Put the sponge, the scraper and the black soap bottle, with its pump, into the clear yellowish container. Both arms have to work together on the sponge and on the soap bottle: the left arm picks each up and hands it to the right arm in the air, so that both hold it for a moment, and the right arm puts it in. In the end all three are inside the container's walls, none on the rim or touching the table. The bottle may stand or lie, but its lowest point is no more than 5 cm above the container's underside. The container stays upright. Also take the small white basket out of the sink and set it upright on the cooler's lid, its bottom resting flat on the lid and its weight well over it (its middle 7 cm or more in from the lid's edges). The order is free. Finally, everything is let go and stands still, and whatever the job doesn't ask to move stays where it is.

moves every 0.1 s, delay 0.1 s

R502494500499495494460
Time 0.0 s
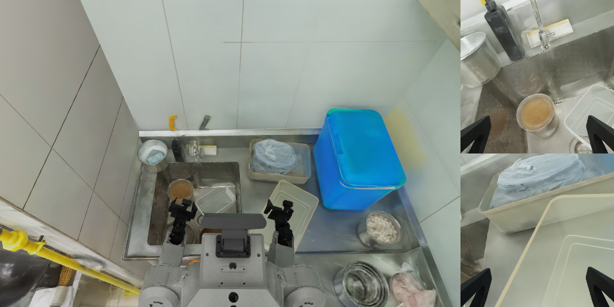C555 R564816389501538593594531487089e539819236 L443814390502536593594531485089e425817234

R504487500499490487460 L501502499
R506483501499487483466e578508499 L501502499
R508480501499487482486e583505501 L501502499
R507482500498485482500e585501504
R506479500499483480500e588497507
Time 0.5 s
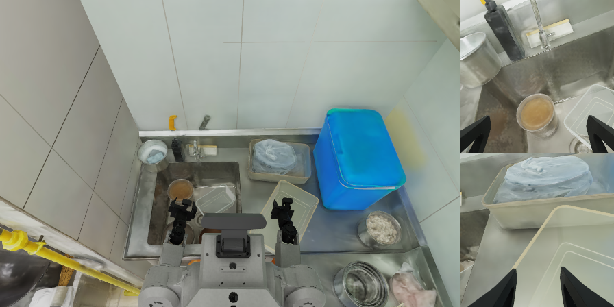C555 R566812390495540591599515499041e556821236 L443814390502536593594531485089e425817234

R506477501500482478500e591492510
R507477501500481477500e594487513
R505478502501481476500e595482516
R504478504501480475500e596477520
R501478505502480474500e596472524
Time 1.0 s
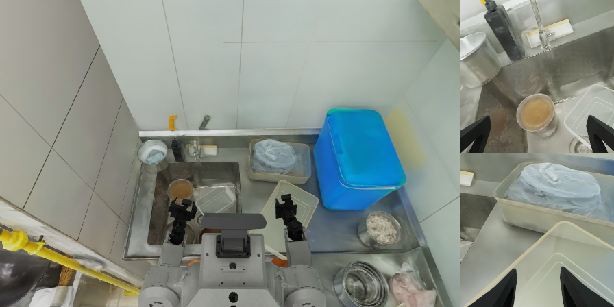C555 R567806390486543589598493519041e583819240 L443814390502536593594531485089e425817234

R499479507503479474500e595467528
R495480508503478473500e593464532
R493481510504478473500e590460536
R490481512505477472500e586457541
R488482514506477472500e582455545
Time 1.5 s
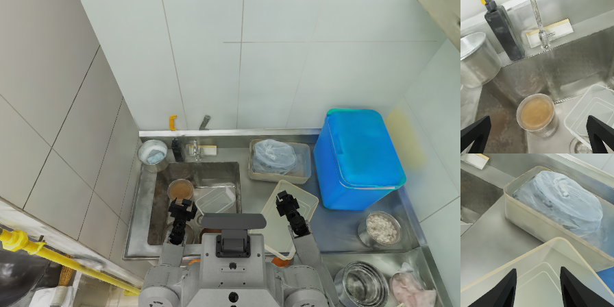C555 R566800393478545587586467539041e611810249 L443814390502536593594531485089e425817234

R485484517506477472500e576454550
R483485519506477472500e570453554
R481487522507478472500e563454559
R479488524508478472500e555456562
R477489527508479474500e544460565
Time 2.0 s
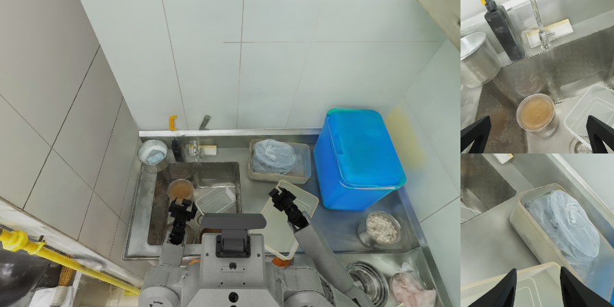C555 R558796398469547583562443555041e630799264 L443814390502536593594531485089e425817234

R476489530508480475500e533466565
R474490532508480476500e523473566
R470492534508479477500e514478567
R467493538508478476500e507482570
R465493543509478475500e501484574
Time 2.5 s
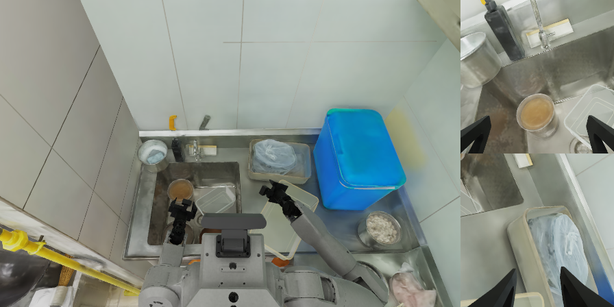C555 R550795406464548580537429560041e639791281 L443814390502536593594531485089e425817234

R464493546509478475500e496487574
R469494540508481478500e495489564
R467495543509480477500e490491565
R474494537508484481500e490492555
R480494531506487484500e491494544
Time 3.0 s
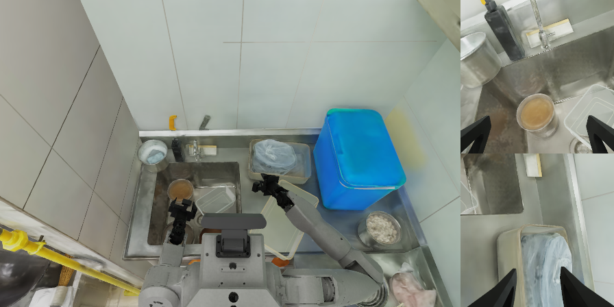C555 R541795416459551575510420559041e637789299 L443814390502536593594531485089e425817234

R476495534507486485500e487497545
R473496537508486485500e482499546
R478496532507489488500e483500538
R477497532506489489500e482501536
R477498532506489490500
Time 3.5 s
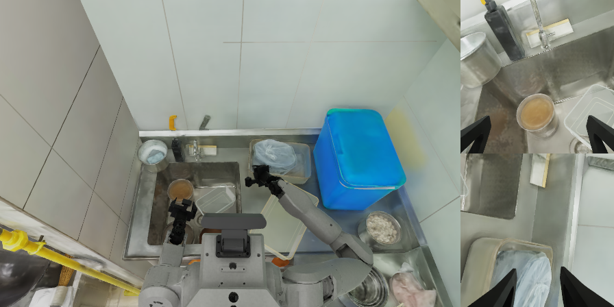C555 R532796428455554572484416553041e632788314 L443814390502536593594531485089e425817234

R482498526505492493500
R481501524505491493500
R480506526506489491500
R483506521505491492500
R483504523505492492500
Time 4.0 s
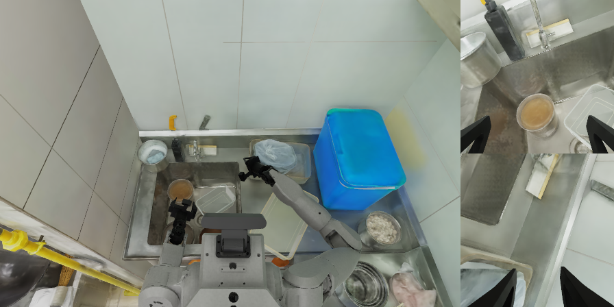C555 R521799442451555568462417540041e623788328 L443814390502536593594531485089e425817234

R479507524506489491500
R484507522505492493500
R483507521505492493500
R480511521506489491500
R486512519505491492500
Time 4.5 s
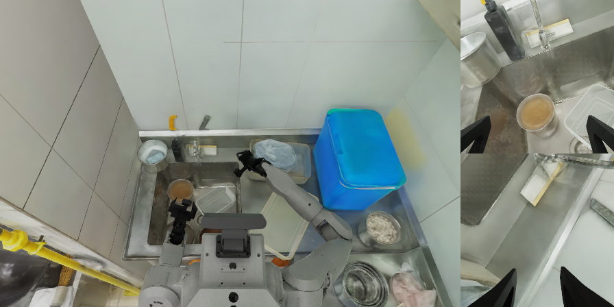C555 R513804453448556564444421524041e615787338 L443814390502536593594531485089e425817234

R484509520505491493500
R480514521506489492500
R486513519505492493500
R483514517505492493500
R481516519507489492500
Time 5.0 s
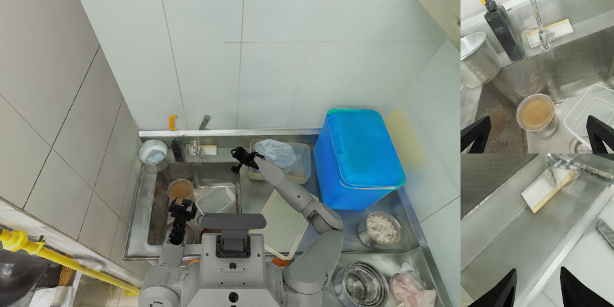C555 R505809462444556561433426507041e607785347 L443814390502536593594531485089e425817234

R487516519505492492500
R484514518505492493500
R480517519506489492500
R483516518505491493500
R482516518505492493500
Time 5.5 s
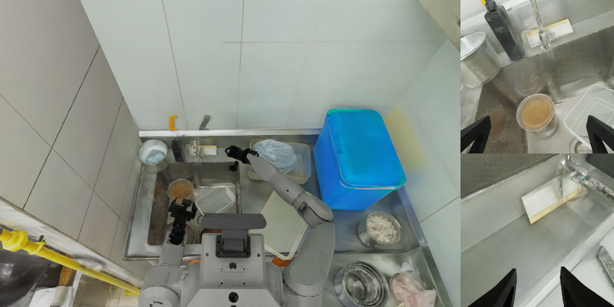C555 R498819472443559557424436489041e597782355 L443814390502536593594531485089e425817234

R480518520506490492500
R484518520506492492500
R481517518505493495500
R482518516504494496500
R486521516503496496500
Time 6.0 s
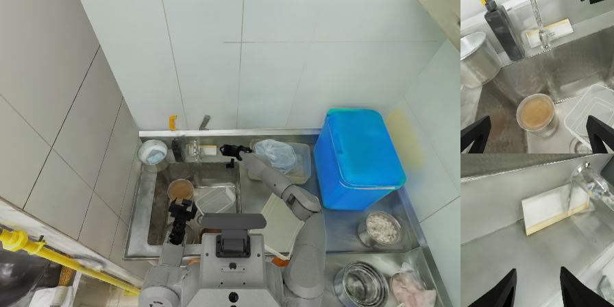C555 R490826480440559555421445474041e586779362 L443814390502536593594531485089e425817234

R489513509502497497500
R492511507
R493511506
R495512506
R496512504
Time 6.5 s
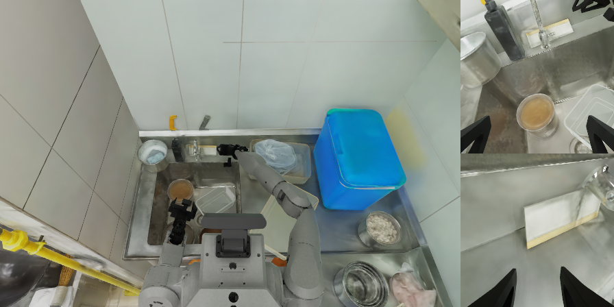C555 R486833486441560554420448470041e575778366 L443814390502536593594531485089e425817234

R494509502
R495507502
R497507502
R498508503
R497508502
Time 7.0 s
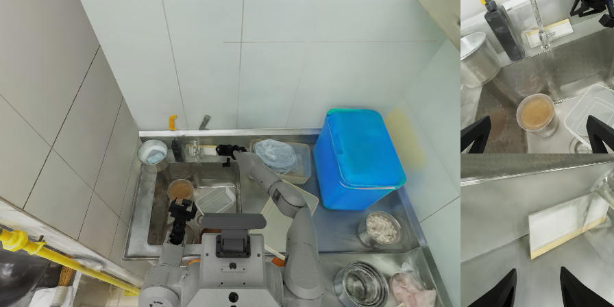C555 R484836487441560554420448470041e570778366 L443814390502536593594531485089e425817234

R497505501
R498502499
hold
R502502499
R502502500
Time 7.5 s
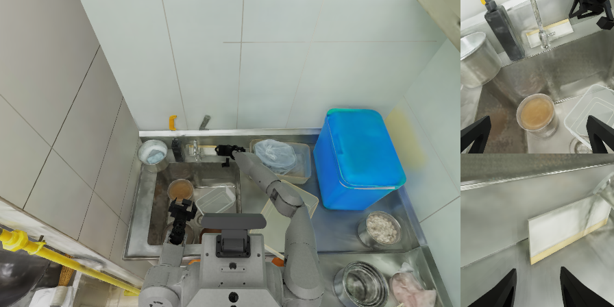C555 R483837488441560554420448470041e568778366 L443814390502536593594531485089e425817234

R501502499
R500502499
R501502499
hold
R495506502503503502500
R488511505506506503500
R485517503505506503500
R482517499503504503500
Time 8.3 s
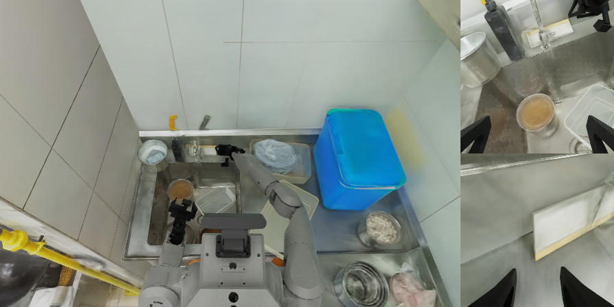C555 R482839490443555561419448471041e565779366 L443814390502536593594531485089e425817234

R487510500502503502500
R491507503
R493504505
R495502506
R494501505
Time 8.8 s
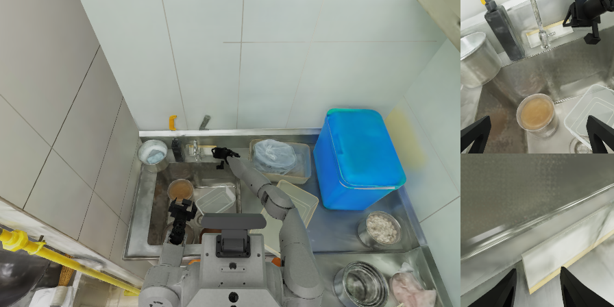C555 R477844491444553564420447473041e556782365 L443814390502536593594531485089e425817234

R493502505
R491502504
R492501503
R495501501
R498500500
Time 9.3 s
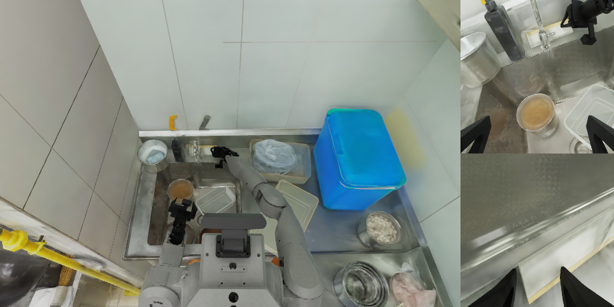C555 R475845493444552564420447473041e549780365 L443814390502536593594531485089e425817234

hold
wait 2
R497501500500499500492
R495501500500500500492
R497501500500500500485
R497500499500500500485
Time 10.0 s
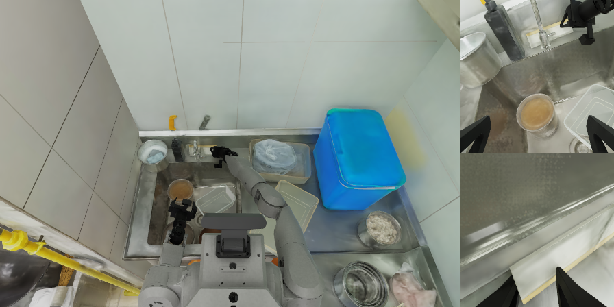C555 R474845494443552564420447472033e548780365 L443814390502536593594531485089e425817234

R499500500500500500485
R501502500500501499485
R499498500502500499492
R499495500505498499492
R499490500506496500492
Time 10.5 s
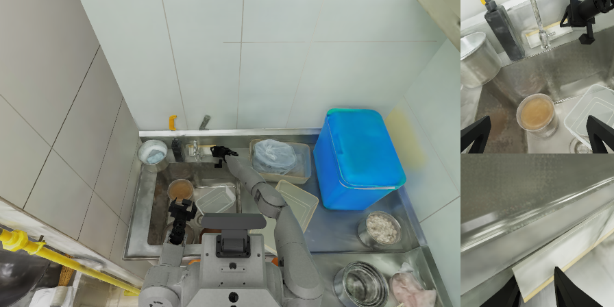C555 R474844494442550564421447470029e549779366 L443814390502536593594531485089e425817234

R500486500506494500490
R502482499506492498485
R505479499506490498485
R508477500505489498487
R511478501505490497489
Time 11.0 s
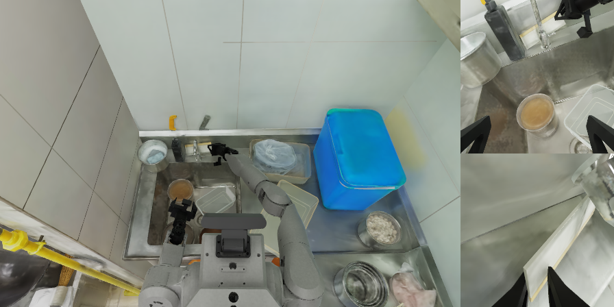C555 R468833492432542560428450452016e555777367 L443814390502536593594531485089e425817234

R515480501503491496490
R519482500501493496491
R526482497500497494492
R530481493500501493493
R530481489499503494494
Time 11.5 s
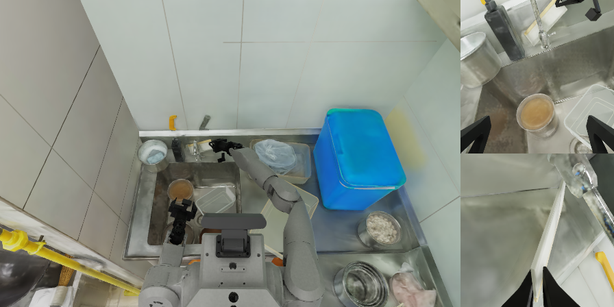C555 R472821487426545550433455441007e567772370 L443814390502536593594531485089e425817234

R527481487497504496494
R521486491494504498495
R516491495492504500500
R515478491493503498500
R515461483495501495500
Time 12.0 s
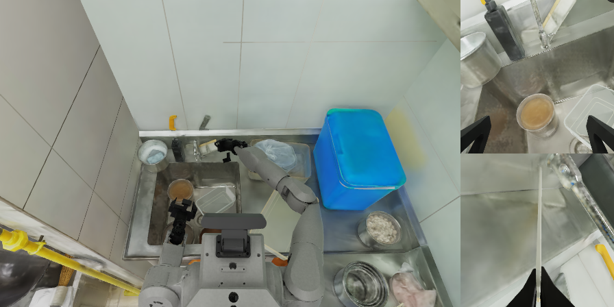C555 R481815482432554550426454450003e582770368 L443814390502536593594531485089e425817234

R510468487497499498497
R505478500
R504496504
R499503498
R498503497
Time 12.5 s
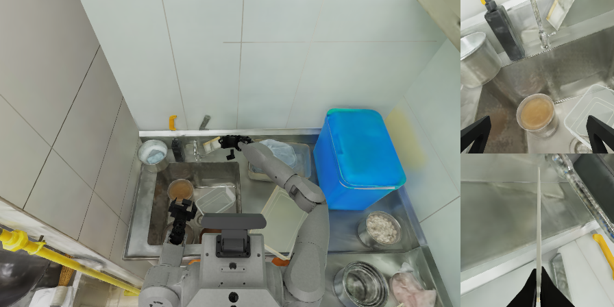C555 R485806480434557549425455451003e589766368 L443814390502536593594531485089e425817234

hold
R499497500
R500498501
hold
R511497491501505501497 L503503503498503504460
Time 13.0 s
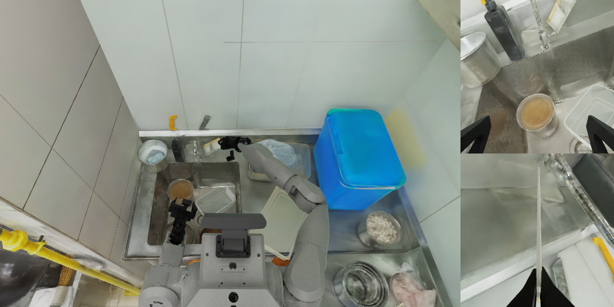C555 R485807479434557548425454452003e590767367 L443814390502536593594531485089e424817235

R522496480502510503497 L507506506496506507460
R528497471501511504497 L509507509494507509464
R528507482500508501497 L503502508497504507484
R527505483500508502497 L504502508497505506500
R526497480501510504497 L507506508496506507500
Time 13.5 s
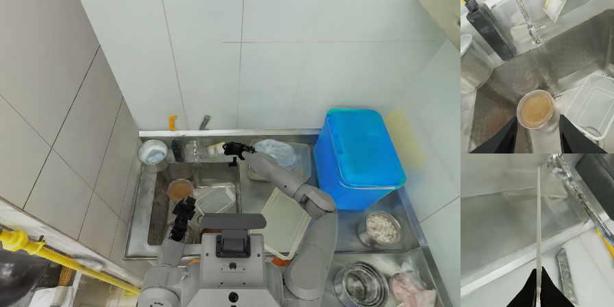C555 R495806471441554560420453463003e603772359 L447817393506543590588539475039e416817242

R524492471502509506497 L510509508494507509500
R519500481501506503497 L503502508497505507500
R524504482500507503497 L503501509497505506500
R529500480500510504497 L506505509496506508500e487501521
R526493471501510507497 L510509509495508509500e486500525
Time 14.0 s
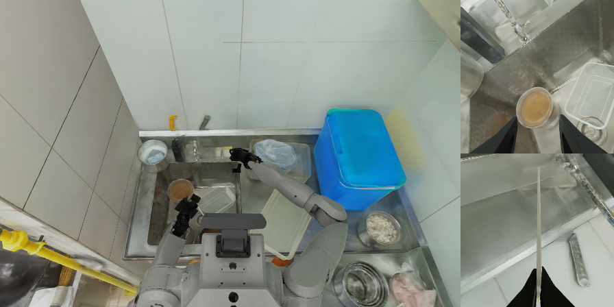C555 R502803461445548569420447472003e613776350 L451821396510551585581546463039e408817250

R521499480500507504497 L504502509498504506500
R521502480499507504497 L504503510497504506500
R525499478500509505497 L507507510495506507500
R524492472501510507497 L511510511494509508500
R519499480500506504497 L500501512498505506500e492499519
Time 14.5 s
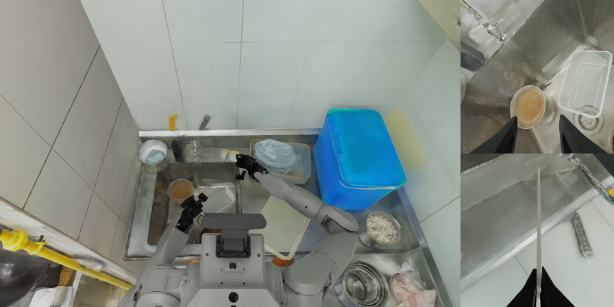C555 R512799450451541577422439483003e623778339 L457825399513560579571550450039e402816260

R521502480499507504497 L501503512498505506500e495500518
R525498478500509506497 L507510510497506506500
R525492471501510508497e520505468 L514517509494510507500
R518501481499506504497e513504477 L500504511498505506500
R519505481499507504497 L497504514499505506500e496499518
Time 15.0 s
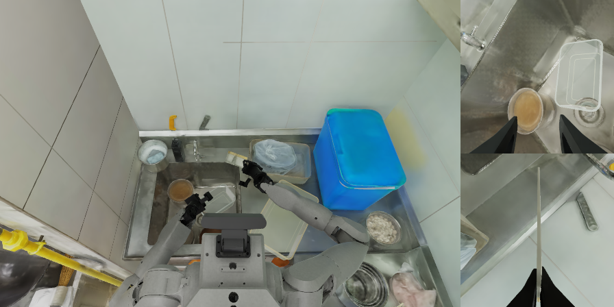C555 R522797439458536584428431494003e632779328 L461830403516566573558553438039e396815272

R524500478500509506497 L503512512497507507500e499500519
R525496472501510508497 L510519510494509506500
R529502472500510507497 L506516513495510506500
R530502473501511507497 L499514517497510508500
R528503475500511507497 L497515516497509508500e497497520
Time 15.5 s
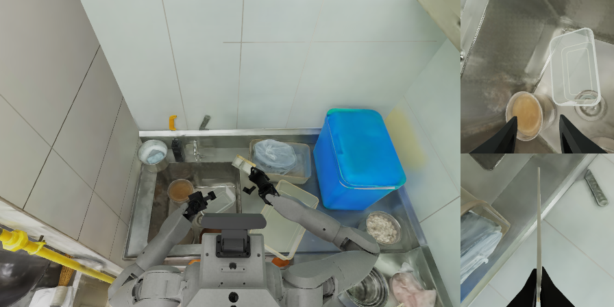C555 R535796427471530591438422506003e639778315 L463839408518574564541554426039e393813283

R526503474501511507497 L500517513496510506500e501499517
R528503474501512507497 L502518512496511505500
R525503476501510506497 L503521507495511505500
R527505476501510505497 L496516512497510506500
R528505475502512505497e507503470 L493516514497510507500e499496518
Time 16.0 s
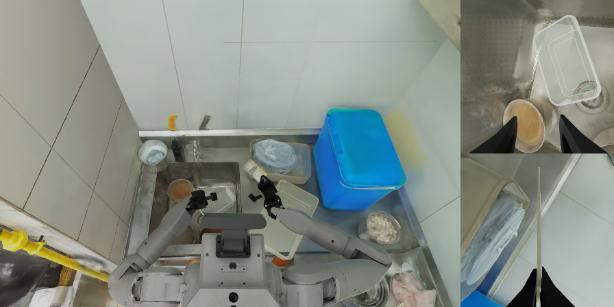C555 R547797416485526596450415515003e645777303 L465849412522581554521550416039e391810292

R526504476502511505497e504506469 L495516511497510506500e501497516
R528509472500512505497e504506467 L497516509497510505500
R530512466499514506497e505504465 L499517507495511505500
R530511466500514506497e505502465 L496516509496510505500
R531509465499514506497e501508457 L493512512497510505500
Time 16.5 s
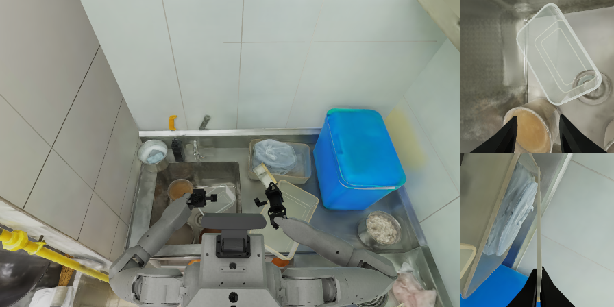C555 R559798406502523597462410522003e647778291 L464859415524587543500544410039e391808300

R531509463497514506497e494517445 L493512510497510505500
R532507459497515506497e487524434 L494513508497510506500
R528507464497513505497e484526437 L495507507498506504500
R530507456495514507497e481526428 L495507506498507503500
R535506449494516507497e479524420 L495510506497509504500
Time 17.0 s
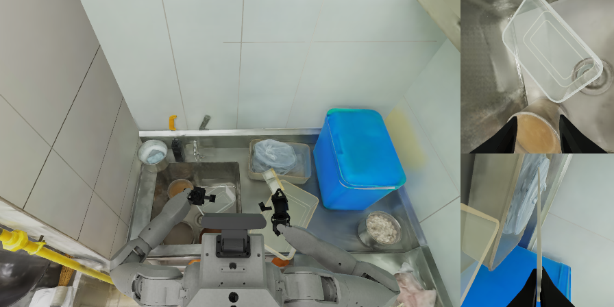C555 R566799399510525596468409527003e646781280 L462864417524590536484540410039e391806307

R540505442492518508497e476521412 L494514506496511505500
R536504447493516507497e473521416 L495508506498507503500
R539507442490518508497e472517413 L495507507499507503500
R541510436488519508497e471513410 L495512505498509505500
R542512432487520509497e468509408 L495515505496511506500
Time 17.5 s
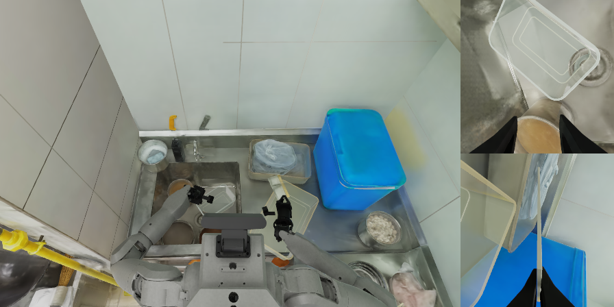C555 R572799389519530594477409534003e641787265 L460870419522594527468534412039e391804312

R539524433483521509497e462513412 L495516506496512506500
R535535434481521509497e456517417 L495518507497513505500
R529538441481519508497e452520425 L496515506498510505500
R522546455485517507497e444526434 L495516504498509505500
R514551471490514506497e439530446 L496518503497510504500
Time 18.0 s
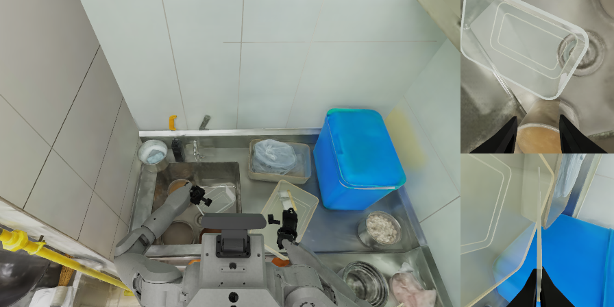C555 R580807374532546583492414550003e631793246 L457879420517597517448524418039e394803319

R509553486494512505497e437532459 L496520503497511504500
R507541494497509503497e443528469 L497513503499507503500
R504536497499505502497e448523473 L496518502498509504500
R502533499e453517476 L494528501497513506500
R501525497 L496522502498510505500
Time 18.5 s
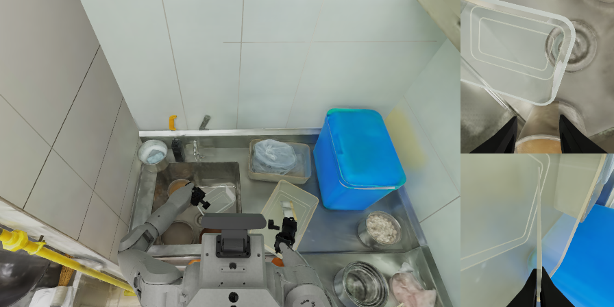C555 R583824369538552577503416555003e609804230 L453891420511599509430514430039e398803324

R501516498499501500514 L499518502499509504500
R501511499499500500506e468509488 L497518502498510504500
R500510500e459511485 L495518503498510504500
R500510498e456511485 L498513502499506502500
R499513497499501501505 L500505502500503501500
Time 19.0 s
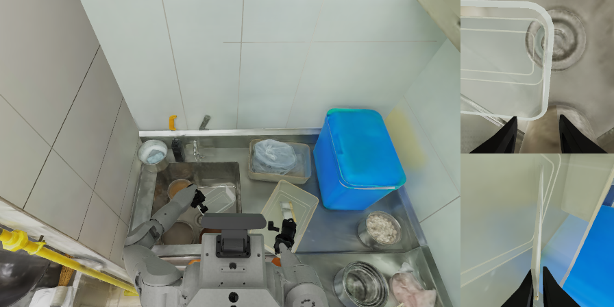C555 R583830369538553576505417555008e595808225 L452900419506600505420508440039e402803328

R499513498499501500506
R501510500e480504495 L501499502
R501506500e477504494
R499506500500500500506
R500507499500500499506
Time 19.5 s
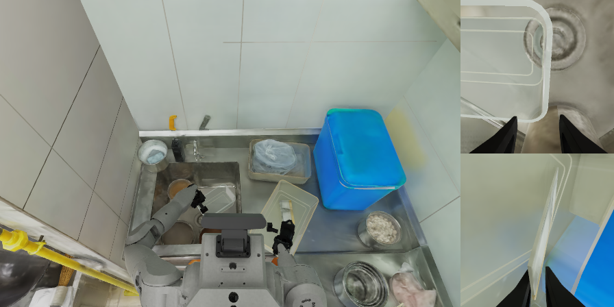C555 R582834369539553575506417556014e585810222 L452900420506600505420507441039e403803328

R502508500
R501509500e487501496
R501506500e486502496
R500503499
hold
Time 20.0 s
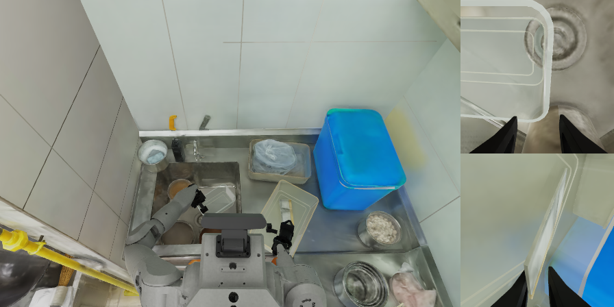C555 R582837369539553575505417556019e581810221 L452900420506600505420508441039e403803329

hold
hold
R501503500494499503521 L500515498
R501505501488499506521 L499530496500502500500
R501503503490500505512 L499530494
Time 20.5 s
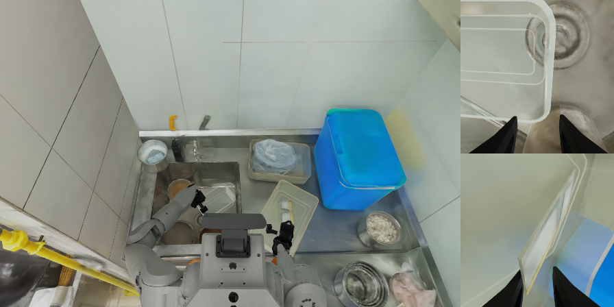C555 R583840368537559571507422562032e581811222 L451903421506600506419508442039e405804329

R500493507493500505500 L501531493499502501500
R500496504490500507500 L500534496500502500500
R500496504491500505500 L501530495
R501479508497499502500 L501515496499501500460
R501467508 L500504498499500500460
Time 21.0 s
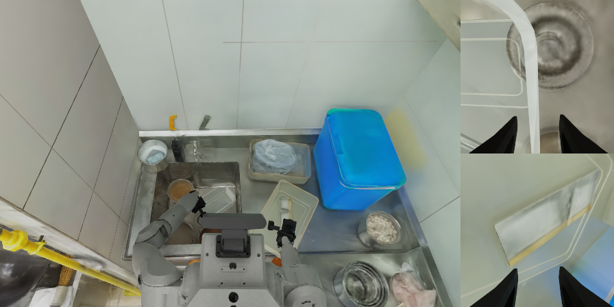C555 R583838369532573560514434574039e584814230 L451919418505600504417507444032e412807330

R501473506 L500499501500500500475
R503474509504500498500 L499499501500500500495
R504471511505500497500
R505468512506500497500
R503477509505500498500 L501498502
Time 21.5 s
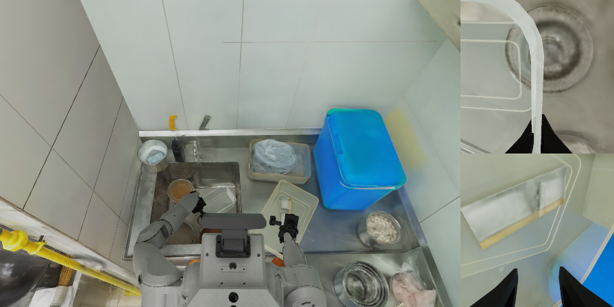C555 R585825372533571563512431571039e587816235 L451919417505600504417507445005e413807330

R503483507504500498500
R503484507504500498500
R503483507504500498500
R503484507504500498500
R503487506504500498500
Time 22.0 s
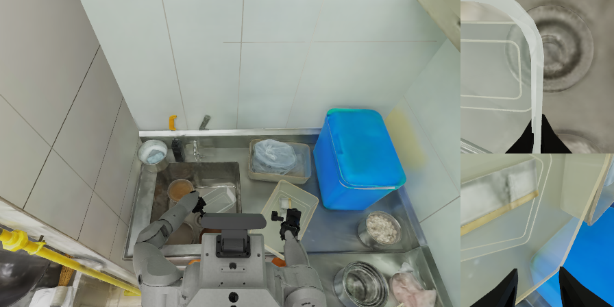C555 R586816376535564568509425566039e589817238 L451919418506600504417507445005e413807330

R502490505503500499500
R502491504502500499500
R501491504503500499500
R501491504
R502492503502500499500
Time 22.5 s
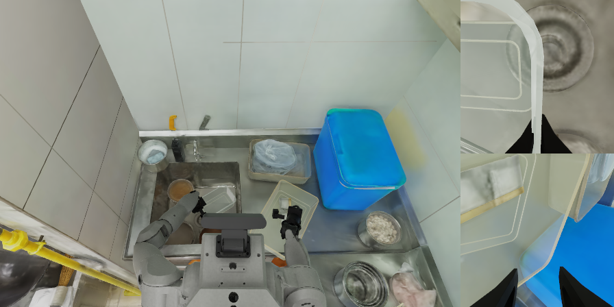C555 R587812378536561571508422563039e590817240 L451919418506600504417507445005e413807330

R502494503
R501497501
hold
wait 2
R488498510496496499500 L500492500
R476498520492491499500 L500483500
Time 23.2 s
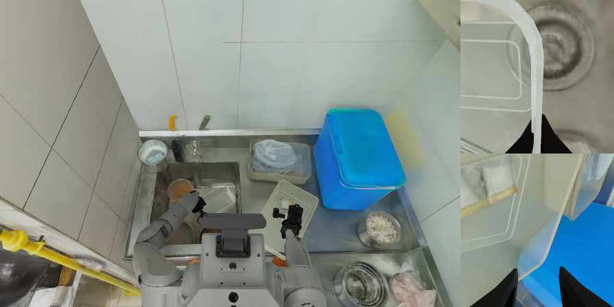C555 R587811378536560571507422563039e591818242 L451919418505600504417506445005e412807330

R476494524493491499500 L500482500
R479493525494491499500 L499477498502497500496
R475496525492490499500 L501471495503496500496
R476498522492490499500 L502472496503497499496
R479493526493491500500 L502474492503493500496
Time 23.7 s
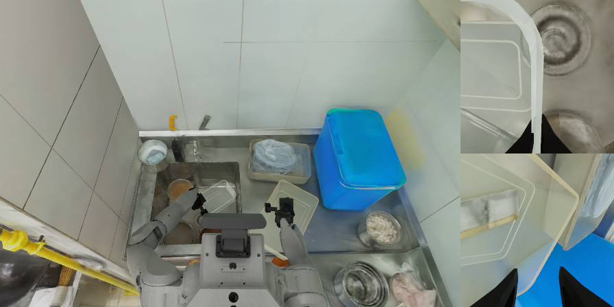C555 R574809389525570566493433574039e594821263 L451905419505600508419509442005e404805327

R476495527492489501500 L506471489505488500496
R477496525494490501500 L510475488505490499496
R480493525495490501500 L510475487504491499496
R479496523493489501500 L509471487504489500496
R479497524493490501500 L508470488504489500496
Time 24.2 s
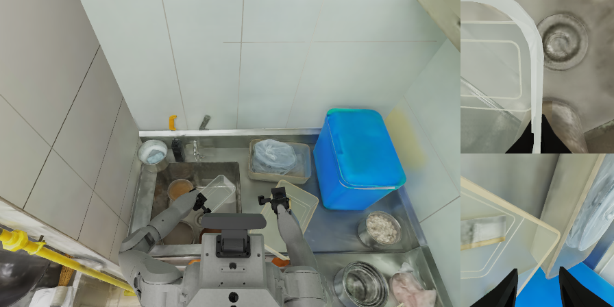C555 R564808400513579560479443580039e594822283 L455891414502599516432513428005e396804320

R482493526495490501500 L511470490504490500496
R480494525495489502500 L512468491505489500496
R480495524495489502500e506490538 L513466492505490500496
R480494525495489502500e509488539 L513466492506491501496
R482494525495489501500 L513465493505491501496
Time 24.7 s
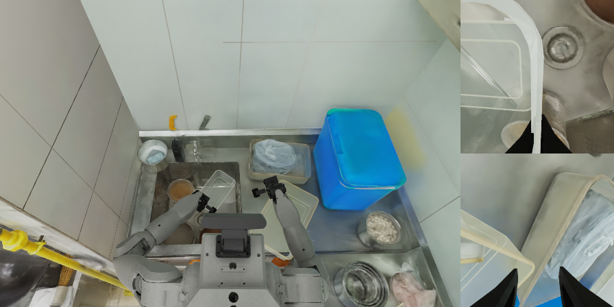C555 R552807411499585553465450580039e594819301 L460876409498598522446517418005e393804315

R487492526495490500500 L514466493505492500496
R483493525495489501500e509483538 L514465494505493500496
R480494525495488502500e513479538 L513465495506494501496
R485493525496488501500 L513466495505494501496
R490491528496490500500 L512465499505496500496
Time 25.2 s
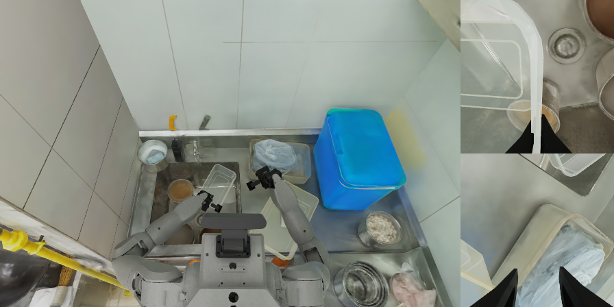C555 R545805420489589544452456576039e597813316 L466861406494596528456522413005e392803315

R483493525495489501500e508477537 L512463502506498500496
R480494523495488501500e512473537 L510462504506498500496
R484493525495488500500 L508464513506500500496
R491491529496489500500 L507467522506502499496
R485494525495490501500e504473533 L505470523506502500496
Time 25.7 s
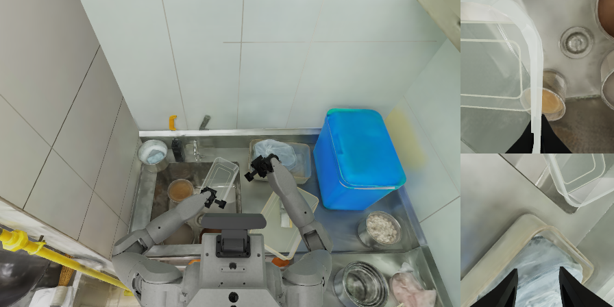C555 R539803432481592533438462569039e599803332 L471845408493593535459529414005e392801319

R478498521494488502500e506470533 L505475527505503500496
R481499522494488501500 L507480530503505500496
R492494528496491500500 L507482533503505499496
R486497525496490501500e496473529 L505484536503505500496e507489523
R478503518495489502500e498471528 L503488534503505500496e506489522
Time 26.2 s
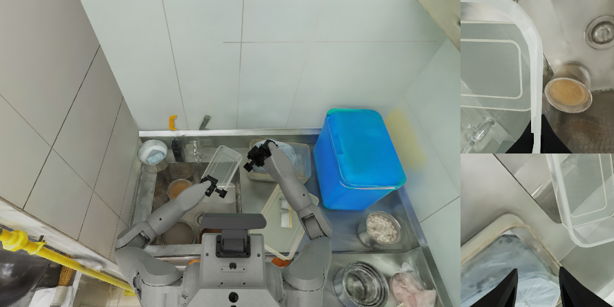C555 R532803443475595520426468560039e598792346 L473834422496591542453535419005e394798327

R484504517495490501500 L503490531502505500496
R494498518497494500500 L502492525502504500496
R492499514497495501500e498480517 L503495512
R489504509497494501500e501479516 L503498504
R492504509497494500500 L502500500
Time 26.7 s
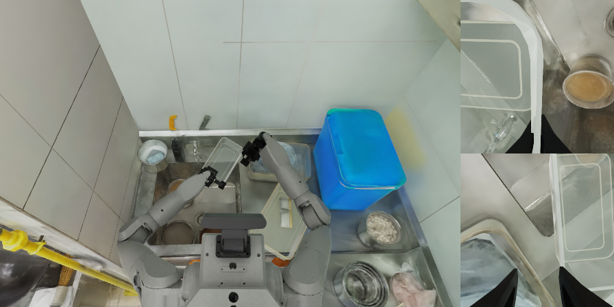C555 R524806449471595509419470550039e596783355 L472831433497590544449536422005e396795334

R497497511499496501500 L502500499
R494500508498497501500e499485510 L502500499
R492503504498497501500e502484510 L502500499
R494500506499497500500 L502500499
R497497508499497501500
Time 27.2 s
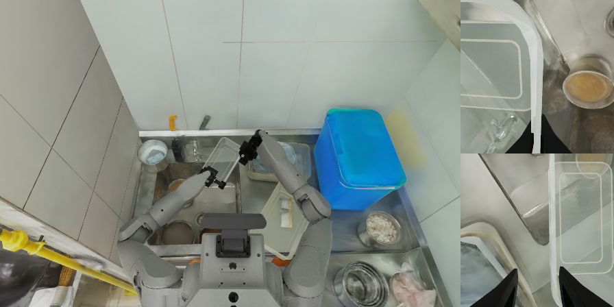C555 R521808452470595503415472545039e595776360 L473831433498590544449536422005e396795334

R495499505498497501500
R496501502e502490505
R495500500e504491504
R499498501
R502495502
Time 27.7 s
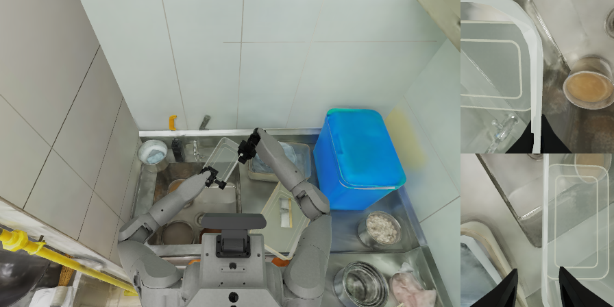C555 R519809453469595500414472543039e594773362 L473831433498590544448537422005e397795334

R501498501
hold
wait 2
R495511501
R491519502500501500500
R490523502
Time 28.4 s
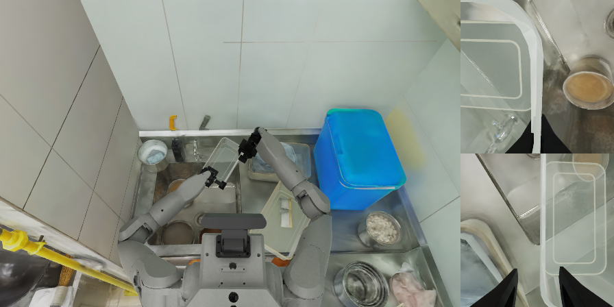C555 R520810455468595502415471544039e593773363 L473831433498590544448537422005e397795334

R491518499
R493514499e499499501
R495512501500501500500e501497501
R497509503
R498507503
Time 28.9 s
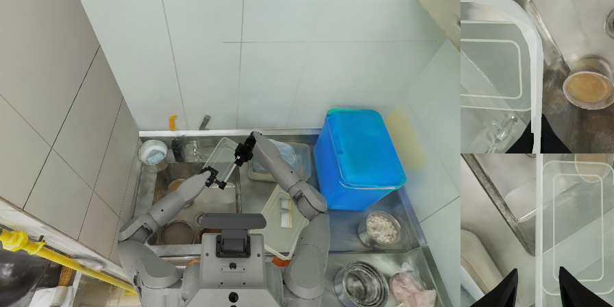C555 R515818455469595501415472545039e591774363 L473831433498590544448537422005e397795334

R498507502
R497507501
R496508501
R495509500
R497507500
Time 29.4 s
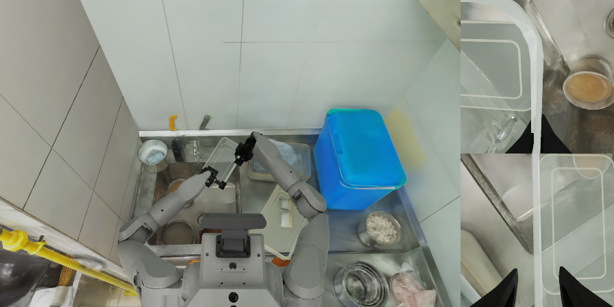C555 R515820456468595502416471546039e590774363 L473831433498590544448537422005e397795334

R499505499500500500461
R500503500500500500461
R500502500500500500475
R499501500501499500495
hold
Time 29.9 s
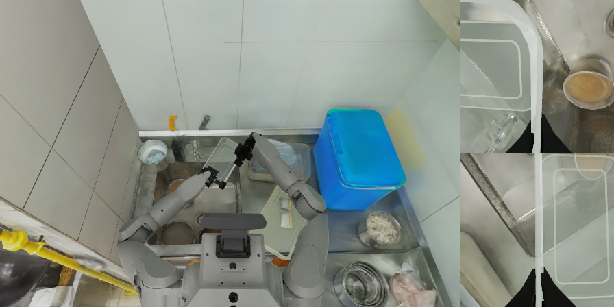C555 R515821456468595501415471545004e590775363 L473831433498590544449537422005e397795334

hold
hold
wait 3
L501500500501499501522
L500500500502499503522
L500499500503498505518
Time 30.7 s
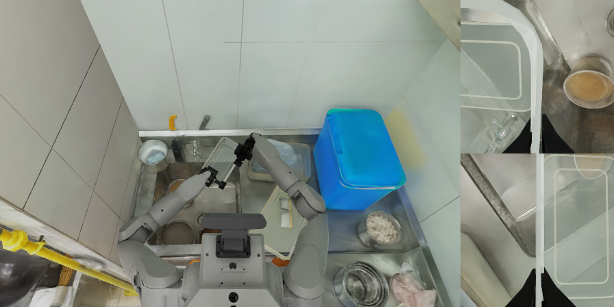C555 R514821456468595502416471545004e590775363 L473831433497589545448537423015e397795334

L498499501503497506500
L497489498504496508500
L497479494506496510500
L495481489506497509500
L491488487505497507500e487488502
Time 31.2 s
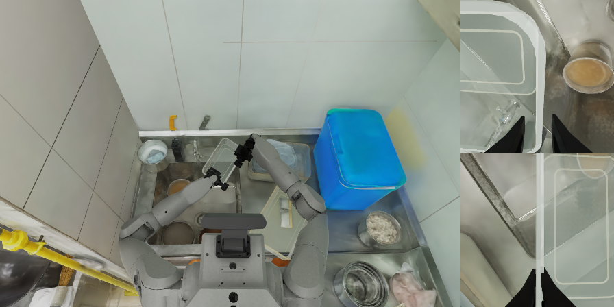C555 R515823456469595502415472545004e590775363 L474826430485585550447536423025e397794336

L486495484504496507500e484488499
L482496483504496508500
R504485500 L487495493504497505500
R508472500 L493498499
R507461501500502502496 L495500502
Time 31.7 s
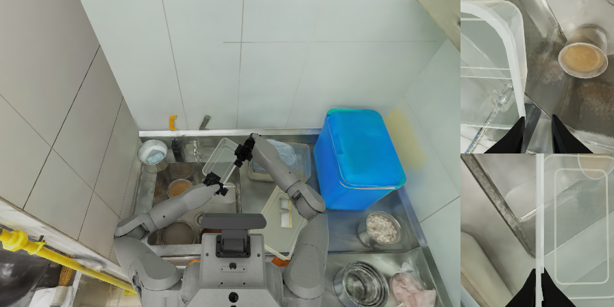C555 R515819454469595500415472544004e591774363 L471823423477580555446536424025e393790336

R511458502500503501496 L495500501e494491505
R510465500500503501496e516481504 L495500501e494489506
R508467498500503501496e517480503 L495498503
R510464498500504500496 L496498503
R511462498500504500496 L500502499
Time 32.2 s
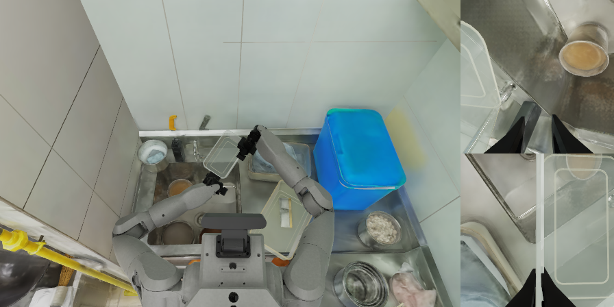C555 R519803454468595501417472549004e596767365 L471822424476580555447537424025e392788337

R506474500 L500503498
R506475498500503501496e514482502 L500503503502497496540e497495502
R509473495499505501496e518478501 L499503508504494493540e498499500
R512462496499505501496 L497503511504492492540
R511469501501504501496 L498503507503494495523
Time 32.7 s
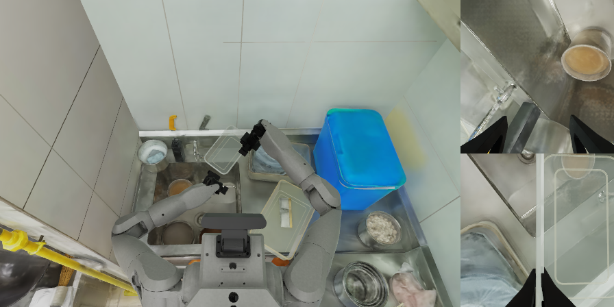C555 R523787452467595502421472555004e603759365 L470822427478578558455545423069e391788337

R510473497500506501496 L500507503502495494511
R511475490498508502496e521480495 L501508504503494492500
R514471487498509502496e526476493 L500507506504492490500e508520484
R514475496500506501496 L500506503502495494500e509519485
R518473494501508501496 L502510500503496493500
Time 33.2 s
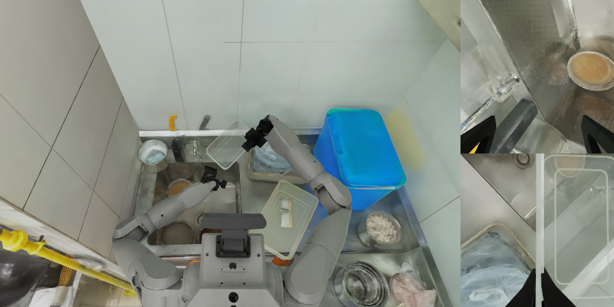C555 R527776449466594504428471563004e611752364 L468822431480577561468554422080e392792333

R518479484498512502496 L501511500504495491500
R516482479497512502496e529484485 L497508503504493490500
R521481481497513503496e531481482 L495507503504493490500e515527473
R526477481498515502496 L494507504505493488500e520533467
R523478485499513502496 L497510501505494489500e522533467
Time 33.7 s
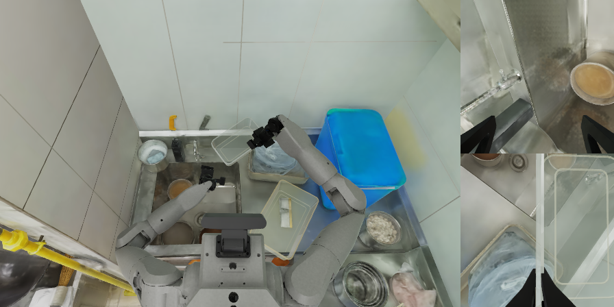C555 R536764441463593508445471579004e623744357 L466822435486573567487566426080e396801324

R520481483499512502496 L498515497504494487500e522531465
R522484480497514502496e527486479 L497515497504494486500
R518486481498512502496e524485481 L498512497503495489500
R524481486499513502496 L496510498503495490500e524523471
R528479487498515503496 L493505502505494488500e531526468
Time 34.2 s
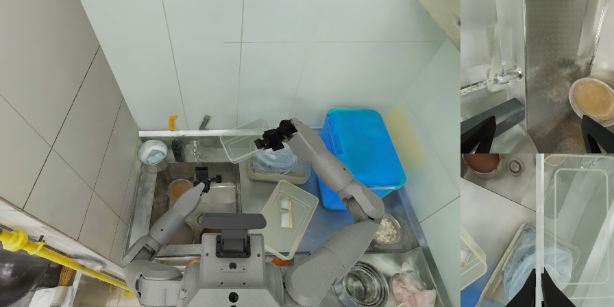C555 R545755432462592513464472589004e634739348 L462826436492569572508572431080e405813310

R525483487498513502496 L496505501505495488500e532524470
R527484489498512502496 L502514494503497488500
R529484490498513502496e520486478 L500511497504496487500
R529484491498512502496e519485478 L492505500504495489500
R532481494499512502496 L494505500504496489500e529513479
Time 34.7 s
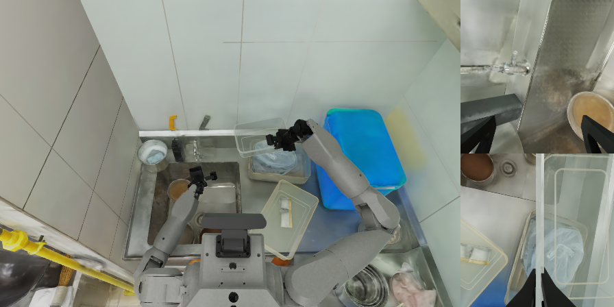C555 R556748427462591517484475596004e642735339 L457827438498562578527576440080e416821300

R535482497498513502496 L494505501505496489500e533514479
R537484497498513502496 L496506501505494487500
R524491499499508501496 L505510496501498492500
R524491501499508501496 L500506499502498493500
R530490503498510502496 L493502502504496491500
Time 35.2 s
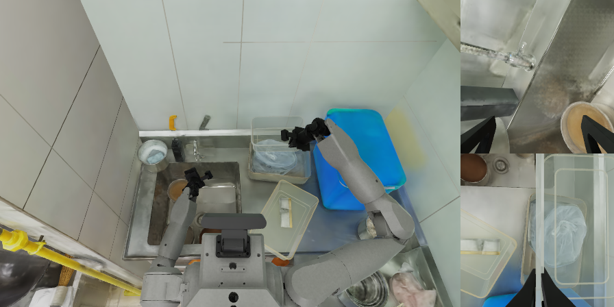C555 R571741425463590522502477597004e649731330 L454828439502557582543574448080e427825292

R535487504498511502496 L488501504505494489500e524506489
R527490503499508501496e508489487 L500505500503497492500
R528490503499508501496e508488487 L503508499502498491500
R531486503499509502496 L498504502504497490500
R536482504499511503496 L490502504505494489500
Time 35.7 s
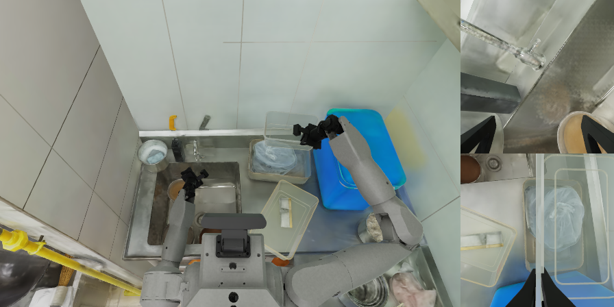C555 R584736426464590524517481597004e652727325 L448827441503548587559570459080e435827288

R525489504499508501496 L497503501503497493500
R527491503499508501496 L500504501503497492500
R530490504499509502496 L497503503504496490500
R536488504498511502496 L492503504505494489500
R526491503499508501496 L500503502503497493500
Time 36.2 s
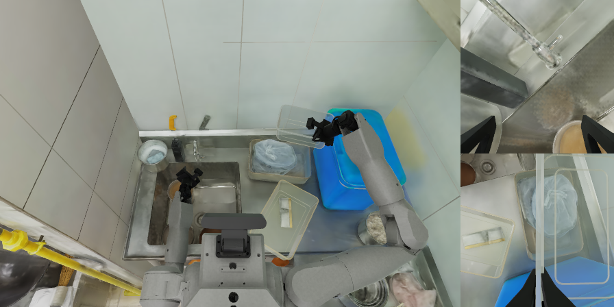C555 R596731428464590526530484594004e654725322 L443828443502542591570564469080e442828287

R528490503499508501496 L500503503503497493500
R530491504498509501496e504490492 L497502505505496490500
R537489505498511501496e504488492 L493502505506494489500
R527488504500508501496 L499502503503497493500e505500500
R530486502501507502496 L501502503503497492500e502500500
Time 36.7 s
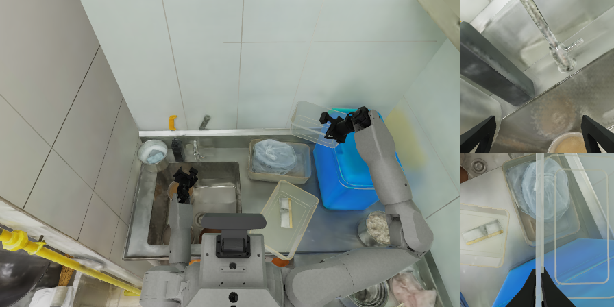C555 R610728430467590528544488589004e655722319 L440828445500534594581555480080e450829286

R533490503500508502496 L496501505504496491500
R537495503498509502496 L489502506505493490500
R526497502498507501496 L498502504503496493500
R527499502499506500496 L504501505504497492500e502500502
R531500502499506501496 L499498507505496490500e499500503
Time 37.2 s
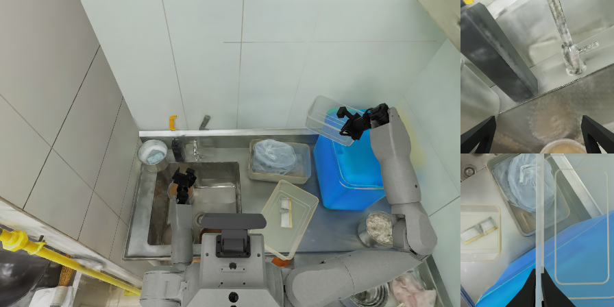C555 R626724431468589532555490583004e656720317 L438830446497528596590543490080e454828287

R539501503498508501496e502494495 L492499508505495490500
R528502503499506500496e501493496 L493499505504496495500
R528499502500505501496 L498498506504496493500
R532498502501505502496 L501499507505496490500e499500504
R538502502500505501496 L496499508506495488500e497500505
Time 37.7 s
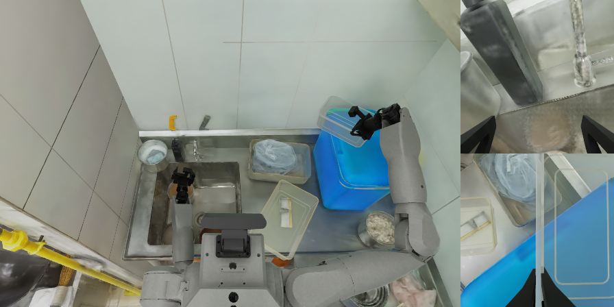C555 R638725432470590533562492578004e656719315 L434830448493522597595532500080e456828288

R527505501499504500496 L496499505503498494500
R526507501498504501496 L492499504503496494500
R530507502499504501496 L494498506505495491500
R535508502499505501496 L496499507505495489500e498499505
R525507502499504500496 L501499505503497492500e489500502
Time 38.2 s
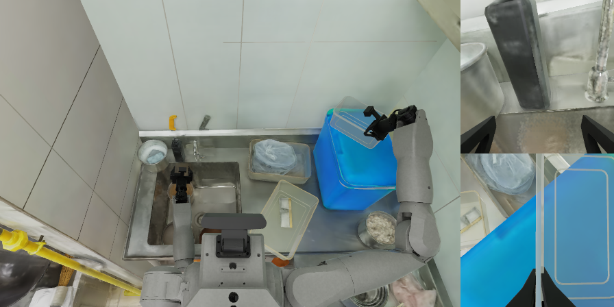C555 R654726433471589534568494573004e657719315 L430830451487516598598517510080e457828290

R516512501 L497498505504498493500
R510515502499501500496 L487498505505495492500
R508517502e501498497 L491500506505495491500
R506514500499501501496e501497496 L501499506504497493500e494500504
R506507499 L504499504502499496500e485501500
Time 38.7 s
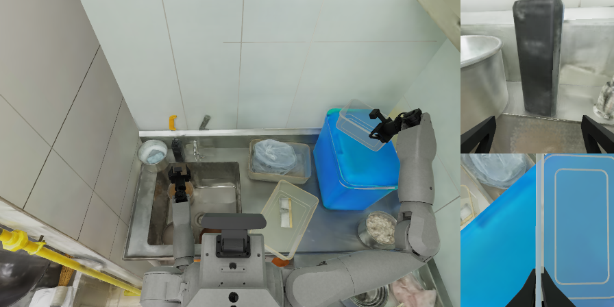C555 R661733434472590533570495571004e657720315 L427830453482511598598503517080e457828292

R502500500 L500498502
R501507500 L492499500
R502510499
R501511499 L503499500e488501498
R500511499 L503499500e486501498
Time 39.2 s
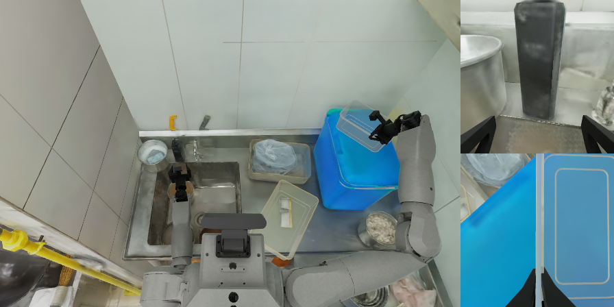C555 R662735434472589535571495571004e657720314 L427829453482510598598501518080e453828292

R500508500
R500506500 L494500499
R500505500
R500505500 L504500500
R500505500
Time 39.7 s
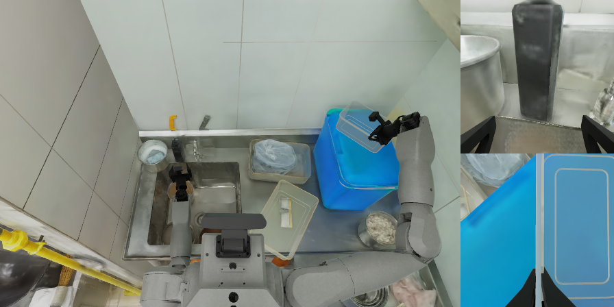C555 R662736434472589535571495571004e657720314 L427829454483510598598500517080e451828292

R500505500
R500503500
R500503500
R500503500
R500503499
R500502499
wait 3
R500501500499500499528 L496502514
R500502499499500499528 L493504527
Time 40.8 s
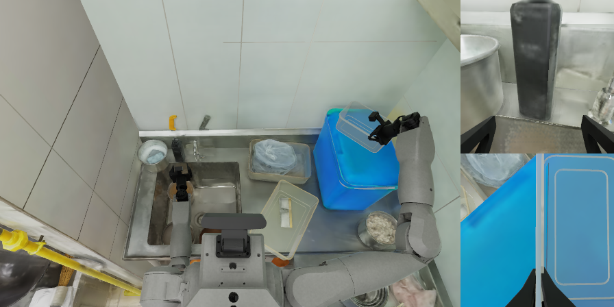C555 R662736434472589535571494571007e657720314 L427830454483510598598500517080e450828293

R500488500500500500522 L492502534
R500470501501500500505 L493495534
R495463502 L495496527
R492464503 L496497520e491495520
R490472503 L497499514e491496514
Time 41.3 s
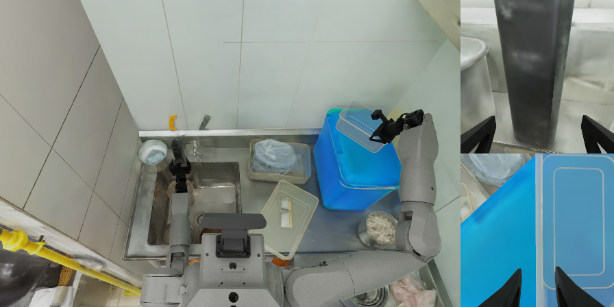C555 R662729433472590534571496570031e657718315 L425830468483510598598500517080e448825305

R492477502 L497501511
R495483501 L497500508
R498488501 L498499509
R499492501e500492497 L498498510
R499494501e501492497 L498498510
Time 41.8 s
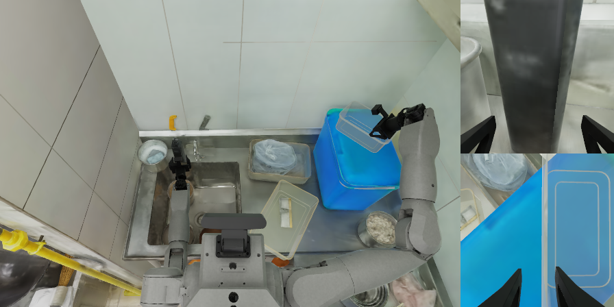C555 R660725433472590534571496571031e656716316 L424832471483511598598501517080e446824309

R499490501 L498498509
R499487501 L499499509
R499491501 L499499509
L499499507
L499498504500500499462
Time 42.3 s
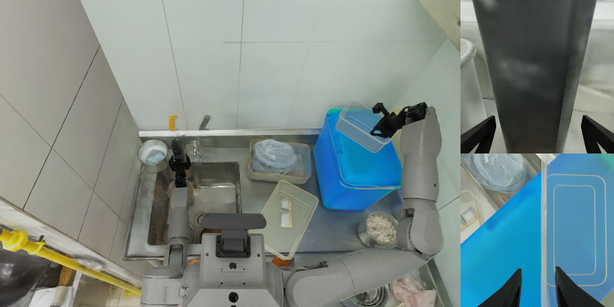C555 R660723433472589535571495571031e656714316 L423832475482511598598501518080e446823313

L500498502500500499462
L501499501500500500475
L501499501500501500483
L500499501500500500484
L501499501500500500484
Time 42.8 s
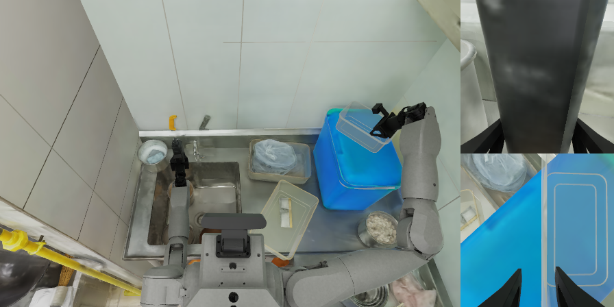C555 R660723433472590534571495571031e656715315 L423832475482511598598500518059e446822313

L501499501
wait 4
R485502496502500502540 L500493498
R471505491504500503540 L500486496
R462508487504499504528 L501484494
R482509488502500502508 L501485496
R483509489502500502500 L503482485503502500490
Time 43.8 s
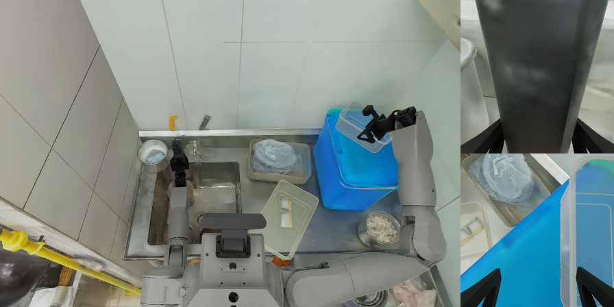C555 R647725431468586539570494572072e658717309 L423832473483515597598501517059e446823310

R474507490504500503500 L505478473503503500490
R464508486504499505500 L507476465503503500490
R478508489502499503500 L502486475
R480510490502500503500 L505484477503503500490
R475511491503500503500 L509479474504505500490
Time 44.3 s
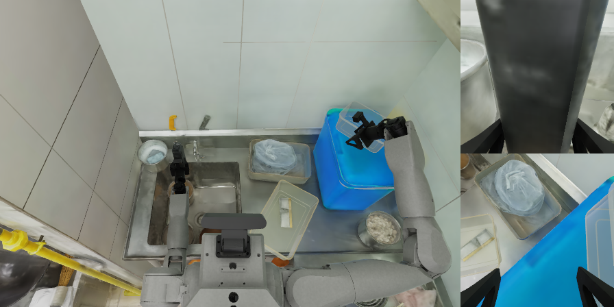C555 R635727428464582545571492570072e661721302 L427828461487515598599500513059e445826299

R466514486503499505500 L511475468505506500490
R478511490501499503500 L507484477503503500490
R481512490501499503500 L511486479502505500490
R478514492503500503500 L517482476503507500490
R468517488503499505500 L521476471504509500490
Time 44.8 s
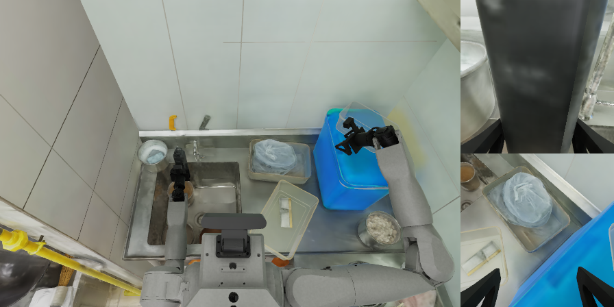C555 R623731425459577549570493571072e662723296 L431823450495514599600499505059e444828289

R478514490502499503500 L513483480503506500490
R480514491502499503500 L514486482502506500490
R476515491503500504500 L519483480503508500490
R470519489503499505500 L526478475504510500490
R478516490501499503500 L518484482503507500490
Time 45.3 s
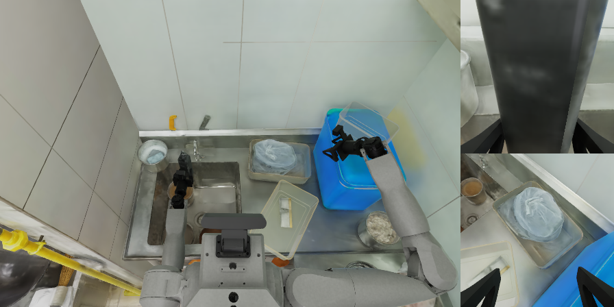C555 R608738420452570553570494571072e663725290 L442817438510513599599499490059e440829278

R480514491501499503500 L519487486502506500490
R475514491503500504500 L525485486502508500490
R469516489504499506500 L532481484503510500490
R477515490501498504500 L524484488503507499490
R480514491502500503500 L522486492503506499490
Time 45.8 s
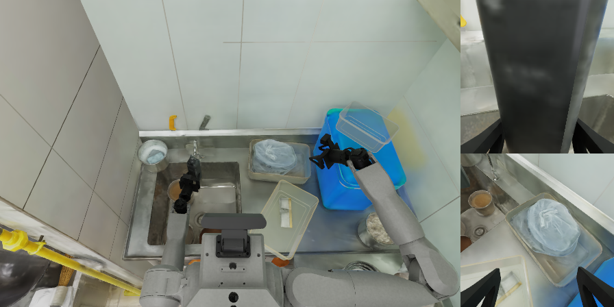C555 R596744416447564555569496572072e663727286 L454815432523514596597499477059e438828272

R476513492504501504500 L526486492503507500490
R467516487504499506500 L536484491503509500490
R478515489501499504500 L526486493503506499490
R479514491502499503500 L522486495503505500490
R475514492504500504500 L526486495503505500490
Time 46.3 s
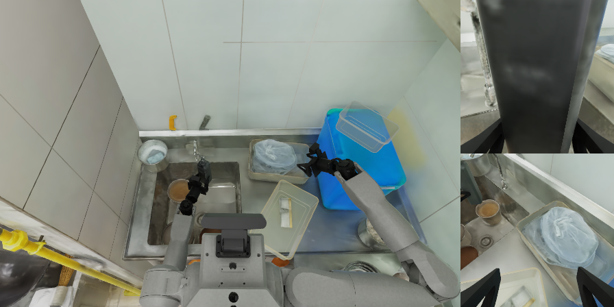C555 R584751413443558558569497572072e663728284 L466813428534514593594498466059e437828271

R469517489505500505500 L537484493503508500490
R477516489501499504500 L527484495503506499490
R479514491502500504500 L523483496503505499490
R476513493505501504500 L524483496503505500490
R467517489505499505500 L536483493503508499490
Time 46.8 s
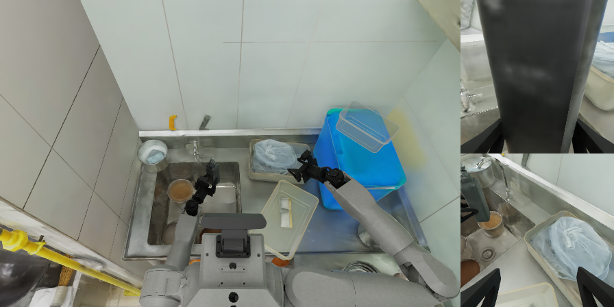C555 R574756410440549564571496570072e663729283 L479812425542515590591499458059e437828272

R475517488501498504500 L528483494504507499490
R477514493502500504500 L523483496504505499490
R473513494504500505500 L525483496503505499490
R466517492505499505500 L536482493503508499490
R474517490502498503500 L527483494503507499490
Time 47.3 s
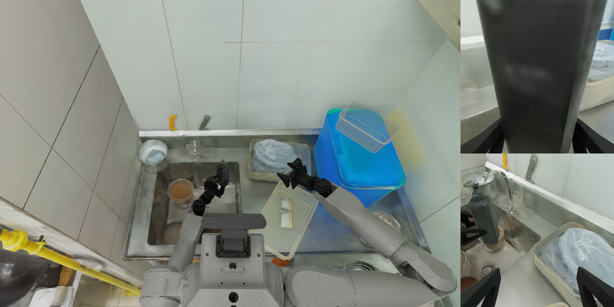C555 R561763407437539567572497569072e663730286 L494810422552515584585499447059e438828274

R476514494502499503500 L523482497503505499490
R472513496503500504500 L526482498503505499490
R468515496504500504500 L534481495504508499490
R473516493501498503500e496515516 L528483495503507498490
R477511495501498503500e496516513 L519486499503504498490
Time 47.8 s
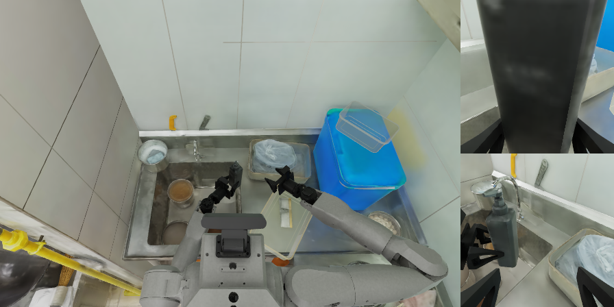C555 R546771404434532568571499570072e662733294 L511806418564514575576500435059e439829278

R481510498502499503500e496517512 L515487501502503499490
R479518497501500503500e495518514 L518487499502504499490
R478519496500500503500e494518515 L517486498503504498490
R477517496500499503500e494517516 L512487499503502498490
R482512497500499503500e495513512 L509488500503502498490
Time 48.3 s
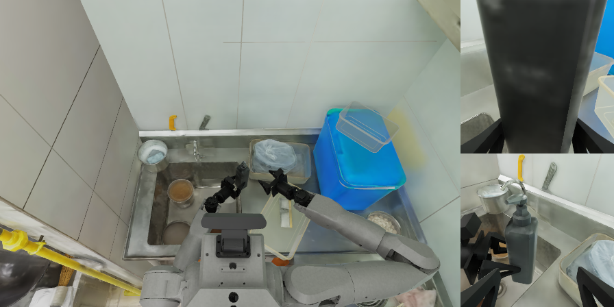C555 R540773404433527569572499570072e660737299 L517806417567515572573500432059e441829281

R487511496 L509487500503502498490
R492506499 L509487500503502498490
R494503500501500501500 L509487499503502498490
R493503500 L510488499502502498490
R495503500 L507488500
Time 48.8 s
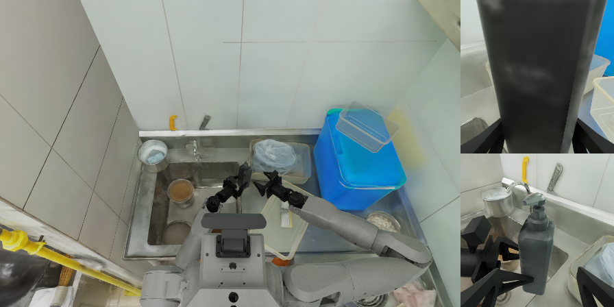C555 R536775403432526569571501570072e659740302 L521805417569514571571500430059e441829283

R497502499 L504488500
L502489500503500498490
L501490500503500499490
L502489500503500499490
L501489500502500498490
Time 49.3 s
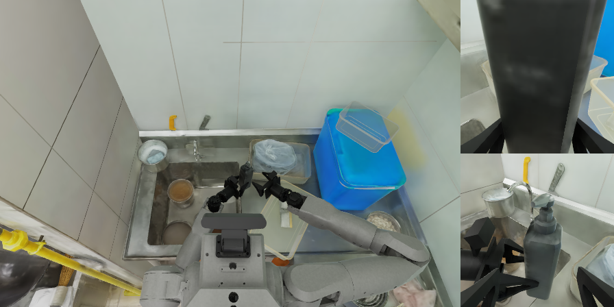C555 R535776403432526568571501570072e659741303 L522805417570514570571500430059e442829283

L501490500
L501494500
L501497500
hold
hold
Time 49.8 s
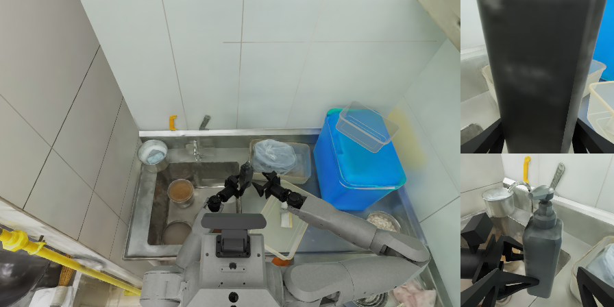C555 R535776403432526568571501571072e658742306 L522802417570512570571500430059e442829283

R492506511501504500500
R483512521501508500500
R476514521500507501500
R476511515
R482508514
R487506514
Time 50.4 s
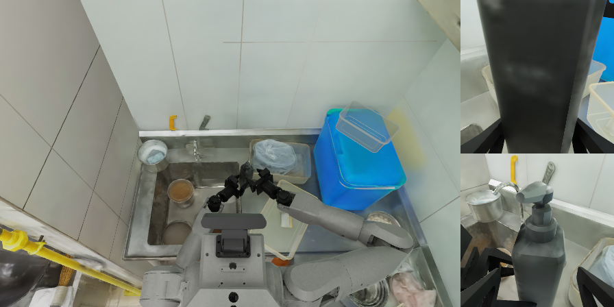C555 R527780412438524574577500564072e653748316 L522802417570512570571500430059e442829283

R493504510
R493502507
R493502507
R493502507
R494503507
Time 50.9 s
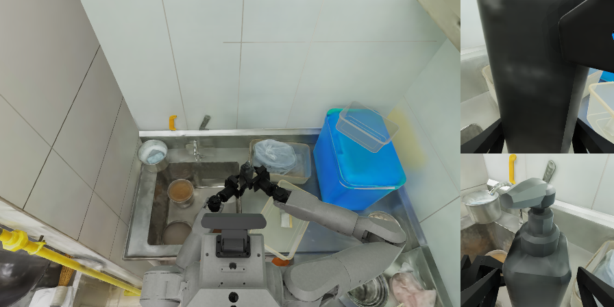C555 R524782416438524575577500564072e650750321 L522802417570512570571500430059e442829283

R495503506e495508505
R494502506e495508505
R494504505
R496506502
R498502501500501500492
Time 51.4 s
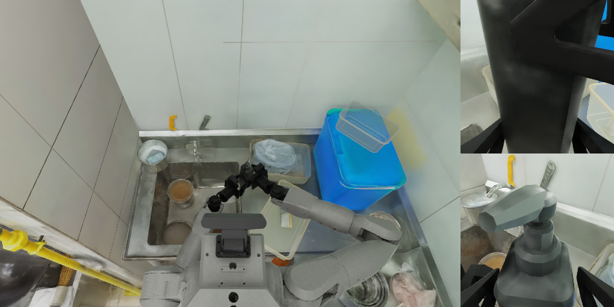C555 R522782419438524575577500563072e648752323 L522802417570512570571500430059e442829283

R499501500500501500492
R499501499499500500484
R499501499499499500484
R500501500500500500484
R500500500500500500486
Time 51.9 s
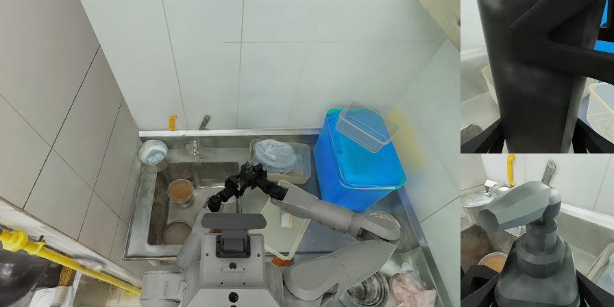C555 R522783419439524575578501563055e648753324 L522802417570512570571500430059e442829283

R500500500500500500487
R500501500500500500492
R500501500500500500492
R500501500500500500492
hold
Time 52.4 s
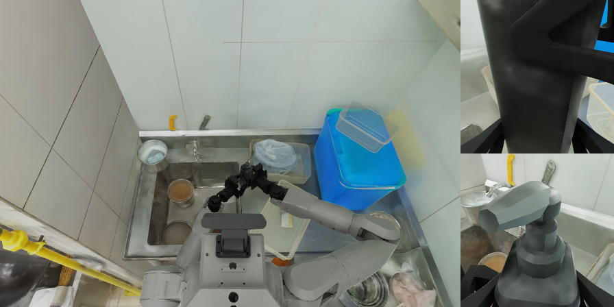C555 R522783419439524575578501563055e648753323 L522802417570512570571500430059e442829283

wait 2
L499500500500500500517
L500500500500500500517
L499500500500500500515
R499493501 L499508501
R497485502503500502490 L499509500
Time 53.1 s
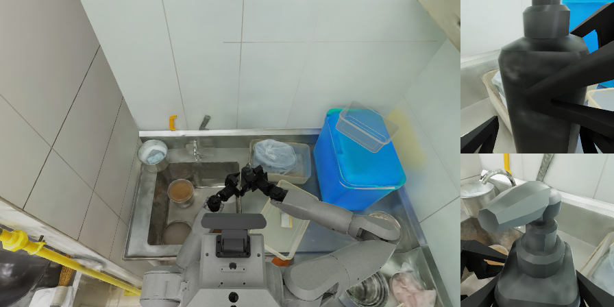C555 R523788419440528575578501562055e648753323 L522799417570509570571500429075e442829283

R498489502 L499507500
R499496501 L500504500
L491502492
L483500483
L477501477
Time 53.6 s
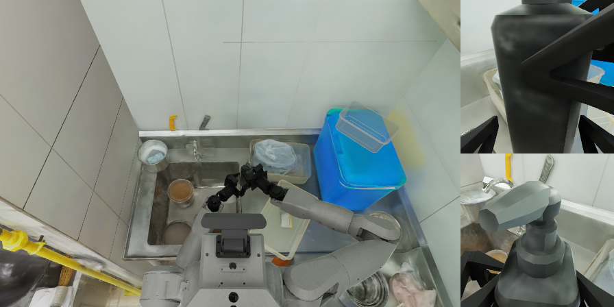C555 R523785419439526575578501562055e648753323 L519799415570510571571500430075e441828282

L478500475
R507498487500495500490 L480502491499499505493
R514497473500490500490 L480505507498497510493
R521496465500488500490 L479503517498496512495
R521500482499495499490 L485498513500497508500
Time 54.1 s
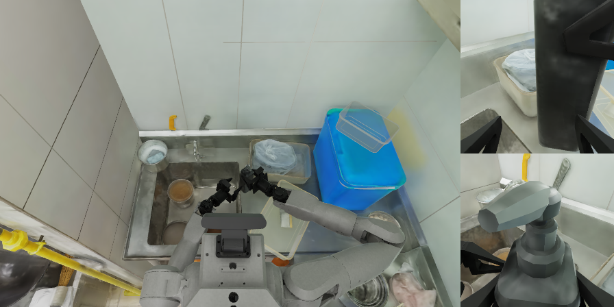C555 R524783410430525567569501572055e652750317 L509801412566519572573505432068e433828278

R518499482500494499490 L485499512500497508500
R515496473500490500490 L481502514498497510500
R515495463499487501490 L477504516498496512500
R523498468499489500490 L473500518499495512500
R524498470499489499490 L471501517498495512500
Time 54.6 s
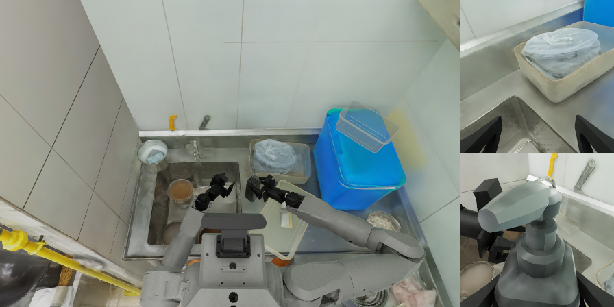C555 R531782397419524553555501584055e658742303 L500802419558532575575515436068e426826286

R520497469499489499490 L471502516498495512500
R519499468499489500490 L468501515498495512500
R519500468499489500490 L465501514498495512500
R518502469499489500490 L465501513498495511500
R518503470498490500490 L464501512498495511500
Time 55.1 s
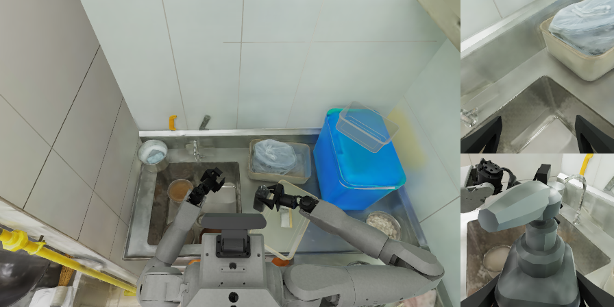C555 R539780381409525533534499594055e662735289 L485803426543545578577527442068e417822293

R518504469498489500490 L463501510497495510500
R519505468498489500490 L462501509497495510500
R517509470498490501490 L460500510497495509500
R514513473498490501490 L461500509496496507500
R512516473497489500490 L460500509496496507500
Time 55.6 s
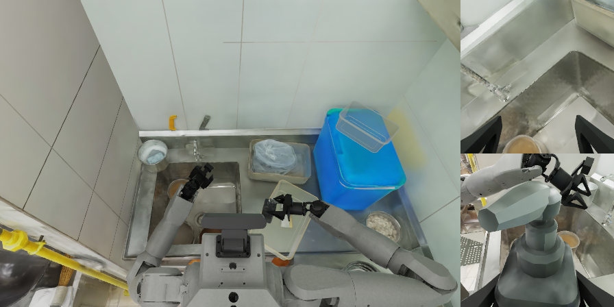C555 R546782367405526515515499599055e663731280 L469804429531554578577535446068e409819297

R506522478498489501490 L461501509495497506500
R501528483498490502490 L463502509494496504500
R497534485497491501490 L468505508492497501500e539514506
R496536490497494501490 L468507510491498499500e520504513
R497536495497498502490 L466504514492498499500
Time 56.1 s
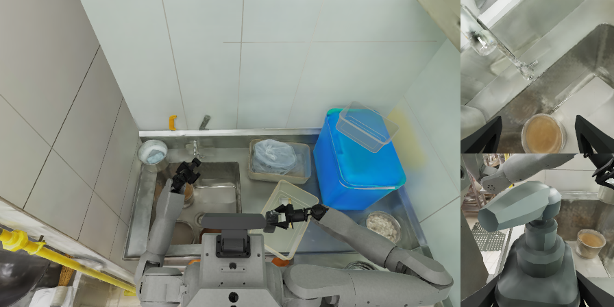C555 R549795357404526496496498600055e663734282 L450805434523564573576535446068e415821300

R498536498497500501490 L468498516494499500500
R499526498 L477497512496500500500
R498516498 L479498509496500500500e498495514
R498510499 L482500508495500499500e503497514
R499510499 L485501509496500499500
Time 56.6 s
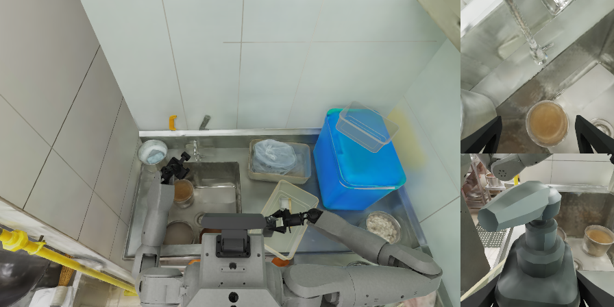C555 R548808357404526494493499600055e662739288 L435806439522572566578528444068e413818307

R499508498e499507498 L492499508497502499500
R499506498e499507498 L491498506
R500507497497502501490 L490498505498500500500e510501509
R500511493496501501490 L493500504e517503510
R500508495497501501490 L496499506499500499500
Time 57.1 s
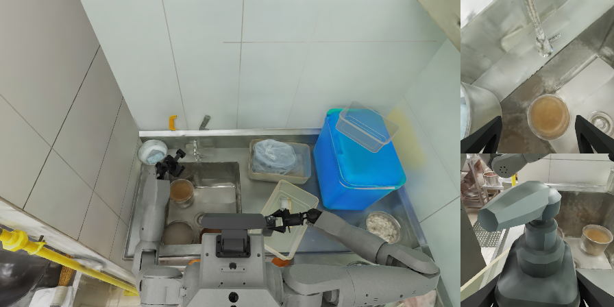C555 R548811357404526494494499600055e662741288 L429806442522574563578525442068e413816312

R499503500 L501501504498502498500
R499503500 L495500504498501499500e511500509
R499503499 L494498503e511501507
R499502498 L499498503
R499501498 L508501500
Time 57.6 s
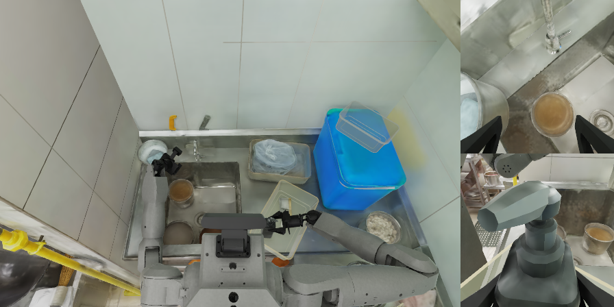C555 R548812357404526494494499600055e661741289 L428805443524575561577523441068e417817315

R499501498 L503501500
hold
hold
hold
hold
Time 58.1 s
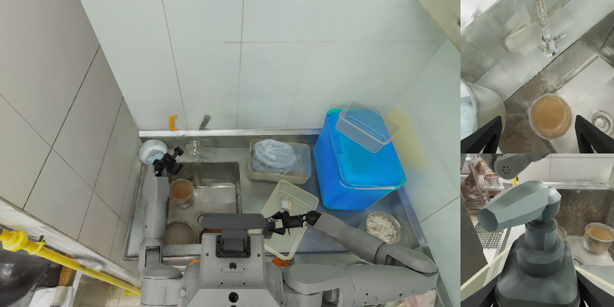C555 R548812356403525495495500600055e661741289 L429806443525575561577523440068e418817315

hold
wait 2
R500500500500500500522 L486500506495502501500
R500500500500500500522 L473501513491503501500
R501501500500499499516 L461497518491502502500e477477529
R503504500 L456492520492501503500e479476530
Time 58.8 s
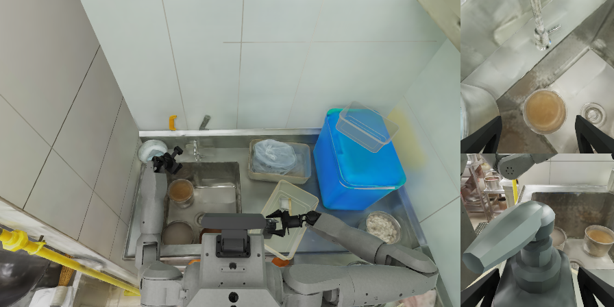C555 R547811356403523495495500600074e661741289 L426809445529581552574516435068e413813319

R502503500 L462496519491502502500
R501503499 L468499517490503501500
R508499500 L463497518490502502500
R515496500 L461496520490502503500
R517495502 L465495519491502503500
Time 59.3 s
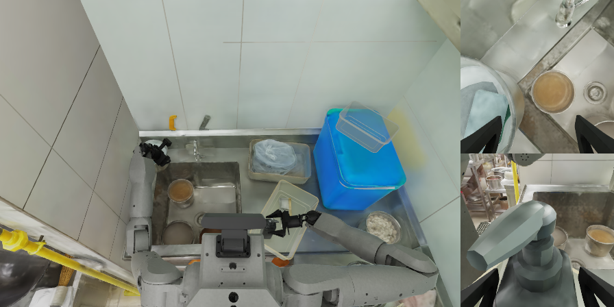C555 R548811356403524493493501600075e662741288 L409809453529589535570505429068e404800333

R521493504 L468497520489502506500e480459531
R523491503 L469501523487503508500e484453536
R525483502500501500492 L469500524486503509500e492449541
R524479503500501500492 L468497525487502509500e500449543
R519481503501501500488 L473496522489502509500e504454538
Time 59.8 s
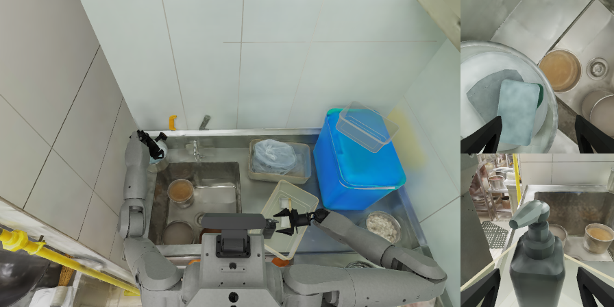C555 R559805357403524493494501600067e663736283 L398812462522596514566496425068e399783348

R513484502501501500493 L481495515493501506500e502467526
R510486500 L488493509497500503500e499479514
R508487500 L494493504
R507489501 L496498500
R506492500 L497500499
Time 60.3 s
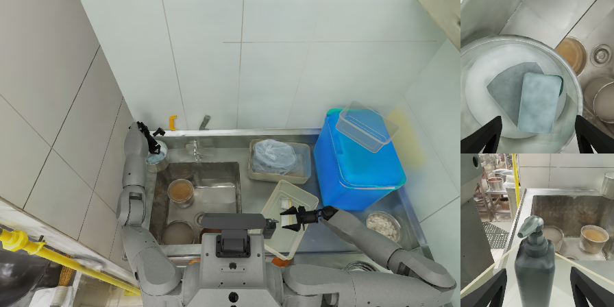C555 R563799357403524494494500600060e663731279 L394811466518598508565495424068e399773356

R505492500 L498501500
R505492500 L498501500e491494498
R505492501 L498500500e490493498
R505493501 L495497499
R503495500 L495496501
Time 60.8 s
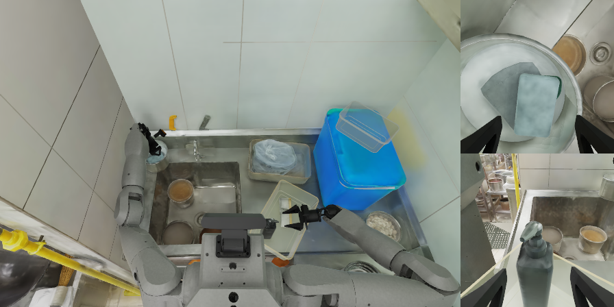C555 R565795358403524494494500600060e664730277 L394812465517598507565494424068e397773355

R502498500
L503502500
L503501500
hold
hold
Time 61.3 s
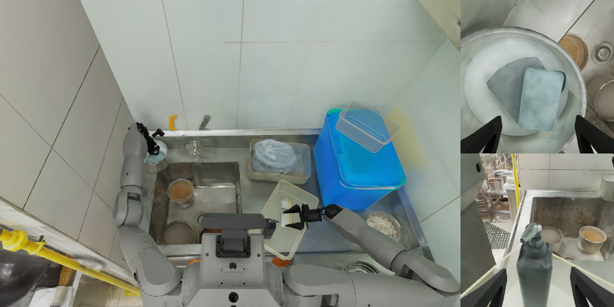C555 R566794358403524495494500600060e664729276 L392812465517598508565495424068e397772355

hold
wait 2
L501514499496506502500
L501526499494511504500
L502524499494510503500
L505519500497507502500
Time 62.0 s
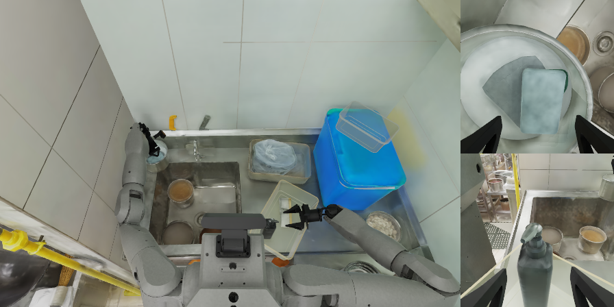C555 R566794358403524495494500600060e664729276 L392816465514599502559494419068e398771357

L501518499498504501500e502496504
L500516499498503501500e500496503
L497510498498502501500
L495506500
L498508500
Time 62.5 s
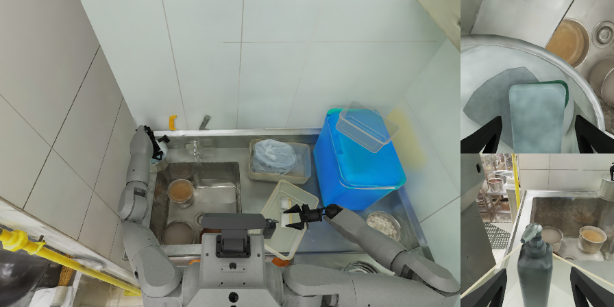C555 R566794358403524495494500600060e664729276 L394824465512599498553491416068e401770359

L499510499
L501510499
L501510499e498499499
L501509498e496498499
L498504498500500500495
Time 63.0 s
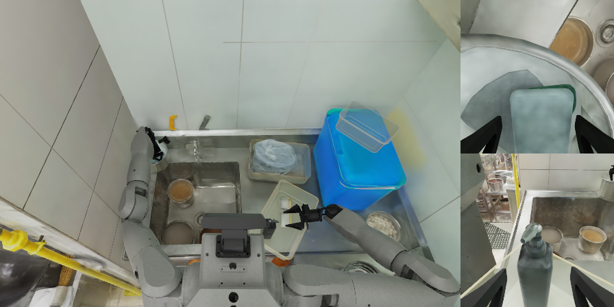C555 R566794358403524495494500600060e664729276 L395829466511599498552492415068e401770359

L497501498500500500495
L497501498499500500492
L499501499499500500492
L500501499500500500492
L499500500500500500492
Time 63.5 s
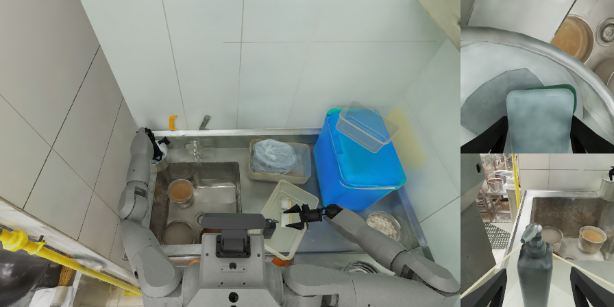C555 R566794358403524495494500600060e664729276 L394829465511599498553492415054e401770359

L499501499500500500492
L500500500500500500492
L500501499500500500492
L500500500500500500494
L500500500500500500495
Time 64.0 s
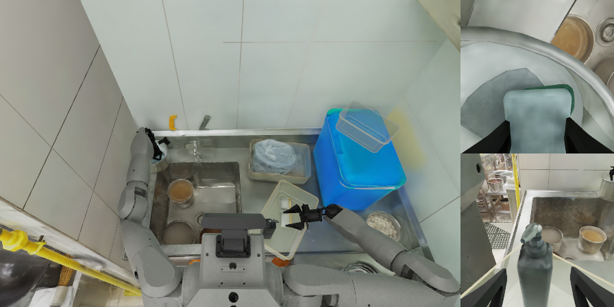C555 R566794358403524495494500600060e664729276 L394829465511599498553492415046e401770359

L500501500500500500495
L500500500500500500506
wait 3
R495497513499501498492 L501491503
R490494527499502496492 L501481506
R486491536500503496493 L501475508
R488494525 L500480508
R488496522500501497500 L504478510502495502500
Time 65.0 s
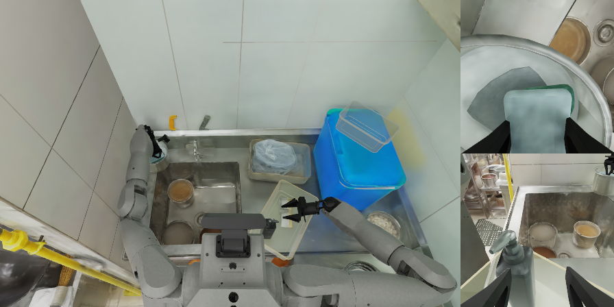C555 R563792367404529497497501600050e663732281 L394823467512599498552492415046e401767360

R486495528499503496500 L506476512502490503500
R483494534500504495500 L509473513502489503500e497486505
R486494523501501497500 L508478511502494502500e496487504
R485495520500501497500 L508480505506495502500
R482495526500503495500 L508488496508493504500
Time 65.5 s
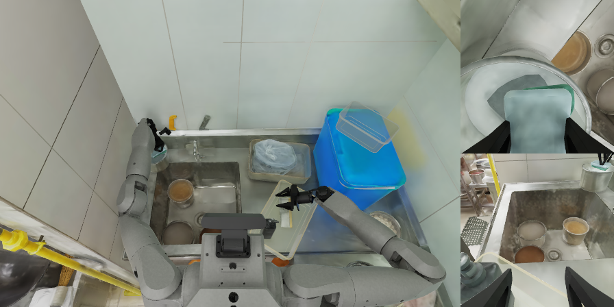C555 R557789379406534501502503600050e662736291 L398813471508600502564496423046e400764361

R479495532500504494500 L507495488508492505500
R483493522501502497500 L503503489504495504500
R482494519501502497500 L509502487505498503500
R481496524500503495500 L516497485509498504500
R478495530500504494500 L522493481512499504500
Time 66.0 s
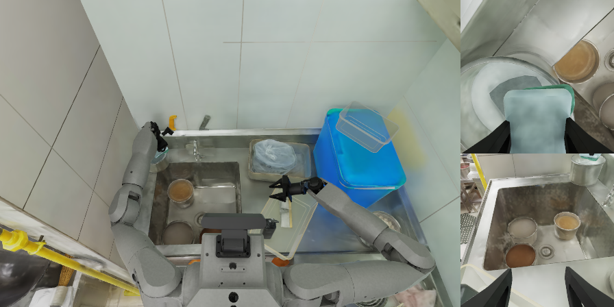C555 R550788392410544507510505599050e659741301 L403808468501598518571512430046e393772352

R481492521501502497500e491514521 L515503484507499503500e515544479
R481493520501502496500e491514521 L527509480508502501500e517547475
R481501522499503494500 L535510475510505500500e515548469
R477502526498504493500 L539506473511507500500e513545466
R480496518500502497500 L526503481508504501500e511532475
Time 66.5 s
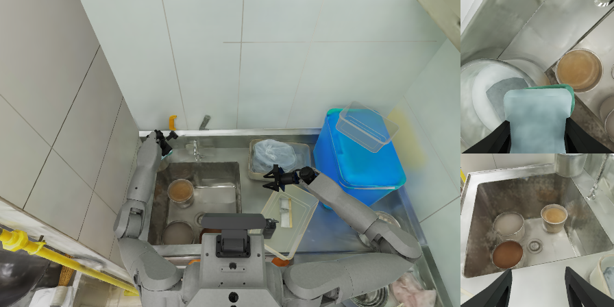C555 R542785403415551512516504599050e655745311 L410807462499595530569523431046e395786342

R481493520501502497500 L525503481508505500500e509528476
R480495525500504495500 L528502481509507499500
R477495532500505493500 L529500479510508499500
R479493520501501496500 L521504484505506499500
R479495518501501496500 L521504485506506499500e519524481
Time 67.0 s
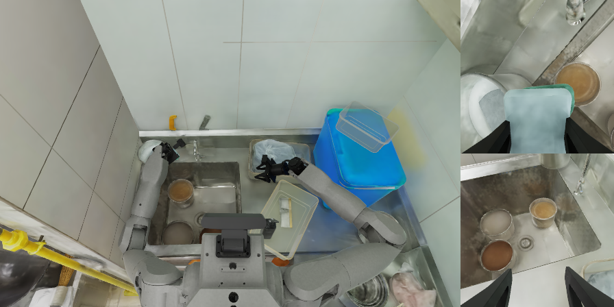C555 R533784415420558517523504597050e648749324 L422806453502589545563534430046e399799330

R478498523500504494500 L523499485509507499500e525528479
R474499530500505493500e474511534 L530499481511507498500
R476496518501502496500e481509525 L528509483504506498500
R486497505 L525506484506506498500
R498503498 L526496485511507499500e531525475
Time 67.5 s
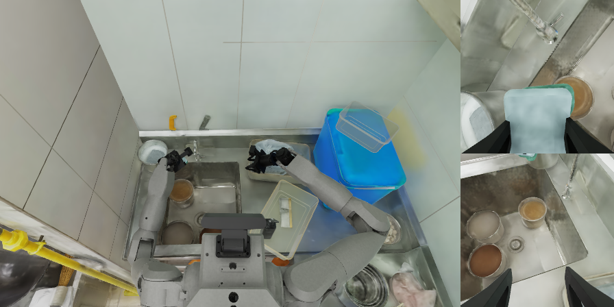C555 R522781425426564521528501596050e640752337 L432806446509583556556542429046e408810320

R503504501 L527495483511506499500e536526474
R502503501 L538504480510507499500e538526471
R500502500 L543504479511508499500
L532501482511506500500
L530498485511504501500
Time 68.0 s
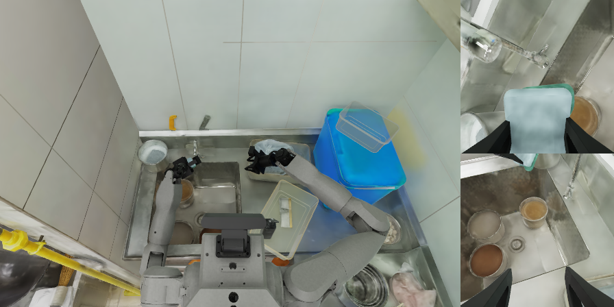C555 R522781424426564521528501596050e640752337 L447804438516569571548557434046e422821307

L534498487512504502500e525513474
Re501493501 L536497488511505501500e524511477
Re502493501 L538497491511505501500
R500497501 L537497493511504503500
R501493503 L534495495511503503500
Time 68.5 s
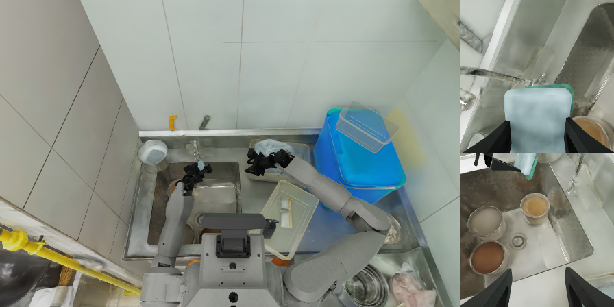C555 R522784423427565520528502596050e640751337 L461802434519555582542571443046e430825297

L536494496511504502500
R500502499 L537494497512505503500
R500503499 L536495497512505503500
L536494497512505502500
L536495497512505502500
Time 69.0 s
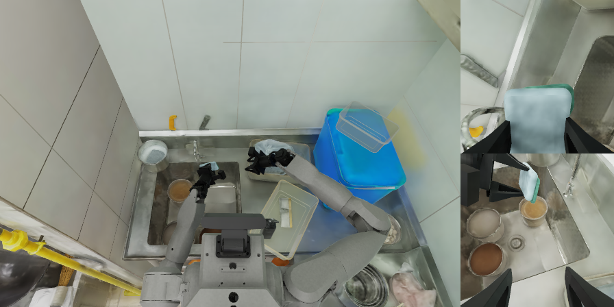C555 R523782424427565521528501596050e640750337 L480798433523535591534585459046e436827291

L533496497510505502500
L533496497510505502500e502501497
Re501494501 L531495498511505502500e500500499
Re501493501 L529496498510506503500
R500497501 L516499500506503502500
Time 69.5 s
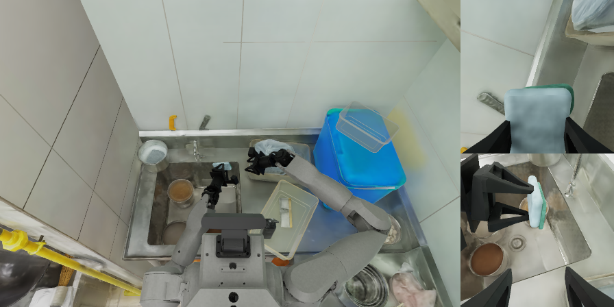C555 R522783423427565520527502596050e641750337 L498795430532518593528592473046e439828289

R500497502 L512498500505502501500
L513496500506502501500
R500502499 L515496499506503501500
L513498500504503501500
L510498500503502501500
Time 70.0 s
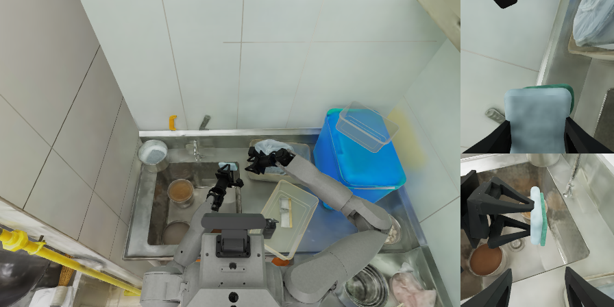C555 R523782424427565521528501596050e641749337 L504794430535511593525594479046e439828289

L508497500503501501500
L509497500504502501500
L509497500503502501500
L508497500503502500500
L505497500
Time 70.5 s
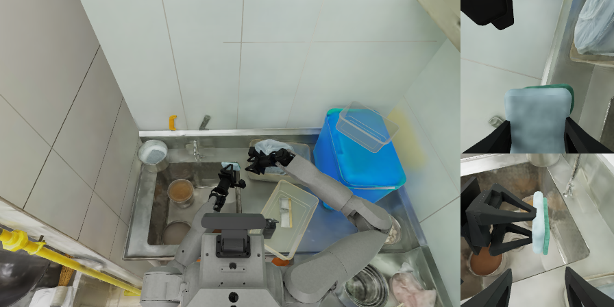C555 R523782424427565521528501596050e641748337 L507793430537507593524596483046e439828289

L503499500
Re501495501 L502500500
Re501495501 L502499500
R500498501
R500498501
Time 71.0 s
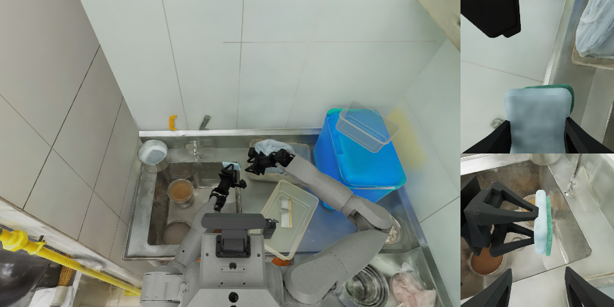C555 R523783424427565520528501596050e641748337 L508793430538506592524596484046e440828289

hold
R500502499
hold
R489506505
R481511509
R477513510
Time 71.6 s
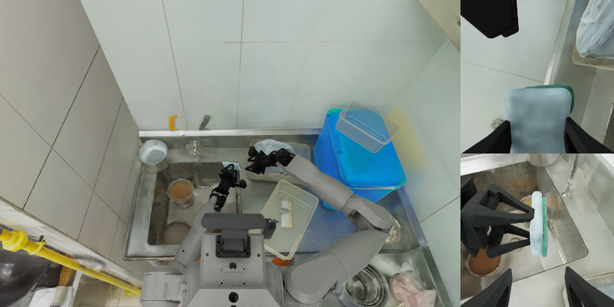C555 R522783427427565522530500595050e640748339 L508793430538506592524596484046e440828289

R480509504
R486509501
R489509502
R492510503
R492509502
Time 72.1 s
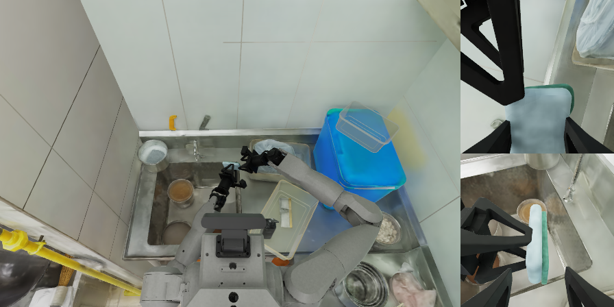C555 R514786428427564521528501596050e635751344 L508793430538506592524596484046e440828289

R492508501
R492506501
R493507501
R493507502
R495505501
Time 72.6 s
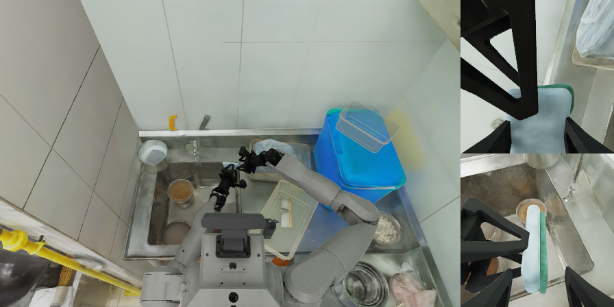C555 R512789429427565521529501596050e633752345 L508793430538506592524596484046e440828289

R497504500500499500495
R499502500500499500495
R500502500500500500492
R499501499500500500492
R499501499500500500492
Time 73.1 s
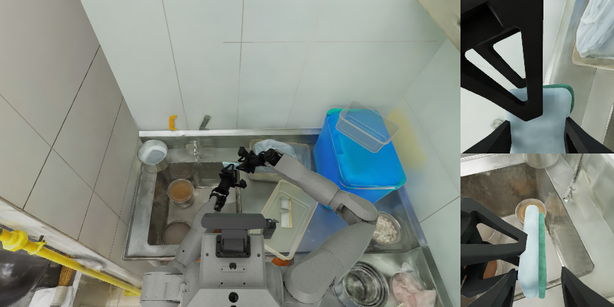C555 R511790430427565521528501596040e632753346 L508793430538506592524596484046e440828289

R499501499499500500492
R499501500500500500492
R499500500500500500492
R500500499500500500492
R500500500500500500492
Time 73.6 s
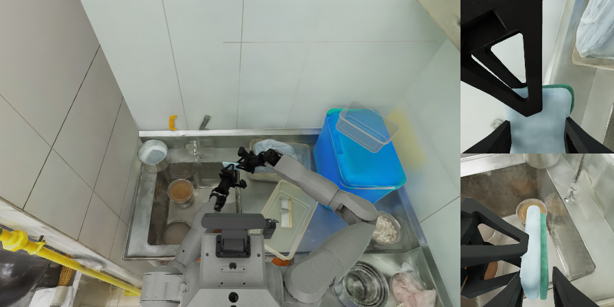C555 R511790430426565521528501596025e632753346 L508793430538506592524596484046e440828289

R500500500500500500492
R501500501500500500492
R500500500500500500492
R501500501500500500495
hold
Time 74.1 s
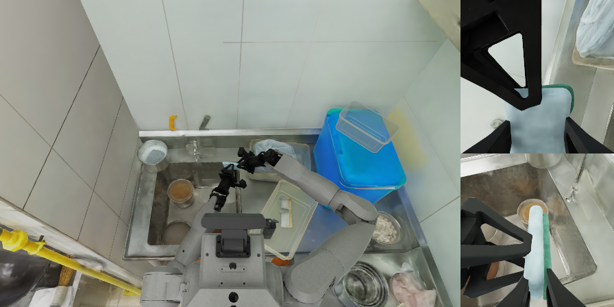C555 R511790429426565520528502596014e632753346 L508793430538506592524596484046e440828289

hold
R501500501500500500506
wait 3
L500500500500500500520
L500500500500500500520
L500501500500500500514
R498499498
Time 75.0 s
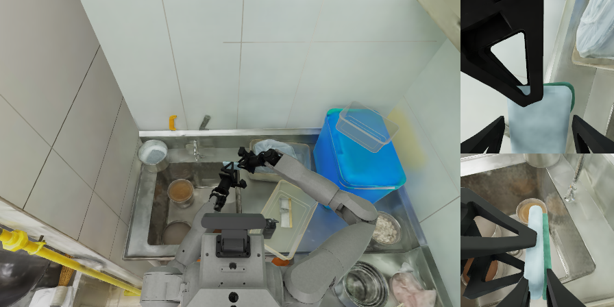C555 R511791430426565520528502596014e632753346 L508793430538506592524596484064e439828289

R499500498
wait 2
L496499490
L492499480
L489500473
L487503472
R513500493501506500500 L485502470
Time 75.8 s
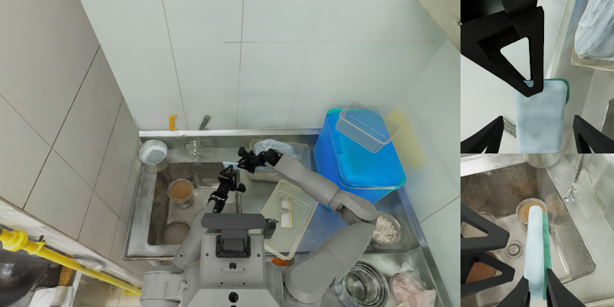C555 R511791430426565520528502596014e633753345 L507792423539505592524596484065e437828283

R526501486502512500500 L484501468
R529504481501511500500 L486502472
R534508483501513500500 L492503485
R534506484501514500500 L496502496
R526505481500511501500 L497499501
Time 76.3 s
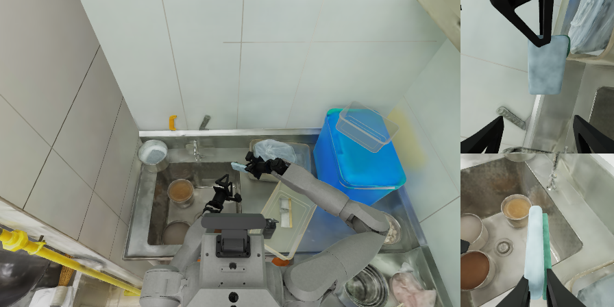C555 R523791424433563539548496588014e642753332 L502793411539506592524596483065e431827272

R528508482500511501500 L497499501
R532507484502514501500
R530507486501512501500
R530509483500511501500
R532508484501513501500
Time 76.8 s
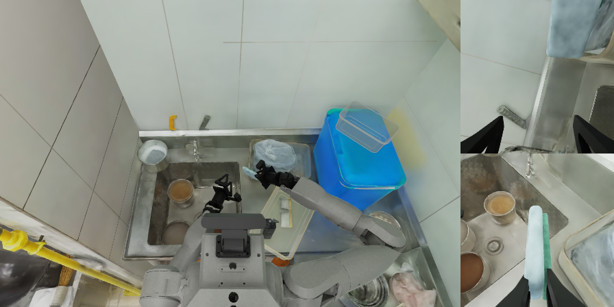C555 R536795417441562552563495577014e651752318 L501793412538506592524596484065e431827272

R528506486501512500500
R530507483500512500500
R532505484501514500500
R529504486501512500500
R529505483500512500500
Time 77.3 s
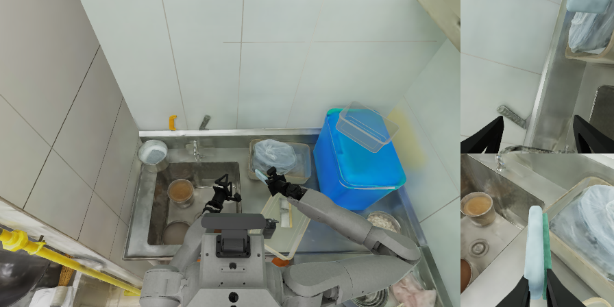C555 R550797411454560566579493561014e657747305 L501793412538506592524596484065e431827272

R532504483501514500500
R527504484501512500500
R528509484500511499500
R530512484501513500500
R526512485501512500500
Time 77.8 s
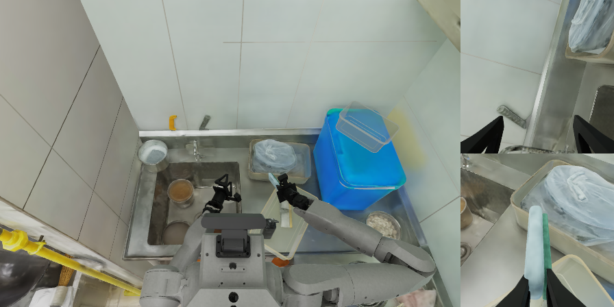C555 R565799405470557576590491542014e661742294 L501793412538506592524596484065e431827272

R520520485500510500500
R520526489501510500500
R520530488501510501500
R515536490501510501500
R511536495502511501500
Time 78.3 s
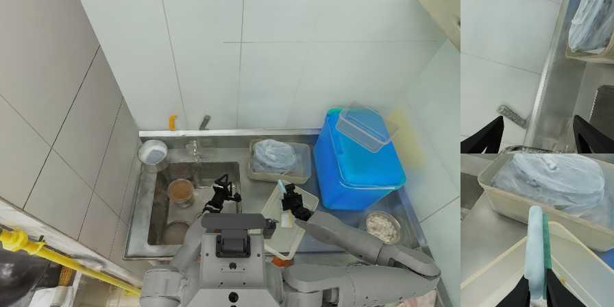C555 R576809399485556582597491524014e661741289 L501793412538506592524596484065e431827272

R505538497502510502500
R500537496501505502500e493526503
R500534497e494523500
R502532497500501501500e495520498
R504535494e495518499
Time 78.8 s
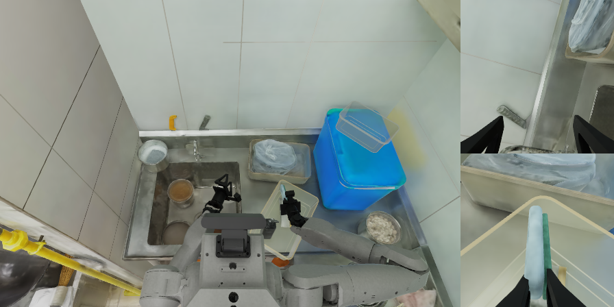C555 R579824399494552585599492512014e659750291 L501793412538506592524596484065e431827272

R502531493
R498519497
R498510501
R499507501
R500508501
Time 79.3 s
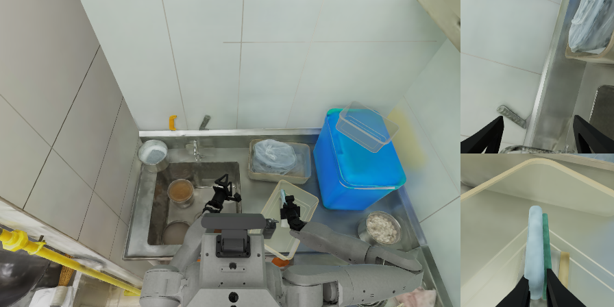C555 R580834397494553584599492512014e658754291 L501793412538506592524596484065e431827272

R499508500
R499509500
R499508499
R499505500
R499502500
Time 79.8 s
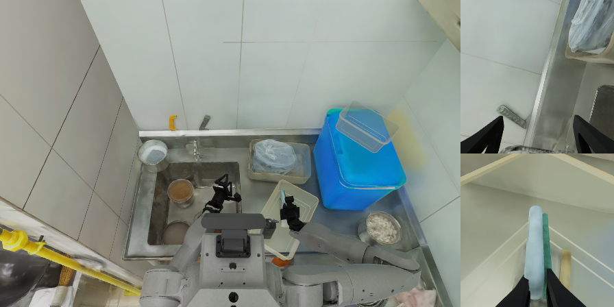C555 R580837397494553584599492512014e657756291 L501793412538506592524596484065e431827272

hold
hold
hold
R499500500500500500530
R499500500500500500530
R499500500500500500520
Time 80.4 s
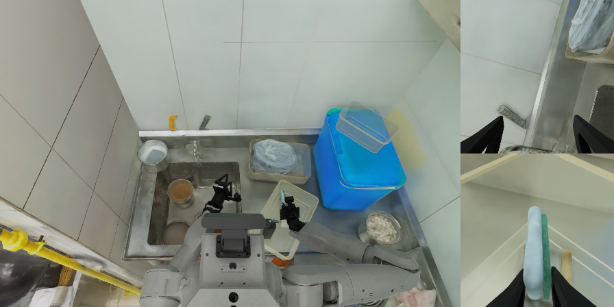C555 R580837397494553584599492512032e657756292 L501793412538506592524596484065e431827272

hold
hold
hold
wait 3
R501491497
R501483494
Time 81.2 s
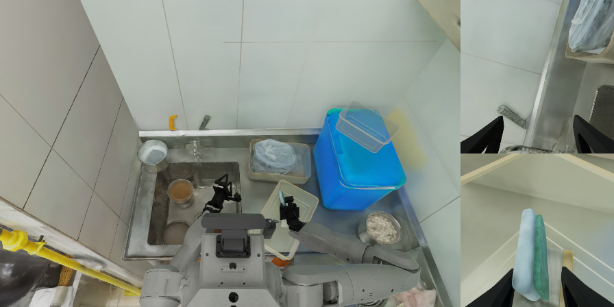C555 R579837397494553585599493512043e658755291 L501793412538506592524596484065e431827272

R500472494
R505466497
R504457503
R502453505
R502451506
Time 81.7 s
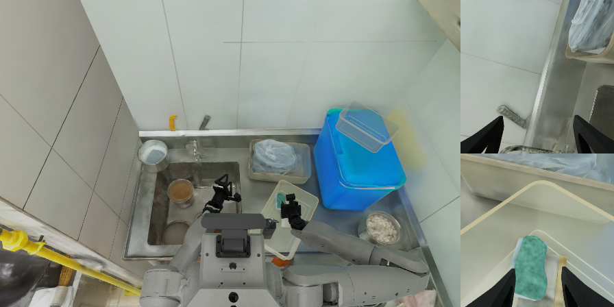C555 R578823395493554584599493513043e660749289 L501793412538506592524596484065e431827272

R502450507
R503469505
R502488502
R502501499
R501502499
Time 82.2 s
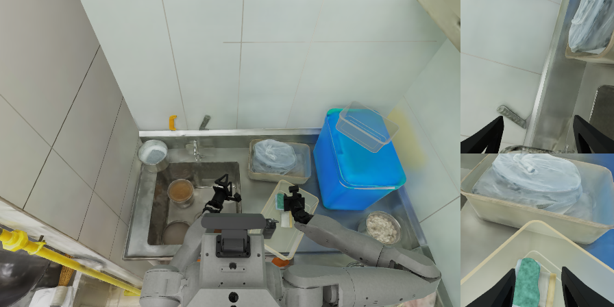C555 R579807397493552585599492513043e662741287 L501793412538506592524596484065e431827272

hold
hold
hold
hold
hold
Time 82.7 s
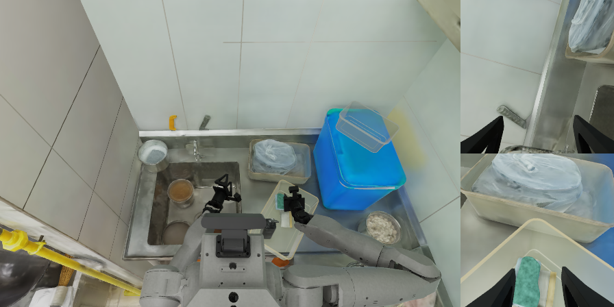C555 R579808397493553585599492512043e662741287 L501793412538506592524596484065e431827272

hold
hold
hold
hold
hold
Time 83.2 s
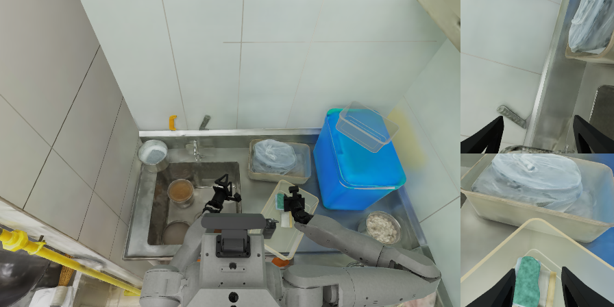C555 R579808397493553585599492512043e662741287 L501793412538506592524596484065e431827272

hold
hold
hold
hold
hold
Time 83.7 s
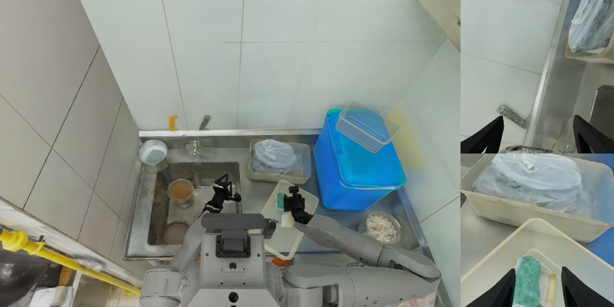C555 R579808397493553585599492512043e662741287 L501793412538506592524596484065e431827272

done
